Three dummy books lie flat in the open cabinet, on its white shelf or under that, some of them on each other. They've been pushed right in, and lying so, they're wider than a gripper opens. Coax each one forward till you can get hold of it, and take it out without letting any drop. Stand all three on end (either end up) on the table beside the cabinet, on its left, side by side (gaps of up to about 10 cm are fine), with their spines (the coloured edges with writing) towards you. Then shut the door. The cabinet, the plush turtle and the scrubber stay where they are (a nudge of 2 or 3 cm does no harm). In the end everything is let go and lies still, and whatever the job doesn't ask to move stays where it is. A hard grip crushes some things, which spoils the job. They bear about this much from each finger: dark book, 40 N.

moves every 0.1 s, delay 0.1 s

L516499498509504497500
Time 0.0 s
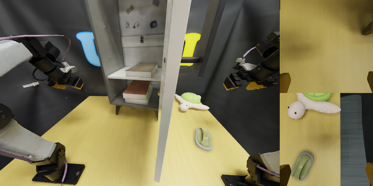C528 R618554345503588548600501492094 L399552366505588548599501488094

L531498495518508495500
L544496492525512492500
L549486494531513489500
L548482500534513487500
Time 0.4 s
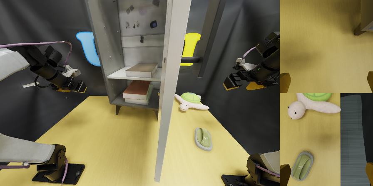C528 R618554345503588548600501492094 L409555361514579560597499478094

L547484503533513486500
L545484503532513485500
L544480503533514485500
L543477501533514484500
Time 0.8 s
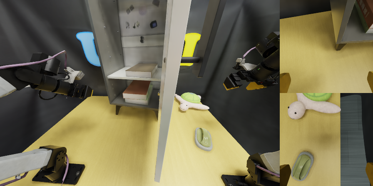C528 R618554345503588548600501492094 L423556358533558575593496462094

L543475499534514484500
L541474495534515483500
L539474494534514483500
L535473491533513482500
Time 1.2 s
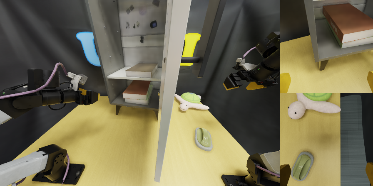C528 R618554345503588548600501492094 L436556354553530579584496445094

L535470487534513481500
L522468491527508484500
L509467496519503488500
L499467500513499491500
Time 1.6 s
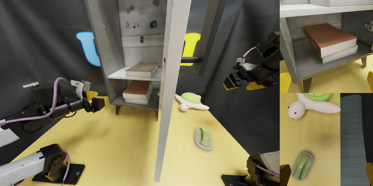C528 R618554345503588548600501492094 L446555350566507575575499434094

L497475501509499494500
L497482500506499495500
L497486500505499496500
L498489499504499497500
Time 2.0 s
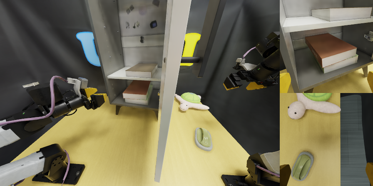C528 R618554345503588548600501492094 L446551351565500576576500435094

L499493499
L499497499
hold
hold
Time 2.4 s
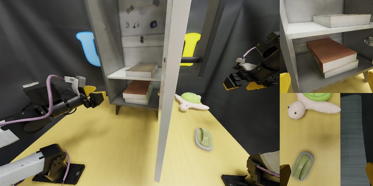C528 R618554345503588548600501492094 L445548351565496576576500435094

hold
L501502500
L501502500
L500502500
L501502500
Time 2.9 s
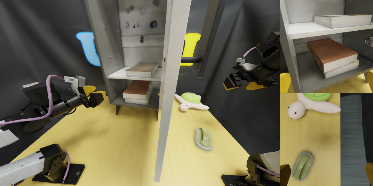C528 R618554345503588548600501492094 L445548351564496577577500436094

L501502500
L501502500
L501502500
L501502500
hold
hold
L501502500
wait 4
L509506502500502511486
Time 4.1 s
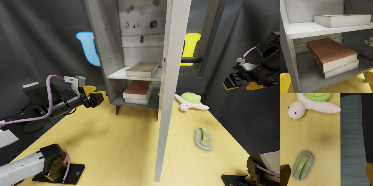C528 R618554345503588548600501492094 L445548351564496576576500436094

L519510504501503520486
L526513506502505529492
L525512507504504533500
L521511508506504534500
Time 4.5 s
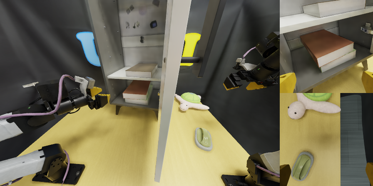C528 R618554345503588548600501492094 L454554352569513572570516430081

L520512508507504535500
L519513509507504536500
L518514508507505536500
L517514508507505536500
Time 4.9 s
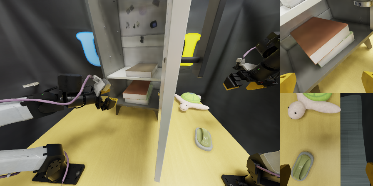C528 R618554345503588548600501492094 L463559354565535567554540426081

L516515509507505536500
L515513508507506535500
L515513509507506535500
L514514509507507535500
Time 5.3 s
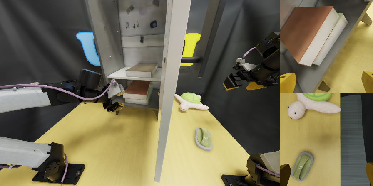C528 R618554345503588548600501492094 L471566355555553564530559425081

L514515509507507535500
L514515509507507535500
L514515509507508536500
L513515509507508536500
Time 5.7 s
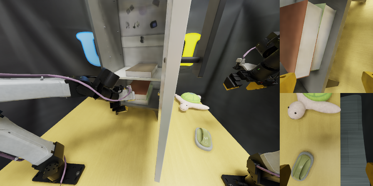C528 R618554345503588548600501492094 L479572357541566563500569427081

L512515509507508536500
L504509507506505526500
L497504505504502516500
L491498503503500508500
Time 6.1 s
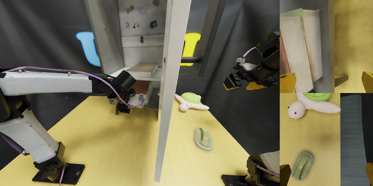C528 R618554345503588548600501492094 L483577359526573563476569431081

L494494503503500504500
L497494503
L497494503
L498494502
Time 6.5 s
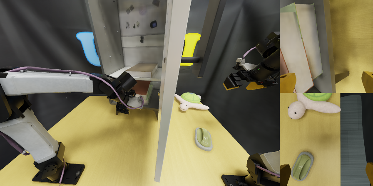C528 R618554345503588548600501492094 L482577359524573565473569433081

L499495502
L500496501
L500498500
hold
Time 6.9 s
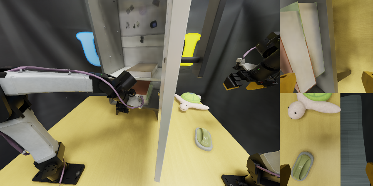C528 R618554345503588548600501492094 L482576359524572565473569433081

hold
L504495520
L508491541
L513494554
L515505556
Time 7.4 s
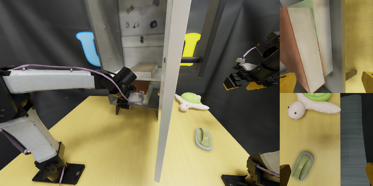C528 R618554345503588548600501492094 L483571370523570568476572434081

L516515540497504501500
L517515529497505501500
L514513516498505499500
L512511510498504499500
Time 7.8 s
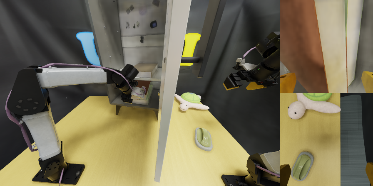C528 R618554345503588548600501492094 L486574381521572567474570433081

L509515505498503498500
L508519503498502499500
L506524500497502500500
L503530497495502502500
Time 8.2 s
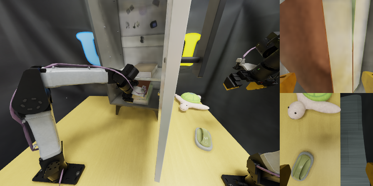C528 R618554345503588548600501492094 L487574382523571567474571434081

L498539490491503506500
L496545484487504509500
L492552477483505512500
L489558471480505514500
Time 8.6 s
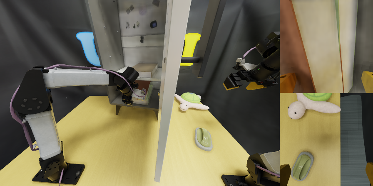C528 R618554345503588548600501492094 L486578381521574564471568432081

L486557460480506515500
L484556449479507515500
L482554441480506514500
L480552436480506515500
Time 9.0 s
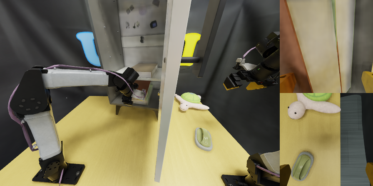C528 R618554345503588548600501492094 L485579376522573565471568433081

L480548438482505513500
L480543444484504512500
L485532462489502508500
L491521480493500504500
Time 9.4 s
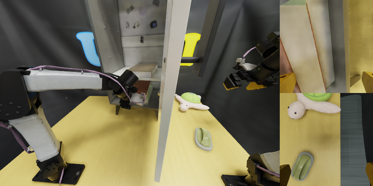C528 R618554345503588548600501492094 L483582365521577560466564431081

L500493501502497496500
L507469513508495489500
L507460513509496489500
L507455512508496489500
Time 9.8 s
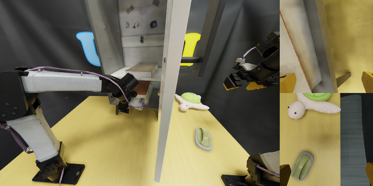C528 R618554345503588548600501492094 L483580365522575562468565432081

L502470508511501489500
L498488504513505489500
L494503500515509490500
L498506502517511489500
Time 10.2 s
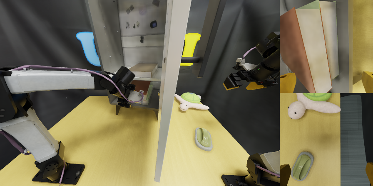C528 R618554345503588548600501492094 L482574366530566569472575440081

L505499504519512486500
L509492505521513484500
L510488504522514482500
L510486503522515482500
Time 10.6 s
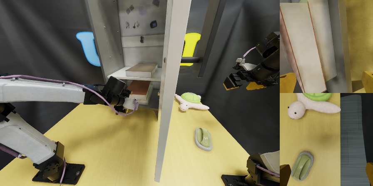C528 R618554345503588548600501492094 L480578366542552575474586455081

L509485502522515482500
L510483501523515482500
L509482499523515482500
L508481498523516481500
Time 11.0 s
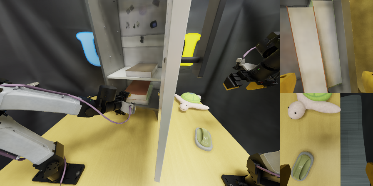C528 R618554345503588548600501492094 L479580367556533576481594473081

L507481497524516481500
L506482495524516482500
L507485494518513487500
L507483493513510490500
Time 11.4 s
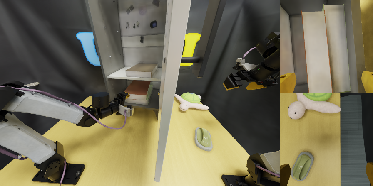C528 R618554345503588548600501492094 L479579367568511573492599492081

L506482493509507492500
L504490494506505495500
L502498495503504497500
L501503495501504499500
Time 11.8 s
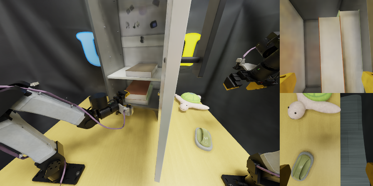C528 R618554345503588548600501492094 L481574366570503571498600498081

L501505496
L500505498
L500503499
L500502500
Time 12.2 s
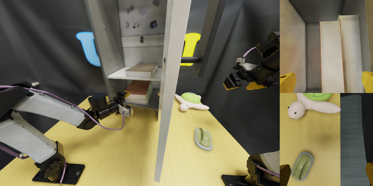C528 R618554345503588548600501492094 L481575365572502569498600499081

hold
hold
L500500500493495504500
L501500500486490509500
L501497500480486512500
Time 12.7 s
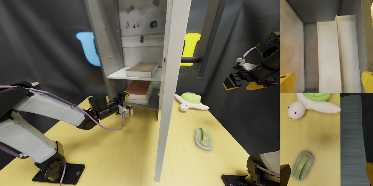C528 R618554345503588548600501492094 L481577365570509570493600494081

L501491499477484513500
L496499500474482516500
L492511499471480519500
L489517497471480521500
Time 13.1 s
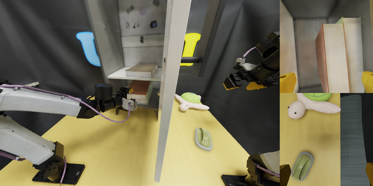C528 R618554345503588548600501492094 L485569366560528575487596475081

L488519496471480521500
L487521496470480522500
L486519495471481522500
L487516504475483519500
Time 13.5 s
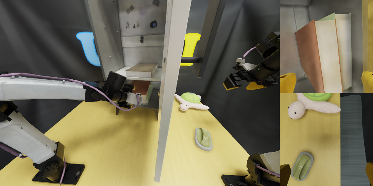C528 R618554345503588548600501492094 L487570367541556572478583449081

L488515513480486516500
L489515523486490512500
L491513530491494509500
L494509526495497506500
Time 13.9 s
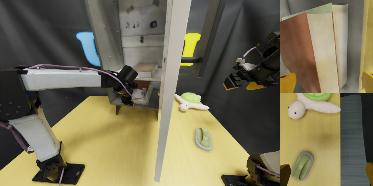C528 R618554345503588548600501492094 L487574375526570567475572435081

L500505521497500503500
L503503512
L503503508
L502504504
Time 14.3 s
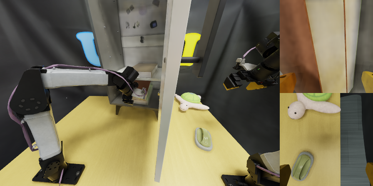C528 R618554345503588548600501492094 L486578381523573565474569432081

L502505502
L500509498499500502500
L497516494497501504500
L493525487493502508500
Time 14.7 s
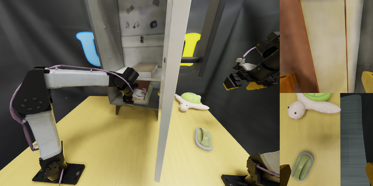C528 R618554345503588548600501492094 L487579382524572565474570433081

L489535481488503511500
L483549470482504516500
L476563460475505521500
L470574448469507526500
L463584437463508530500
L461585425462509532500
L458585414460511533500
L456583408460511533500
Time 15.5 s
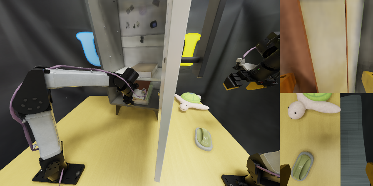C528 R618554345503588548600501492094 L487579381525571565475570433081

L455580404461511533495
L456580411462510533495
L457581420462509532500
L457581427462509532500
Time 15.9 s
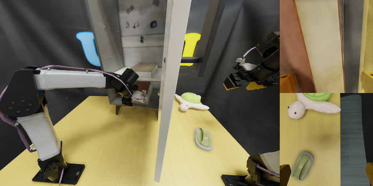C528 R618554345503588548600501492094 L487578375526572564473569433078

L457581429463509533500
L457581429463509533500
L457582429463509533500
L457581429463509533500
L457581429463509533500
L456581425463509533500
L455580420463509532500
L455577418465509532500
L455575419466508531500
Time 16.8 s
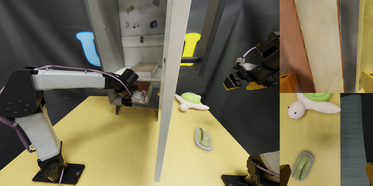C528 R618554345503588548600501492094 L486578373526572564473569433078

L465560441474506524500
L475545463483503517500
L482533479489500512500
L488518493495498507500
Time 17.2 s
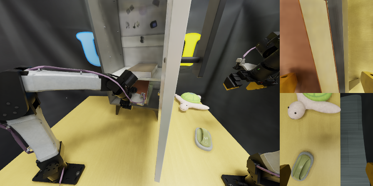C528 R618554345503588548600501492094 L486579369527572564472569433078

L490504498498497504500
L492491502501496502500
L493483501501496502500
L495474500502497500500
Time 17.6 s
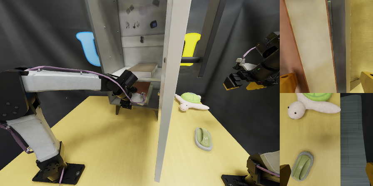C528 R618554345503588548600501492094 L485578369526572564473569433077

L495478500507501497500
L493489497512505494500
L490496495516508493500
L492492496519510490500
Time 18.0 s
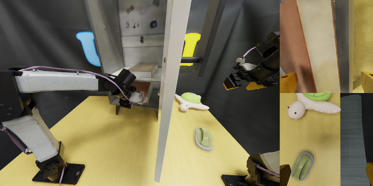C528 R618554345503588548600501492094 L483579368530567567472574439077

L499482501522511486500
L501482502522511485500
L503481501522512485500
L504480500522512485500
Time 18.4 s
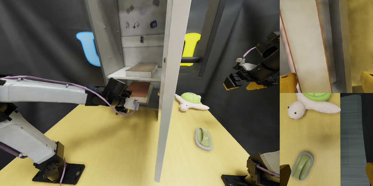C528 R618554345503588548600501492094 L480580367546548575477588458077

L504480498522513485500
L503480497523513485500
L503480496523513485500
L503479495523513485500
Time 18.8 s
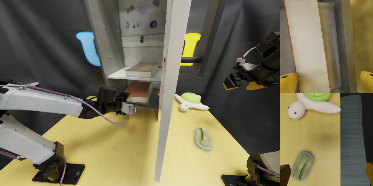C528 R618554345503588548600501492094 L480581367558531575483595474077

L503478495523513484500
L504475496524513483500
L505476497519510487500
L506474496514507490500
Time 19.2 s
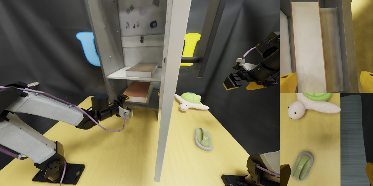C528 R618554345503588548600501492094 L479583366568513572491599490077

L506472497510505492500
L504480498506503494500
L502488499503501497500
L501492499
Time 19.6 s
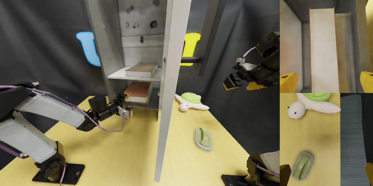C528 R618554345503588548600501492094 L480577365571504570497600498077

L501494500
L501495500
L500495500
L500495500
L500495500
L500496500
L500497501
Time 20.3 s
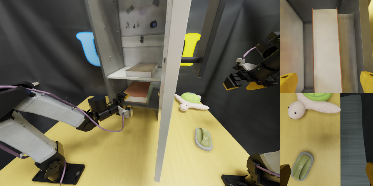C528 R618554345503588548600501492094 L480576365571503570498600498077

L500498502
L500498501
hold
hold
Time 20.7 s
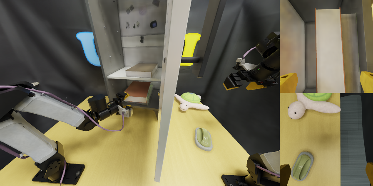C528 R618554345503588548600501492094 L480575365571502570498600499077

hold
L500502501
L500502501
hold
L500502500
L500502500
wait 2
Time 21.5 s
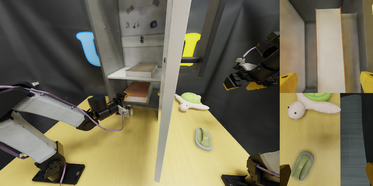C528 R618554345503588548600501492094 L480576365571502570498600499077

hold
L501500503500500500492
L502499506500500500492
L504500510500501500495
L505503514
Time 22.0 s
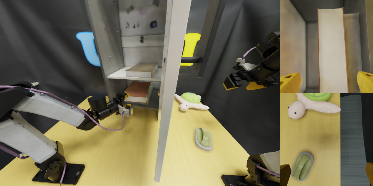C528 R618554345503588548600501492094 L481574366571501570499600500069

L505507516
L507506515
L507504513
L507503511
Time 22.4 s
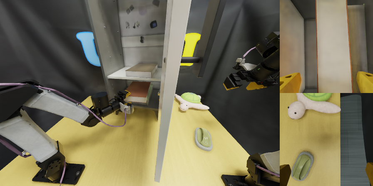C528 R618554345503588548600501492094 L482574372570502571499600499069

L506504509
L505504505
L505505505
L505505506
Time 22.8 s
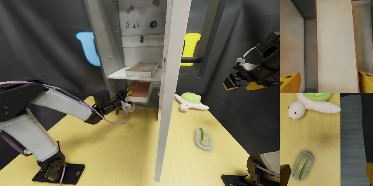C528 R618554345503588548600501492094 L483574374570502571499600499069

L505505508
L504505508
L503505505
L503505502
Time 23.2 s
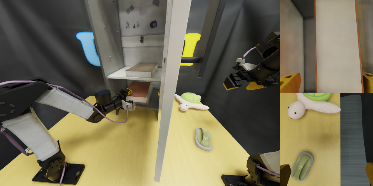C528 R618554345503588548600501492094 L483574377570502571499600499069

L503505500
L503504500
L503504500
L503505500
L502504500
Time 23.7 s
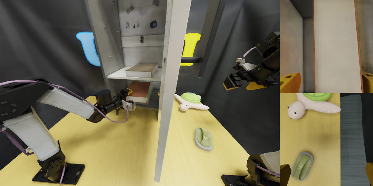C528 R618554345503588548600501492094 L484575377571503570498600498069

hold
hold
hold
hold
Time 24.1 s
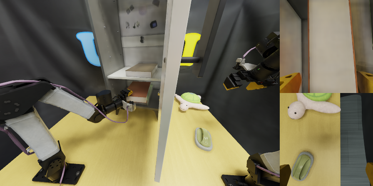C528 R618554345503588548600501492094 L484575377572503570498600498069

hold
hold
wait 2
L500501500500499500494
L500501500500499500494
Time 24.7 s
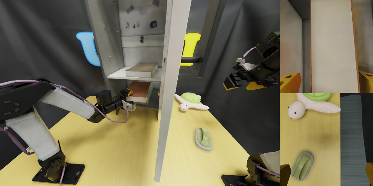C528 R618554345503588548600501492094 L484575377572502570498600499066

L500501500500499500487
L500501500500499500487
L500500500500500500487
L500501500500500500487
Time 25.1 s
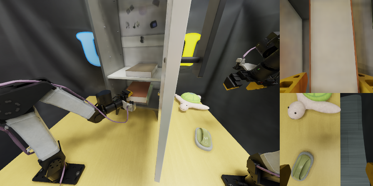C528 R618554345503588548600501492094 L484575377572502570499600499048

L499500500500500500487
L500499499500500500487
L500499499500500500487
L499499499500500500494
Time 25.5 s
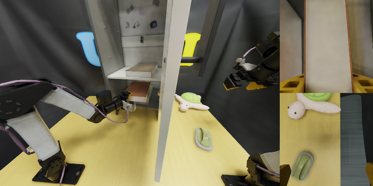C528 R618554345503588548600501492094 L484576377572502570498600498040

L499499500500499500494
L499499500500500500494
L499499500500500500504
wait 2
L499495498
L499491497
L498487491501500500500
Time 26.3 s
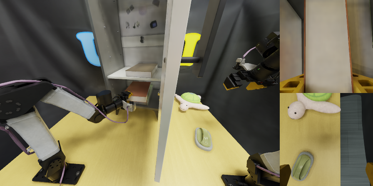C528 R618554345503588548600501492094 L484576377572503570498600498040

L497485487503500499500
L491478477500501499500
L486471467496503500500
L478462455491505500500
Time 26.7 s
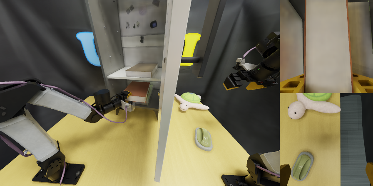C528 R618554345503588548600501492094 L482572371572506569496600496040

L473458447487506499500
L467463440480508499500
L465471436474509501500
L464472436469509501500
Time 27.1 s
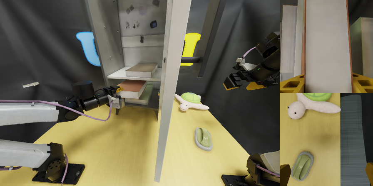C528 R618554345503588548600501492094 L470555354575510565500599485040

L463470436467508500500
L460474440464505499500
L458481444462502499500
L457491453462497499500
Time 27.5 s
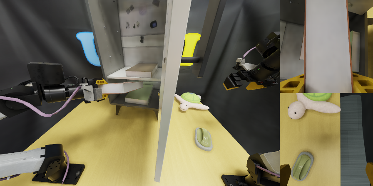C528 R618554345503588548600501492094 L456539337579524557503591459040

L456496459462493499500
L457503470464488500500
L458504476467485501500
L463504481470482501500
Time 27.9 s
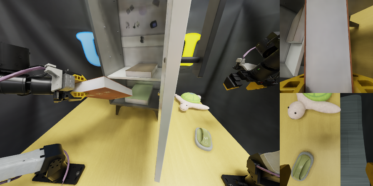C528 R618554345503588548600501492094 L441536328571541557511574433040

L468505485472481501500
L471506491474480501500
L470505497476477502500
L472503503479476501500
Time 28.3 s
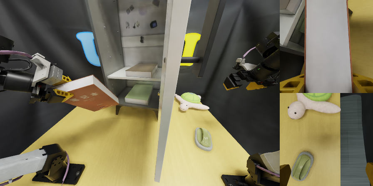C528 R618554345503588548600501492094 L429536326554558561529556422040

L476501505480478500500
L477499516482478499500
L476496525484477498500
L476492541487478496500
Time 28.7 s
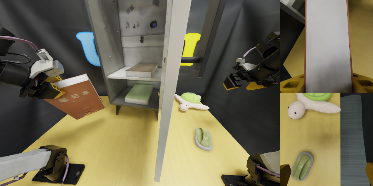C528 R618554345503588548600501492094 L418535332533570563552542426040

L474489553489478494500
L468486564492479491500
L464485570494479489500
L461488571496481488500
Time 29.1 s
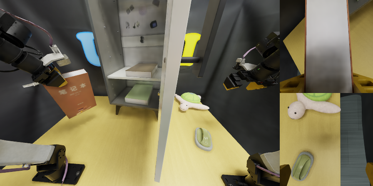C528 R618554345503588548600501492094 L406533352518578561573531439040

L461490570498483487500
L460495568499484486500
L460497567501485486500
L463504562501487487500
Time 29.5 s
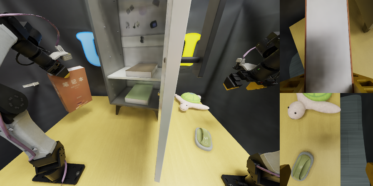C528 R618554345503588548600501492094 L391533375513580558587519454040

L466510558501489487500
L470515551501491488500
L472517548501492488500
L477519542502494489500
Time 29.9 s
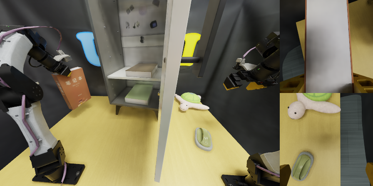C528 R618554345503588548600501492094 L378540392512581557593510465040

L480519538502496490500
L483521534501497491500
L483521534501497491500
L492525535499498494500
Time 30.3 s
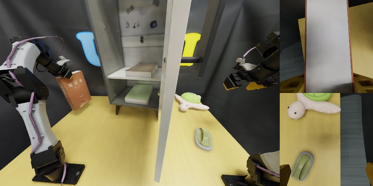C528 R618554345503588548600501492094 L371549402514582555596503471040

L501529535497499496500
L508528531496500498500
L510525528495501499500
L507515519
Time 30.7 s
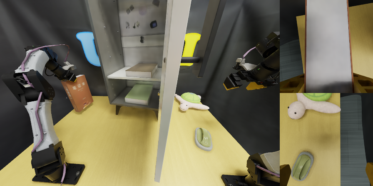C528 R618554345503588548600501492094 L371558412515585550596500472040

L503507510
L503505499498499498500
L504502497
L503502498
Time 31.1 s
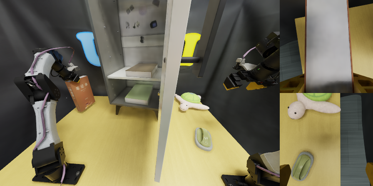C528 R618554345503588548600501492094 L372562415515586548596499472040

L503494498
L503490499
L503491499
L502493499
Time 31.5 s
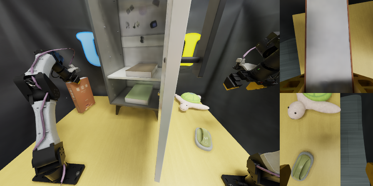C528 R618554345503588548600501492094 L372562414515586548596499473040

L502496500
L502498501
L502500501
L501502501
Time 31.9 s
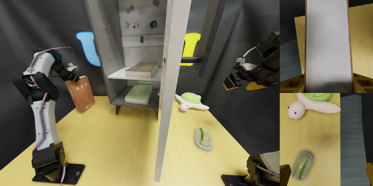C528 R618554345503588548600501492094 L372560414515585550596500473040

L501502500
L501502500
L500502500
L500502500
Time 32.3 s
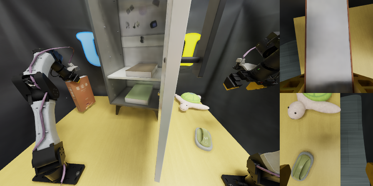C528 R618554345503588548600501492094 L372560414515585550596499472040

L500502500
L500502500
L500502500
L500502500
hold
L500502500
L499502500
L500502500
L500505501
L500508502498501500500
L500510502
L499508502
L499511502
L499505501
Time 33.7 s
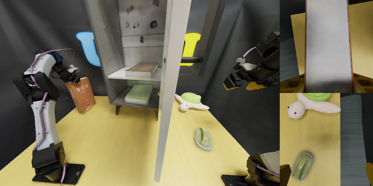C528 R618554345503588548600501492094 L372564414517587547596497473040

L499501501
L499503502
L499505502
L500500500500500500500
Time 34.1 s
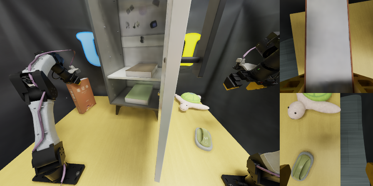C528 R618554345503588548600501492094 L372564414516586548596497473040

L500500500
hold
L500503501
L500504501
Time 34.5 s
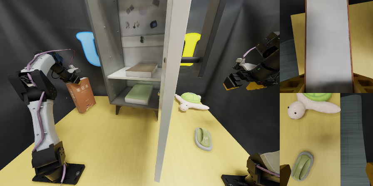C528 R618554345503588548600501492094 L373563414516586549596498473040

L499504501
L499504501
L500504501
L500504501
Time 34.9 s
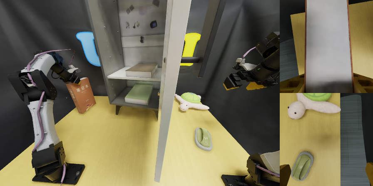C528 R618554345503588548600501492094 L373564414516586548596497473040

L500503501
L500502501
L500502501
hold
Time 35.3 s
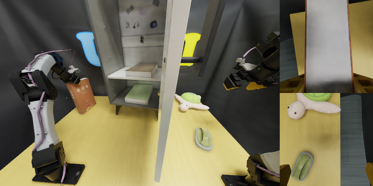C528 R618554345503588548600501492094 L372564414516586548596497473040

hold
hold
L500500500500500500533
L500500500500500500533
L500500500500500500520
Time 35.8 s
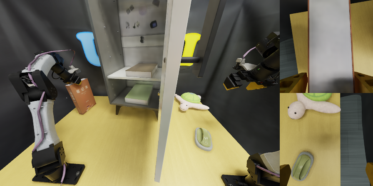C528 R618554345503588548600501492094 L373564414517586548596497472071

hold
hold
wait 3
L497489488505500499500
L494476477510500498500
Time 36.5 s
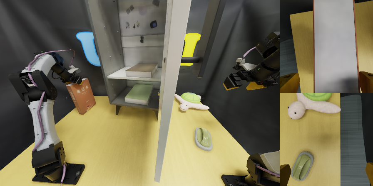C528 R618554345503588548600501492094 L373565414517586548596497472072

L493463467515500497500
L488444464522500498500
L501445466523504502500
L516456469520508505500
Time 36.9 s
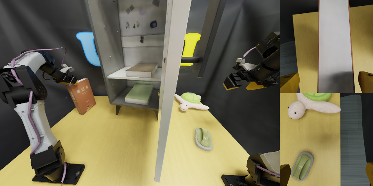C528 R618554345503588548600501492094 L369555403519578560597496475072

L542478471516514512500
L561492474513518519500
L572502473513520524500
L568502474516519528500
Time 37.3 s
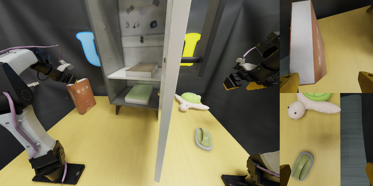C528 R618554345503588548600501492094 L392553390523573564588513454072

L558507473518517529500
L553510474519515529500
L551514476520515528500
L550515478521515527500
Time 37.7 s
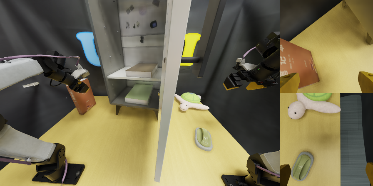C528 R618554345503588548600501492094 L413559379523569569570537439072

L549516480522514525500
L549517482523514524500
L550518486524514522500
L551518490524513521500
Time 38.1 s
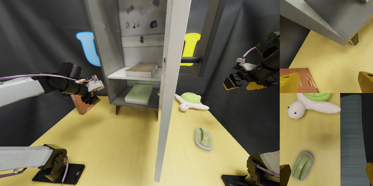C528 R618554345503588548600501492094 L435569368528562573541561432072

L552517496525511520500
L555515501525510519500
L557516506525509518500
L558517509525509517500
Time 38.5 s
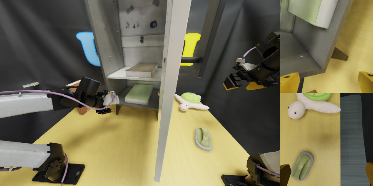C528 R618554345503588548600501492094 L458579362534556576510578438072

L555514509524508514500
L552510509524507512500
L547506507522506509500
L542504506521505508500
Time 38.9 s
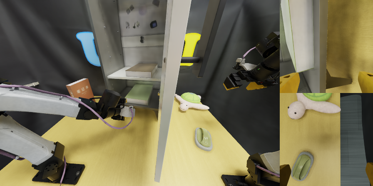C528 R618554345503588548600501492094 L478590361537549579486587453072

L525495507516502503500
L511487508512499499500
L501480508509496496500
L498482507507496496500
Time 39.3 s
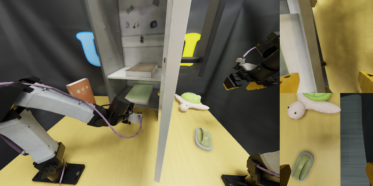C528 R618554345503588548600501492094 L485593361539543581479590462072

L496486506505496497500
L496488505504496498500
L496490504503497498500
L497492503503498498500
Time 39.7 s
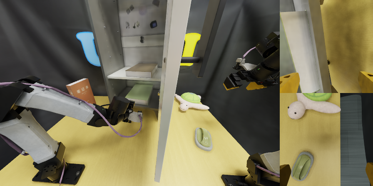C528 R618554345503588548600501492094 L484591362538540583481592465072

L498493502
L499495500
L499498499
hold
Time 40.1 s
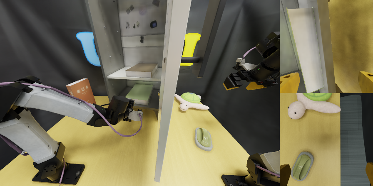C528 R618554345503588548600501492094 L484589363538537585483593467072

L499502499
L499503499
L499503499
L499503499
L499503499
L499503499
L499503499
L499503499
L500503499
L500502499
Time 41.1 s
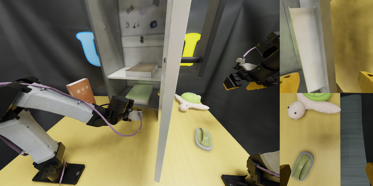C528 R618554345503588548600501492094 L484589363538537585483593467072

hold
hold
L506501520499500500522
L511501540499500501522
L517501555499501500512
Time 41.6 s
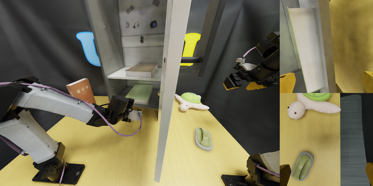C528 R618554345503588548600501492094 L484589366537538585482592466093

L522500558
L523500543501504499500
L522501531501504498500
L517502519501504498500
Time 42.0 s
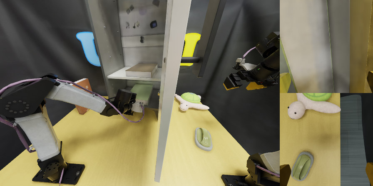C528 R618554345503588548600501492094 L488591382535540585482592465094

L514504513501503498500
L509507509
L508509507
L506514504500501500500
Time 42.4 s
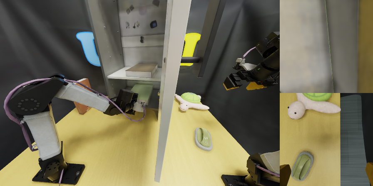C528 R618554345503588548600501492094 L490592384537539584482592465094

L503522501497501503500
L497537495492502509500
L493553489488503514500
L487571480482504520500
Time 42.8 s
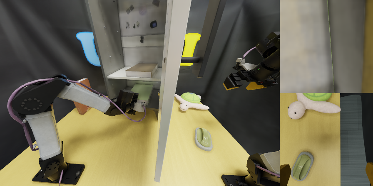C528 R618554345503588548600501492094 L490592384538538584483592466095

L481589472477505526500
L475603464472506531500
L468616457468507536500
L466615446468508537500
L465614435469509538500
L462611428470509537500
L460607423471509537500
L458605425472509537500
L500500500500500500500
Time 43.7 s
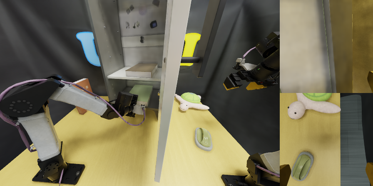C528 R618554345503588548600501492094 L490592378539538584482593467095

L500500500500500500500
L503502506
L505504503
L505504503
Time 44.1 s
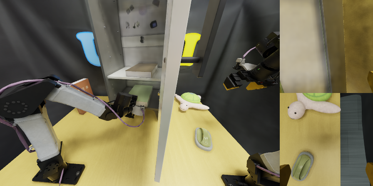C528 R618554345503588548600501492094 L489592376539538584482592467095

L504500503
L503496503499499500500
L503495508
L504495512
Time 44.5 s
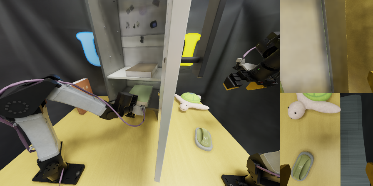C528 R618554345503588548600501492094 L490592377539539583481592466095

L504497515
L504502515
L502510509
L502514504
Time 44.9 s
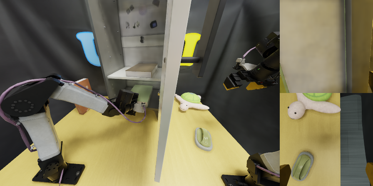C528 R618554345503588548600501492094 L491591381538539584482592465095

L500517500498501502500
L498520497497501503500
L494533492493502508500
L491546487490502513500
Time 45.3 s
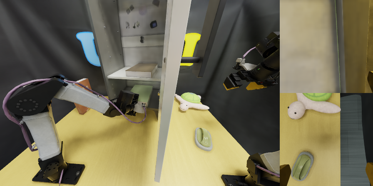C528 R618554345503588548600501492094 L491592381538539584482592466095

L486562481485503518500
L480577475481504524500
L475588468477505528500
L471598461474506531500
L470597454474507532500
L470597448474508532500
L468596443475508532500
L467593440476508532500
L466591439476508531500
L465590442476508532500
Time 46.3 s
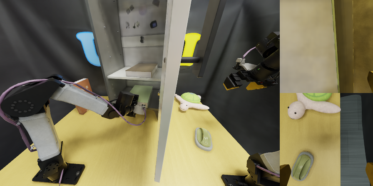C528 R618554345503588548600501492094 L491592376539539584482592466095

L464589444477507532500
L464588445477507532500
L465584447479507530500
L500500500500500500500
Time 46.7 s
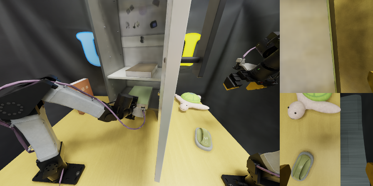C528 R618554345503588548600501492094 L490592373540538583481592466095

L500500500500500500500
L502501504
L502503501
L501503501
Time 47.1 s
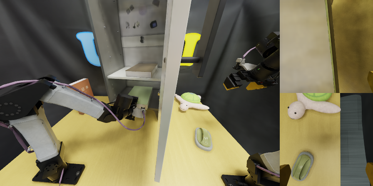C528 R618554345503588548600501492094 L490592371540539583481592466095

L501503501
L501503501
L500508500498500502500
L499513499497501504500
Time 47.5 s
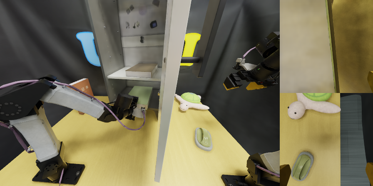C528 R618554345503588548600501492094 L490592372541539583480592466095

L496523495495501507500
L493533492493502510500
L489546485489503515500
L486559478486505520500
L485559473486505520500
L483557471486505520500
L482554469487505519500
L482551466488505518500
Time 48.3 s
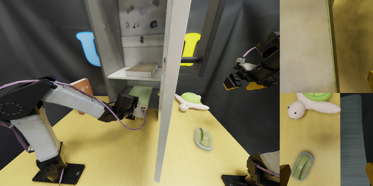C528 R618554345503588548600501492094 L490592372540539583480592466095

L482549465489504517500
L481545465489504516500
L484534475492502511500
L487523483495501507500
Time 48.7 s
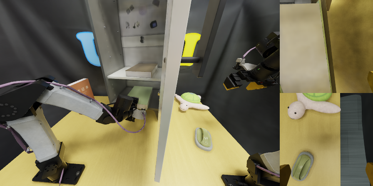C528 R618554345503588548600501492094 L490592367541539583480592467095

L489508490497499503500
L491494493499498500500
L491484494500498499500
L494474495501498497500
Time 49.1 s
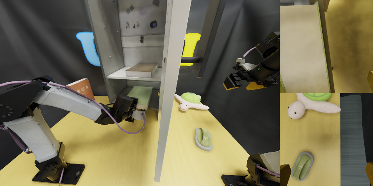C528 R618554345503588548600501492094 L489592366541540582478591466095

L491475494506502493500
L488477492511506490500
L484484490515510488500
L484488489517513487500
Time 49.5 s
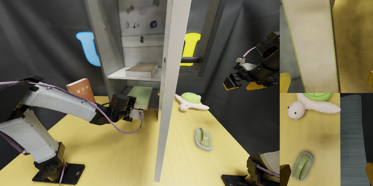C528 R618554345503588548600501492094 L485590364545535582480594471095

L487483492519514485500
L490474493520515482500
L496472500519514483500
L502473508517513485500
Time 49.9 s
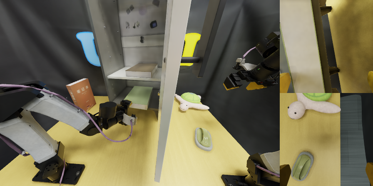C528 R618554345503588548600501492094 L480592363557521579485598485095

L508477515514510487500
L510482515512509490500
L509481508509507492500
L507478503508505492500
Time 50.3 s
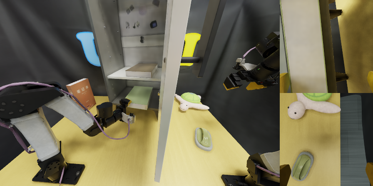C528 R618554345503588548600501492094 L481592369564512576490599492095

L504478498507503493500
L502483498505502494500
L501487499504501496500
L500489499503501496500
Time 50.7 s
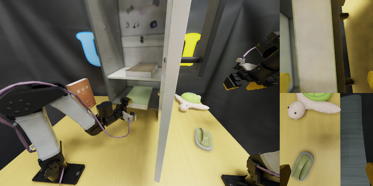C528 R618554345503588548600501492094 L483589369566507575494600496095

L500491500502500497500
L499493500
L499496500
L499497500
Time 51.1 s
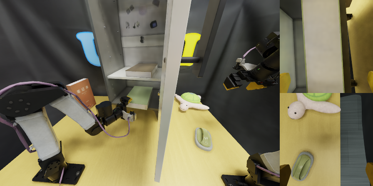C528 R618554345503588548600501492094 L483587368567504574496600498095

L499497500
L499497500
L499498500
L499498500
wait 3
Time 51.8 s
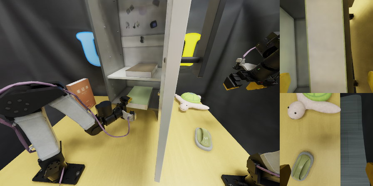C528 R618554345503588548600501492094 L483586368567503574497600499095

hold
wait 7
L501501503500500500494
L502501506500500500494
L502501506500500500487
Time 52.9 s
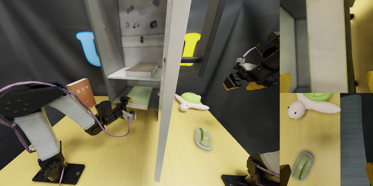C528 R618554345503588548600501492094 L483586369567503574497600498089

L502502505500500500487
L502504503499501501487
L502506502499501501487
L502506502499501501487
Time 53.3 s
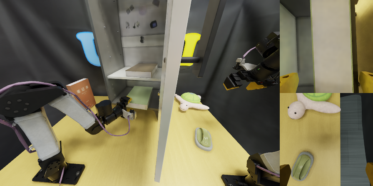C528 R618554345503588548600501492094 L482585370566503575498600499069

L502505502499501501487
L502504501500501501487
L502503501500501501487
L501503500500501501487
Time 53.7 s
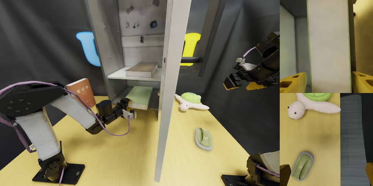C528 R618554345503588548600501492094 L483586370566504575497600498049

L501500500500500500487
L500499500500500500487
L500500500500500500487
L500500500500500500494
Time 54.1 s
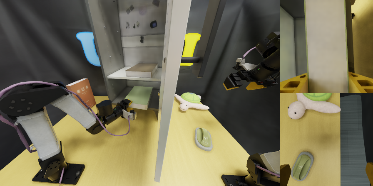C528 R618554345503588548600501492094 L483586370567503574497600498039

L500501500500500500494
L500501500500500501494
L500497499500500501504
L499493498
L498489492502500500500
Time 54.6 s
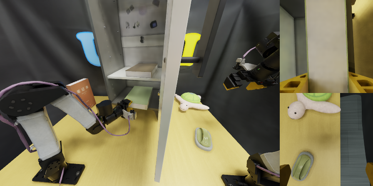C528 R618554345503588548600501492094 L483586370567503574497600498039

L496486486503500500500
L491473481502501499500
L487461476501502498500
L482450470497504497500
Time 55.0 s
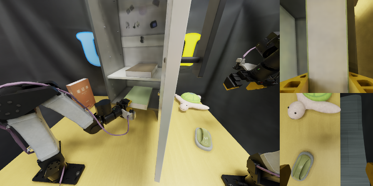C528 R618554345503588548600501492094 L481582367567505574496600497038

L479445466494506497500
L471448456487508497500
L467453448480510499500
L462458443475510499500
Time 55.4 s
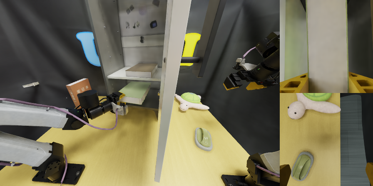C528 R618554345503588548600501492094 L472562355571507570500600490038

L458464441471509500500
L454473441468507499500
L450480443465505499500
L447484447465500498500
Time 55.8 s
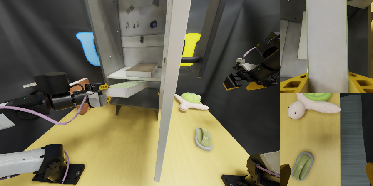C528 R618554345503588548600501492094 L457545338577519561503594466038

L444483450465496496500
L446486458468490495500
L448489463470486495500
L453492470474482496500
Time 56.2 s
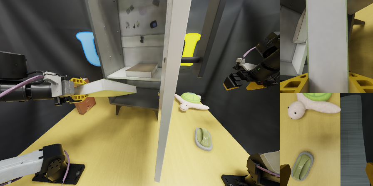C528 R618554345503588548600501492094 L439537327572535560512579440038

L456492476478480496500
L461493485481477497500
L464495492482474499500
L468494499484472499500
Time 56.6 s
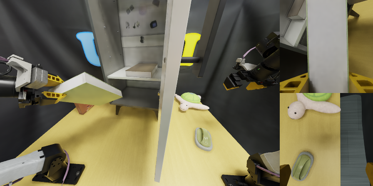C528 R618554345503588548600501492094 L425533322556546568530565431038

L473493501486475499500
L478492507488477498500
L479490512489477498500
L477488526489473498500
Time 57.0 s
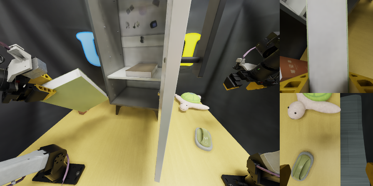C528 R618554345503588548600501492094 L418531323538558572549554431038

L476487536490471498500
L476487551489472495500
L476488560489474493500
L479491569490479490500
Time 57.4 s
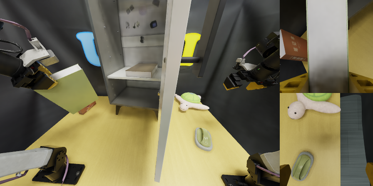C528 R618554345503588548600501492094 L409528339513569571572542445038

L483494574491483487500
L483500574492485485500
L481502573494484485500
L484508565495487486500
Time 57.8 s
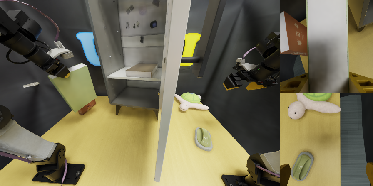C528 R618554345503588548600501492094 L402531366509580559586524454038

L486507557498489487500
L488510551499491488500
L488514549499492489500
L491516544499493491500
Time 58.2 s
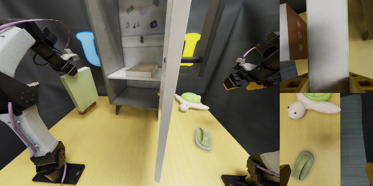C528 R618554345503588548600501492094 L396539383512585552593510464038

L492516539499495492500
L493516535500495493500
L493515533500496493500
L499519534498497496500
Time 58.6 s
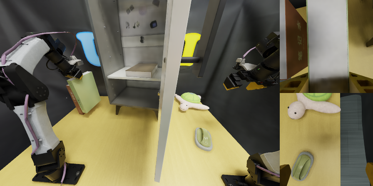C528 R618554345503588548600501492094 L393548394514588546595501470038

L505523536496499499500
L509524534495500500500
L511522528495500502500
L508512515497500502500
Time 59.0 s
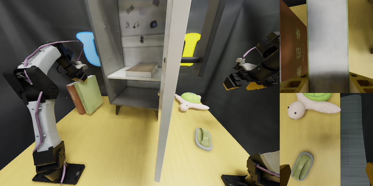C528 R618554345503588548600501492094 L394558406515590541596497471038

L504502503
L501495497
L500493496
L501494497
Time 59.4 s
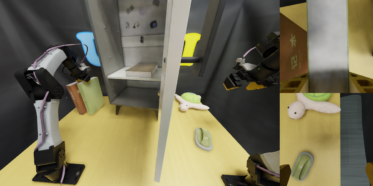C528 R618554345503588548600501492094 L395559408514591539596498471038

L501496497
L501496497
L501496498
L502496499
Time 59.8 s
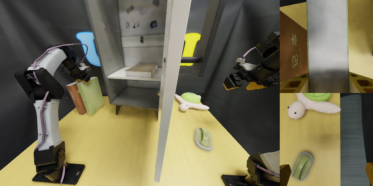C528 R618554345503588548600501492094 L395559407513591539596498472038

L502496499
L502496499
L501496499
L500497499
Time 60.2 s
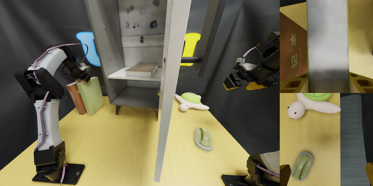C528 R618554345503588548600501492094 L395559407513591539596498471038

L500497499
L500497499
L500497499
L500498499
L500498499
L500498499
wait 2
L499503501
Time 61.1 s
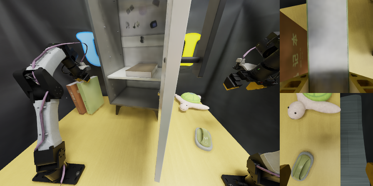C528 R618554345503588548600501492094 L395558407513591540596499471038

L499503501
L500503501
L500503501
L499502501
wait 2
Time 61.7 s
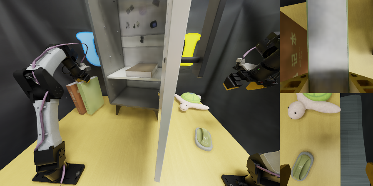C528 R618554345503588548600501492094 L395558407513591539596499471038

hold
L500503502
L501506503
L501508503499500500500
L501507502
L500505501
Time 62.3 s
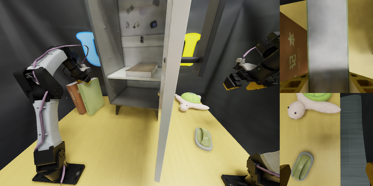C528 R618554345503588548600501492094 L395561407513591538596498471038

L500504500
L501503500
L501505500
L500507501
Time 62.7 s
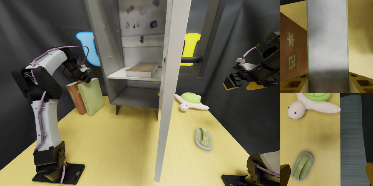C528 R618554345503588548600501492094 L395562407513591539596498471038

L500508501
L500510502
L500512503
L500513503
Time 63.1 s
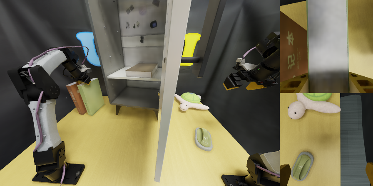C528 R618554345503588548600501492094 L395562406513591540596499471038

L500500500500500500500
hold
hold
hold
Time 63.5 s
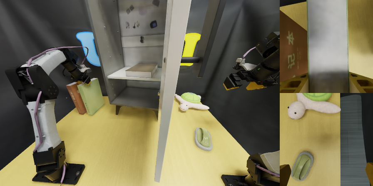C528 R618554345503588548600501492094 L395562406513590541596499472038

L500501500500500500535
L500501500499500500535
L500503499499500500521
L500504499
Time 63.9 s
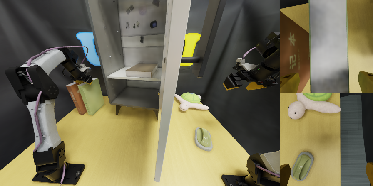C528 R618554345503588548600501492094 L395561407513590542596500472072

L500506498
L500506498
L500506498
L500505498
L497491488504500498500
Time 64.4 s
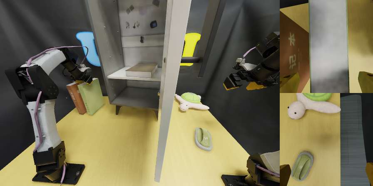C528 R618554345503588548600501492094 L395562407513590541596499472072

L494477477510500497500
L494462468515501496500
L491446467522501496500
L502447469522499494500
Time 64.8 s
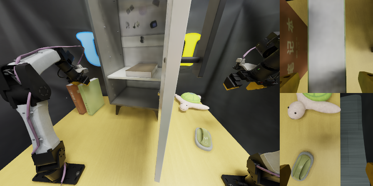C528 R618554345503588548600501492094 L393556397515586548596498473072

L513458469518498492500
L535472466511495486500
L551479464507491481500
L564483461505488476500
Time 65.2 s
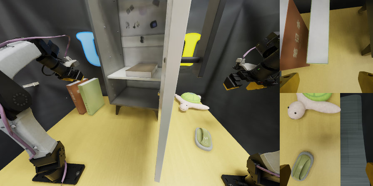C528 R618554345503588548600501492094 L399546384520578559597493477072

L567482460505485473500
L566483467504481470500
L564484475503478468500
L563486490502476466500
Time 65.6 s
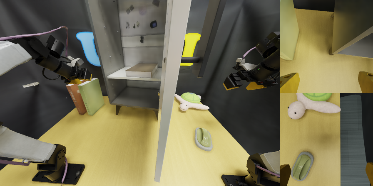C528 R618554345503588548600501492094 L424542367534570563593468484072

L562488502502474465500
L560487511502472464500
L559485516503471464500
L558482517504470463500
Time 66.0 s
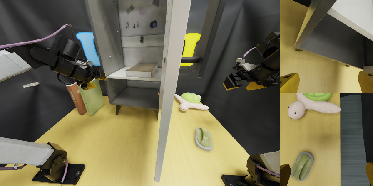C528 R618554345503588548600501492094 L448544363544561566581442499072

L558482519505470462500
L558485518505471462500
L557486516505471462500
L555485513505471461500
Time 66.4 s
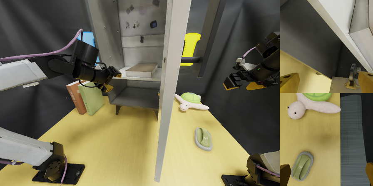C528 R618554345503588548600501492094 L469544362547547575559421513072

L554484511506472460500
L549486509506473461500
L544487506505474463500
L525487507504480472500
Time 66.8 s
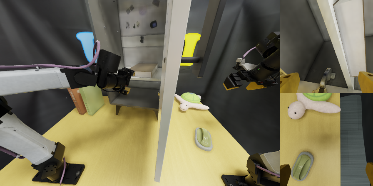C528 R618554345503588548600501492094 L489544361543532584528406521072

L508485508504485481500
L496480508504489487500
L494482507504492491500
L496486505503495494500
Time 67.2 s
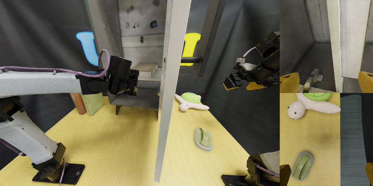C528 R618554345503588548600501492094 L492543362539525589514403521072

L497488505503496495500
L498490503502497497500
L499493502
L499496501
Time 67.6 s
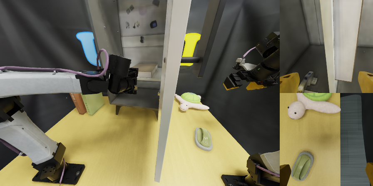C528 R618554345503588548600501492094 L492541363537522590510402520072

L500499501
L501502500
L501502500
L501502500
L501502500
L501502500
L501502500
L501503500
L501502500
L501502500
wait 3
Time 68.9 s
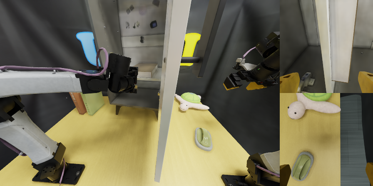C528 R618554345503588548600501492094 L492541363537522590510402520072

hold
L502499520494501502522
L503498541489501504522
L508500552490501503512
L513509548492502503500
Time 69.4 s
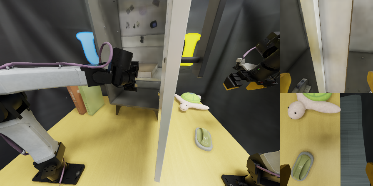C528 R618554345503588548600501492094 L492537375533526590509404525094

L516518531494504504500
L517517521496505503500
L511512511498505502500
L506505506499504500500
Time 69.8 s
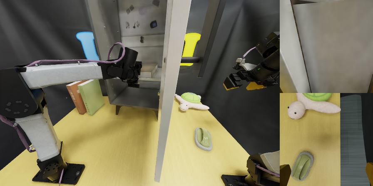C528 R618554345503588548600501492094 L496543384534533588514406530094

L503505503
L503508501
L503514499500501501500
L502520498499501503500
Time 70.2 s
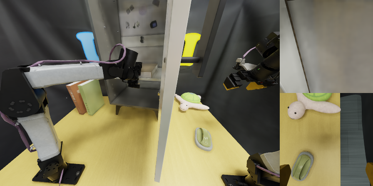C528 R618554345503588548600501492094 L497544385536533587514406530094

L501527495496502506500
L501535493493503509500
L499547490490503512500
L498560487486504516500
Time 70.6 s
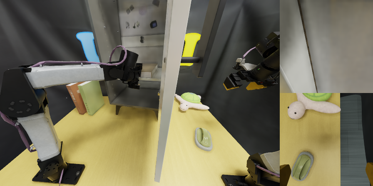C528 R618554345503588548600501492094 L496544385535533588515406530094

L497568483484505519500
L495575480482505522500
L493573473482505522500
L492572465483506522500
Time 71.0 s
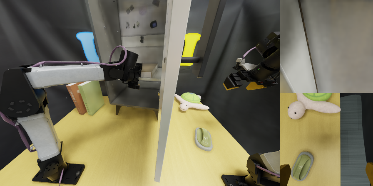C528 R618554345503588548600501492094 L496544385535533588515406529095

L490570460483506522500
L489570457483506523500
L488569459484505523500
L487568460485505523500
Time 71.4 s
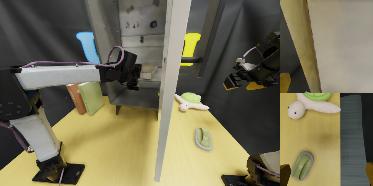C528 R618554345503588548600501492094 L495545379537533587514406530095

L486567461485505523500
L485565462485505523500
L485560464487504521500
L485555465488503520500
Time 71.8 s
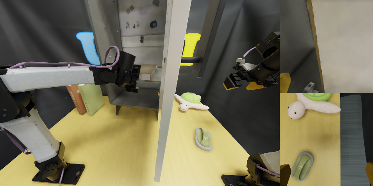C528 R618554345503588548600501492094 L494545373538533586515406530095

L486551467490502518500
L486545469491502516500
L488533478494500511500
L489521487497499507500
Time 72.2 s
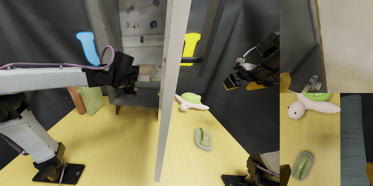C528 R618554345503588548600501492094 L492545367538533586515406530095

L491505494499498502500
L491491498501497499500
L491481498501497498500
L491471498502497497500
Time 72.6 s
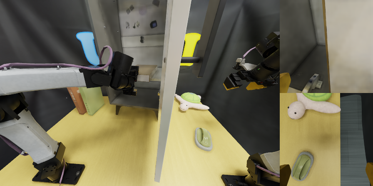C528 R618554345503588548600501492094 L492544366537533587515406530095

L496473494507492495500
L501484491511487496500
L505496487514483498500
L507501489515481498500
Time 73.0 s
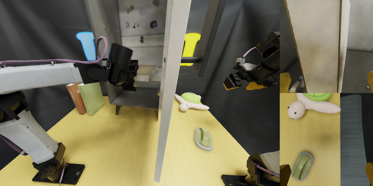C528 R618554345503588548600501492094 L493536363533524591509403522095

L505504493516479498500
L503501495517478497500
L502498504515480497500
L501496513512483496500
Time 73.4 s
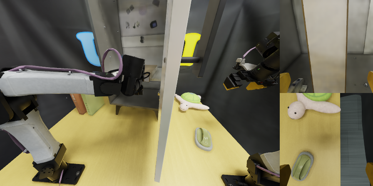C528 R618554345503588548600501492094 L498538361517510598506401509095

L500496520509488497500
L500497522507491497500
L498495516505494497500
L498494508503496498500
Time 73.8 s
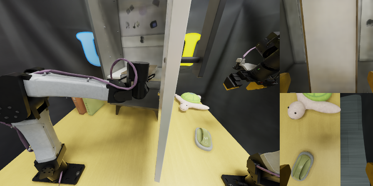C528 R618554345503588548600501492094 L499539368508502600504400502095

L499493501502498498500
L499494499
L499497499
hold
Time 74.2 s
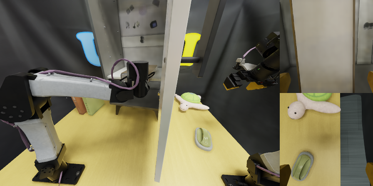C528 R618554345503588548600501492094 L499537368507501600502400501095

hold
hold
hold
L500502500
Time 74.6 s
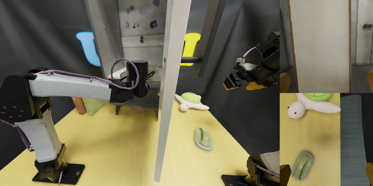C528 R618554345503588548600501492094 L498537368506500600502400500095

L500502500
L500502500500501500494
L501502500500501500494
L501503500500501501488
L501503500500501501488
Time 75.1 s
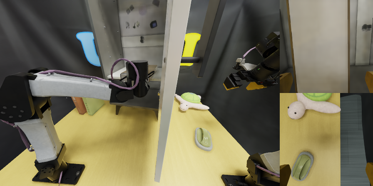C528 R618554345503588548600501492094 L498537368506500600501400500085

L500503500500500501488
L500503500500500501488
L500503500500500501488
L500502500500500501488
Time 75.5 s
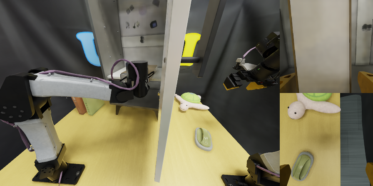C528 R618554345503588548600501492094 L498537368506500600502400500066

L500501500500500500488
L500500500500500500488
L500500500500500500488
L500500500500500500488
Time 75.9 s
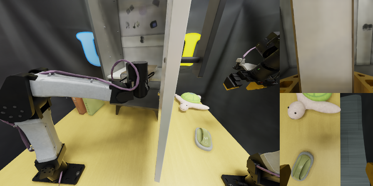C528 R618554345503588548600501492094 L498537368506500600502400500048

L500500500500500500488
L500500500500500500488
L500500500500500500489
L500500500500500500492
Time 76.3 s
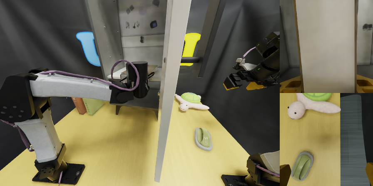C528 R618554345503588548600501492094 L498537368506500600502400500035

L500500500499500500494
L500500500499500500494
L500500500499500500504
hold
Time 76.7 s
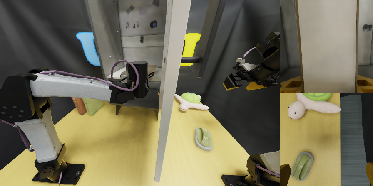C528 R618554345503588548600501492094 L498538368506500600501400500035

hold
hold
hold
hold
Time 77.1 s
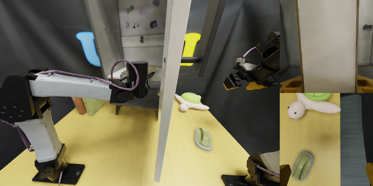C528 R618554345503588548600501492094 L498537368506501600501400501035

hold
hold
hold
L500496499
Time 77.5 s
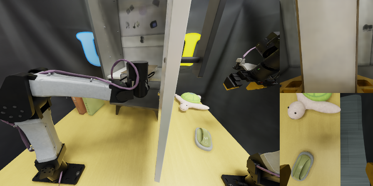C528 R618554345503588548600501492094 L498537368506501600501400501035

L499492498
L497489492502500501500
L495486487504500499500
L486475483504503501500
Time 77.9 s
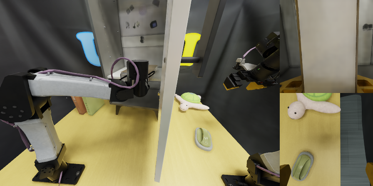C528 R618554345503588548600501492094 L498536367506500600504400500035

L477463479503507501500
L466451476502511504500
L459444475502514504500
L450443470502519505500
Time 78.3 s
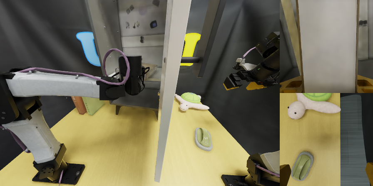C528 R618554345503588548600501492094 L491528362513501599513401499035

L445447465501523508500
L443457462500525512500
L444466461500527514500
L445477461500527516500
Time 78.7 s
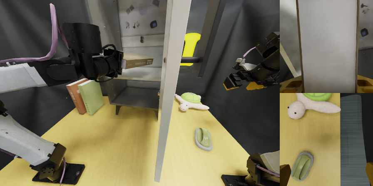C528 R618554345503588548600501492094 L471513352534505594525403496035

L446482460500527517500
L441485459500526517500
L437487457500525517500
L433496455500522519500
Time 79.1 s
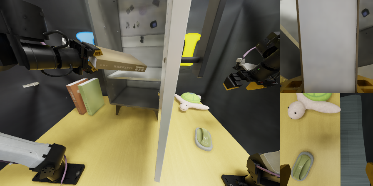C528 R618554345503588548600501492094 L452510341554517583545411489035

L432503453501520521500
L436512452500516523500
L441518453500512525500
L454522459499507526500
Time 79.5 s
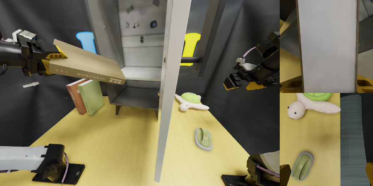C528 R618554345503588548600501492094 L426513328557532576564425484035

L460522467500501525500
L469517481501496524500
L479511490502497523500
L486503507503496522500
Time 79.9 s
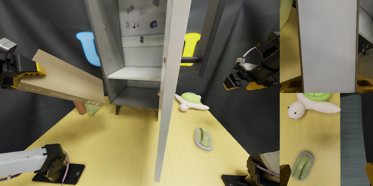C528 R618554345503588548600501492094 L412523320538553575585447494035

L491499524503494523500
L496497545500497523500
L497500557496499524500
L501503569492507522500
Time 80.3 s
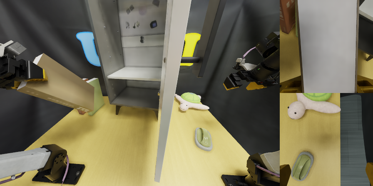C528 R618554345503588548600501492094 L408527329514566574596472507035

L504506576490513520500
L507510580491518516500
L508512580492520512500
L506513573495518508500
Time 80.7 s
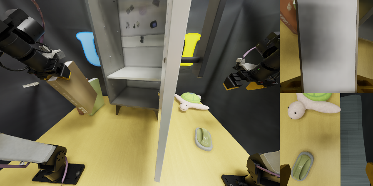C528 R618554345503588548600501492094 L410536354507585553600493498035

L505510567498517506500
L507509560501515504500
L507510558502513503500
L507513553503511502500
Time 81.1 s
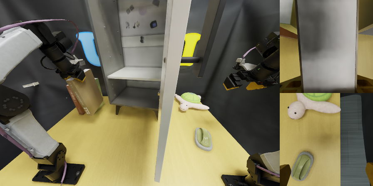C528 R618554345503588548600501492094 L411545371508592538598498482035

L506513550503509501500
L506512548504507500500
L506512548505506499500
L507516547504504499500
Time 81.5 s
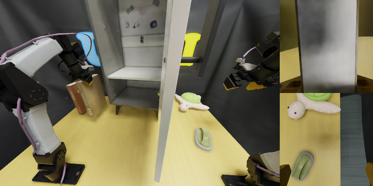C528 R618554345503588548600501492094 L413554382509595529596499473035

L509520546502502500500
L509518543502500500500
L509516539503499500500
L507506528505499500500
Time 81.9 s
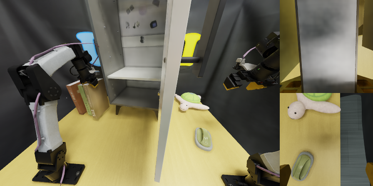C528 R618554345503588548600501492094 L415565392508598520596498471035

L504496520507499500500
L502489515509498499500
L502491514508498499500
L502493513507498499500
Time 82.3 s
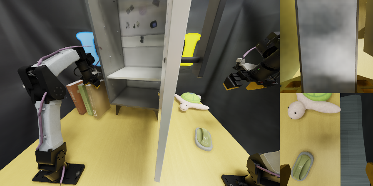C528 R618554345503588548600501492094 L416565394508598520596498471035

L502493513507498499500
L502493512507498499500
L501495510506498500500
L501496507504499500500
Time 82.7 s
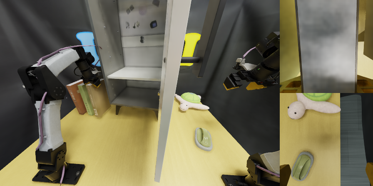C528 R618554345503588548600501492094 L416565396508597524596499471035

L501497503
hold
hold
hold
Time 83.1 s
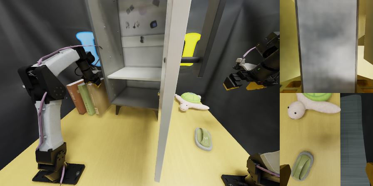C528 R618554345503588548600501492094 L416564397508596526596500472035

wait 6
L500502499
L499505499
L499507499
L500509498
L500507498
L500503498
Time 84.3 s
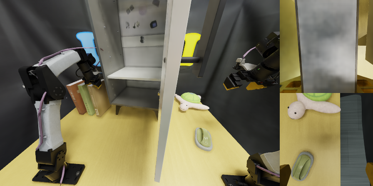C528 R618554345503588548600501492094 L416568397508597524596499472035

L500501499
L500503499
L499505498
L499506498
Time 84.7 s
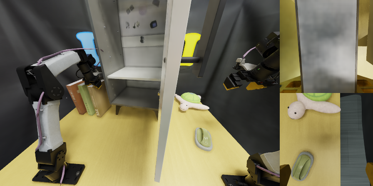C528 R618554345503588548600501492094 L416568397508596526596500472035

L499508499
L500509500
L500511500
L500512501
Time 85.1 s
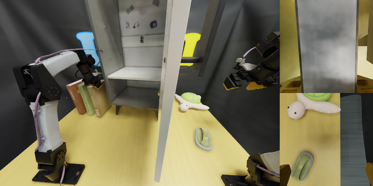C528 R618554345503588548600501492094 L416568397508596527596500472035

L500514501
L500500500500500500500
hold
hold
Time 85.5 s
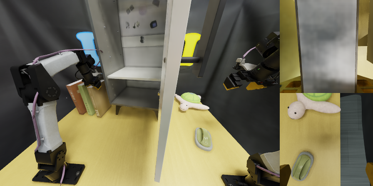C528 R618554345503588548600501492094 L416568396508596528596500472035

L500503500
L500505499
L500505499
R473499496504490502460 L500505499498500500538
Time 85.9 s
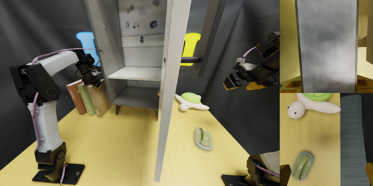C528 R618554345503588548600501492094 L416567397508595529596500472035

R446499492508480504460 L500504499498500500538
R425498487512471507460 L500504499499500500523
R420494486515468509460 L500504499
R423493488516469510460 L497493489503500499500
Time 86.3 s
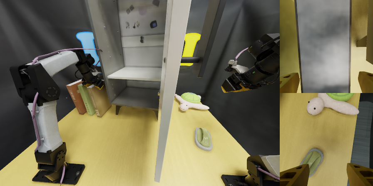C528 R599554341487584553598504517027 L416567397508595529596500472072

R424494490516469511480 L495482479508500498500
R425494491515469511500 L492469470513500496500
R427493490515469512500 L492454467519500495500
R427491489516469513500 L490452468521500494500
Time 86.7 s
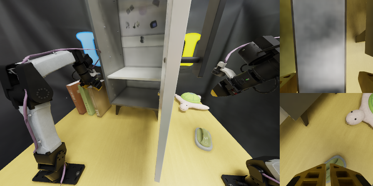C528 R576555336461575554586507551004 L415563389510593535596500472072

R427490487516469513500 L489459469519501495500
R426489485516469514500 L487471468515502496500
R425487483516469515500 L486479467512503496500
R427487482516471515500 L484483464511503496500
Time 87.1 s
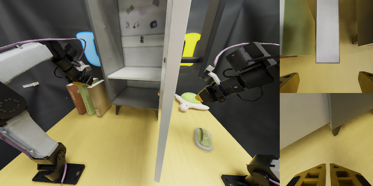C528 R553556330437564544562507578004 L409552377513586550597500474072

R429486481516472515500 L484483462511503497500
R437486492513480512500 L492486474509504498500
R445487502509488509500 L499491487506505498500
R455488509507495507500 L504498497503505498500
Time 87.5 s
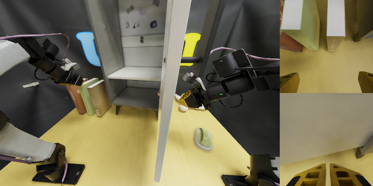C528 R533556324422554532540504592004 L404547368514580558597501475072

R463487511506499506500 L504503500500504499500
R469483512506504506500 L502502501
R472480512505508506500 L502501501
R473481512505512505500
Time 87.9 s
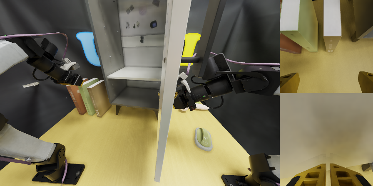C528 R523557326421553532539502592004 L405547368516580557596500472072

R475484513504515505500
R472485517504518505500
R467485520504520506500
R461485528504525506500
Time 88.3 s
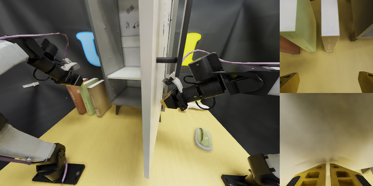C528 R517557328427554542550500586004 L405548368517580557596500471072

R457485534504529506500
R457485542504533506500
R460485548505535507500
R467486553505536507500
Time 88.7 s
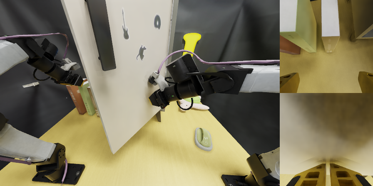C528 R504557337442554561572498570004 L405547368517580557596500471072

R473486556505537506500
R483487554505535505500
R492489550504532504500
R503494543503529502500
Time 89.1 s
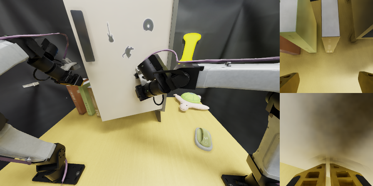C528 R494555351461551577589498546004 L405547368517580557596500471072

R507495542503526502500
R512498541503525501500
R515499539502524500500
R518499535502519500500
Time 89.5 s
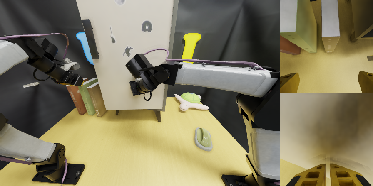C528 R492554361476550583596500528004 L405547368517580557596500471072

R519500531502514499500
R518501522502510499500
R512500516502507499500
R508500511502506499500
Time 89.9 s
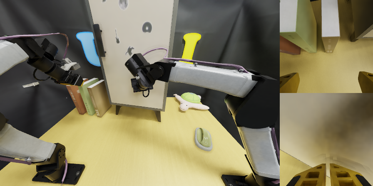C528 R495554367482550585598500521004 L405547368517580557596500471072

R508500511502506499500
R508500511502506499500
R507500511503506500500
R507500511503506500500
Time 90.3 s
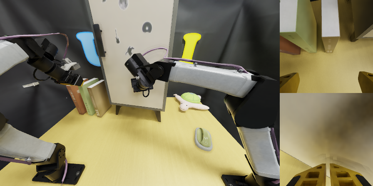C528 R495554367483550585598499521004 L405547368517580557596500471072

R507500511503505500500
R507498492501502500500
R508497473500500500500
R513495461
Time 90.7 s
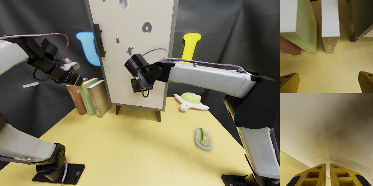C528 R496556366485551585598497519004 L405547368517580557596500471072

R515485452
R515477448502498504500
R516476449502499504500
R514483465
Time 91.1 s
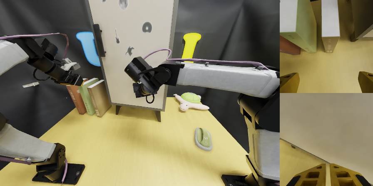C528 R499554353483551585598498521004 L405547368517580557596500471072

R510489480
R508496490
R507498492
R506497492
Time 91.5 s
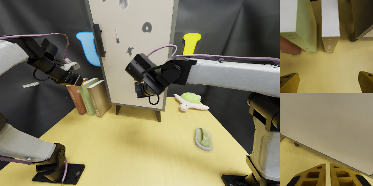C528 R500552349484550585598499519004 L405547368517580557596500471072

R505495493
R504494493
R502493494
R501495496
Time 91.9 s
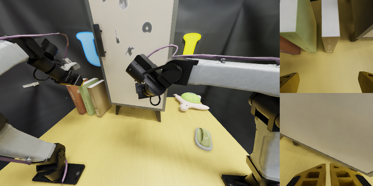C528 R501551348484550585598498520004 L405547368517580557596500471072

hold
R500502500
R499503500
R499502500
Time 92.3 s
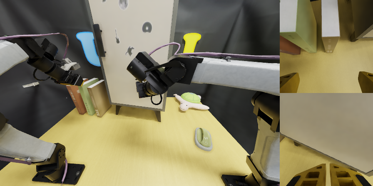C528 R502550347483549585598499520004 L405547368517580557596500471072

hold
hold
hold
hold
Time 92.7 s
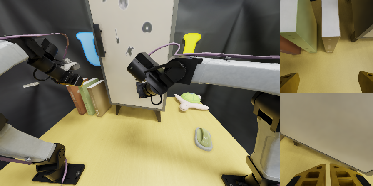C528 R502550347483549585598499520004 L405547368517580557596500471072

hold
hold
hold
hold
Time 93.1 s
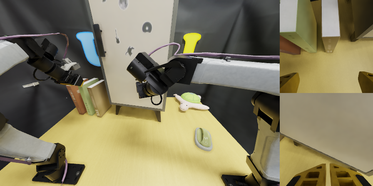C528 R502550347483549585598499520004 L405547368517580557596500471072

hold
hold
hold
hold
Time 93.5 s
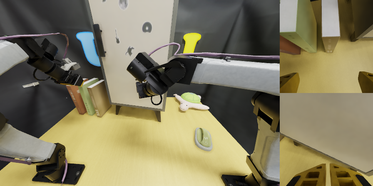C528 R502550347483550585598499520004 L405547368517580557596500471072

done
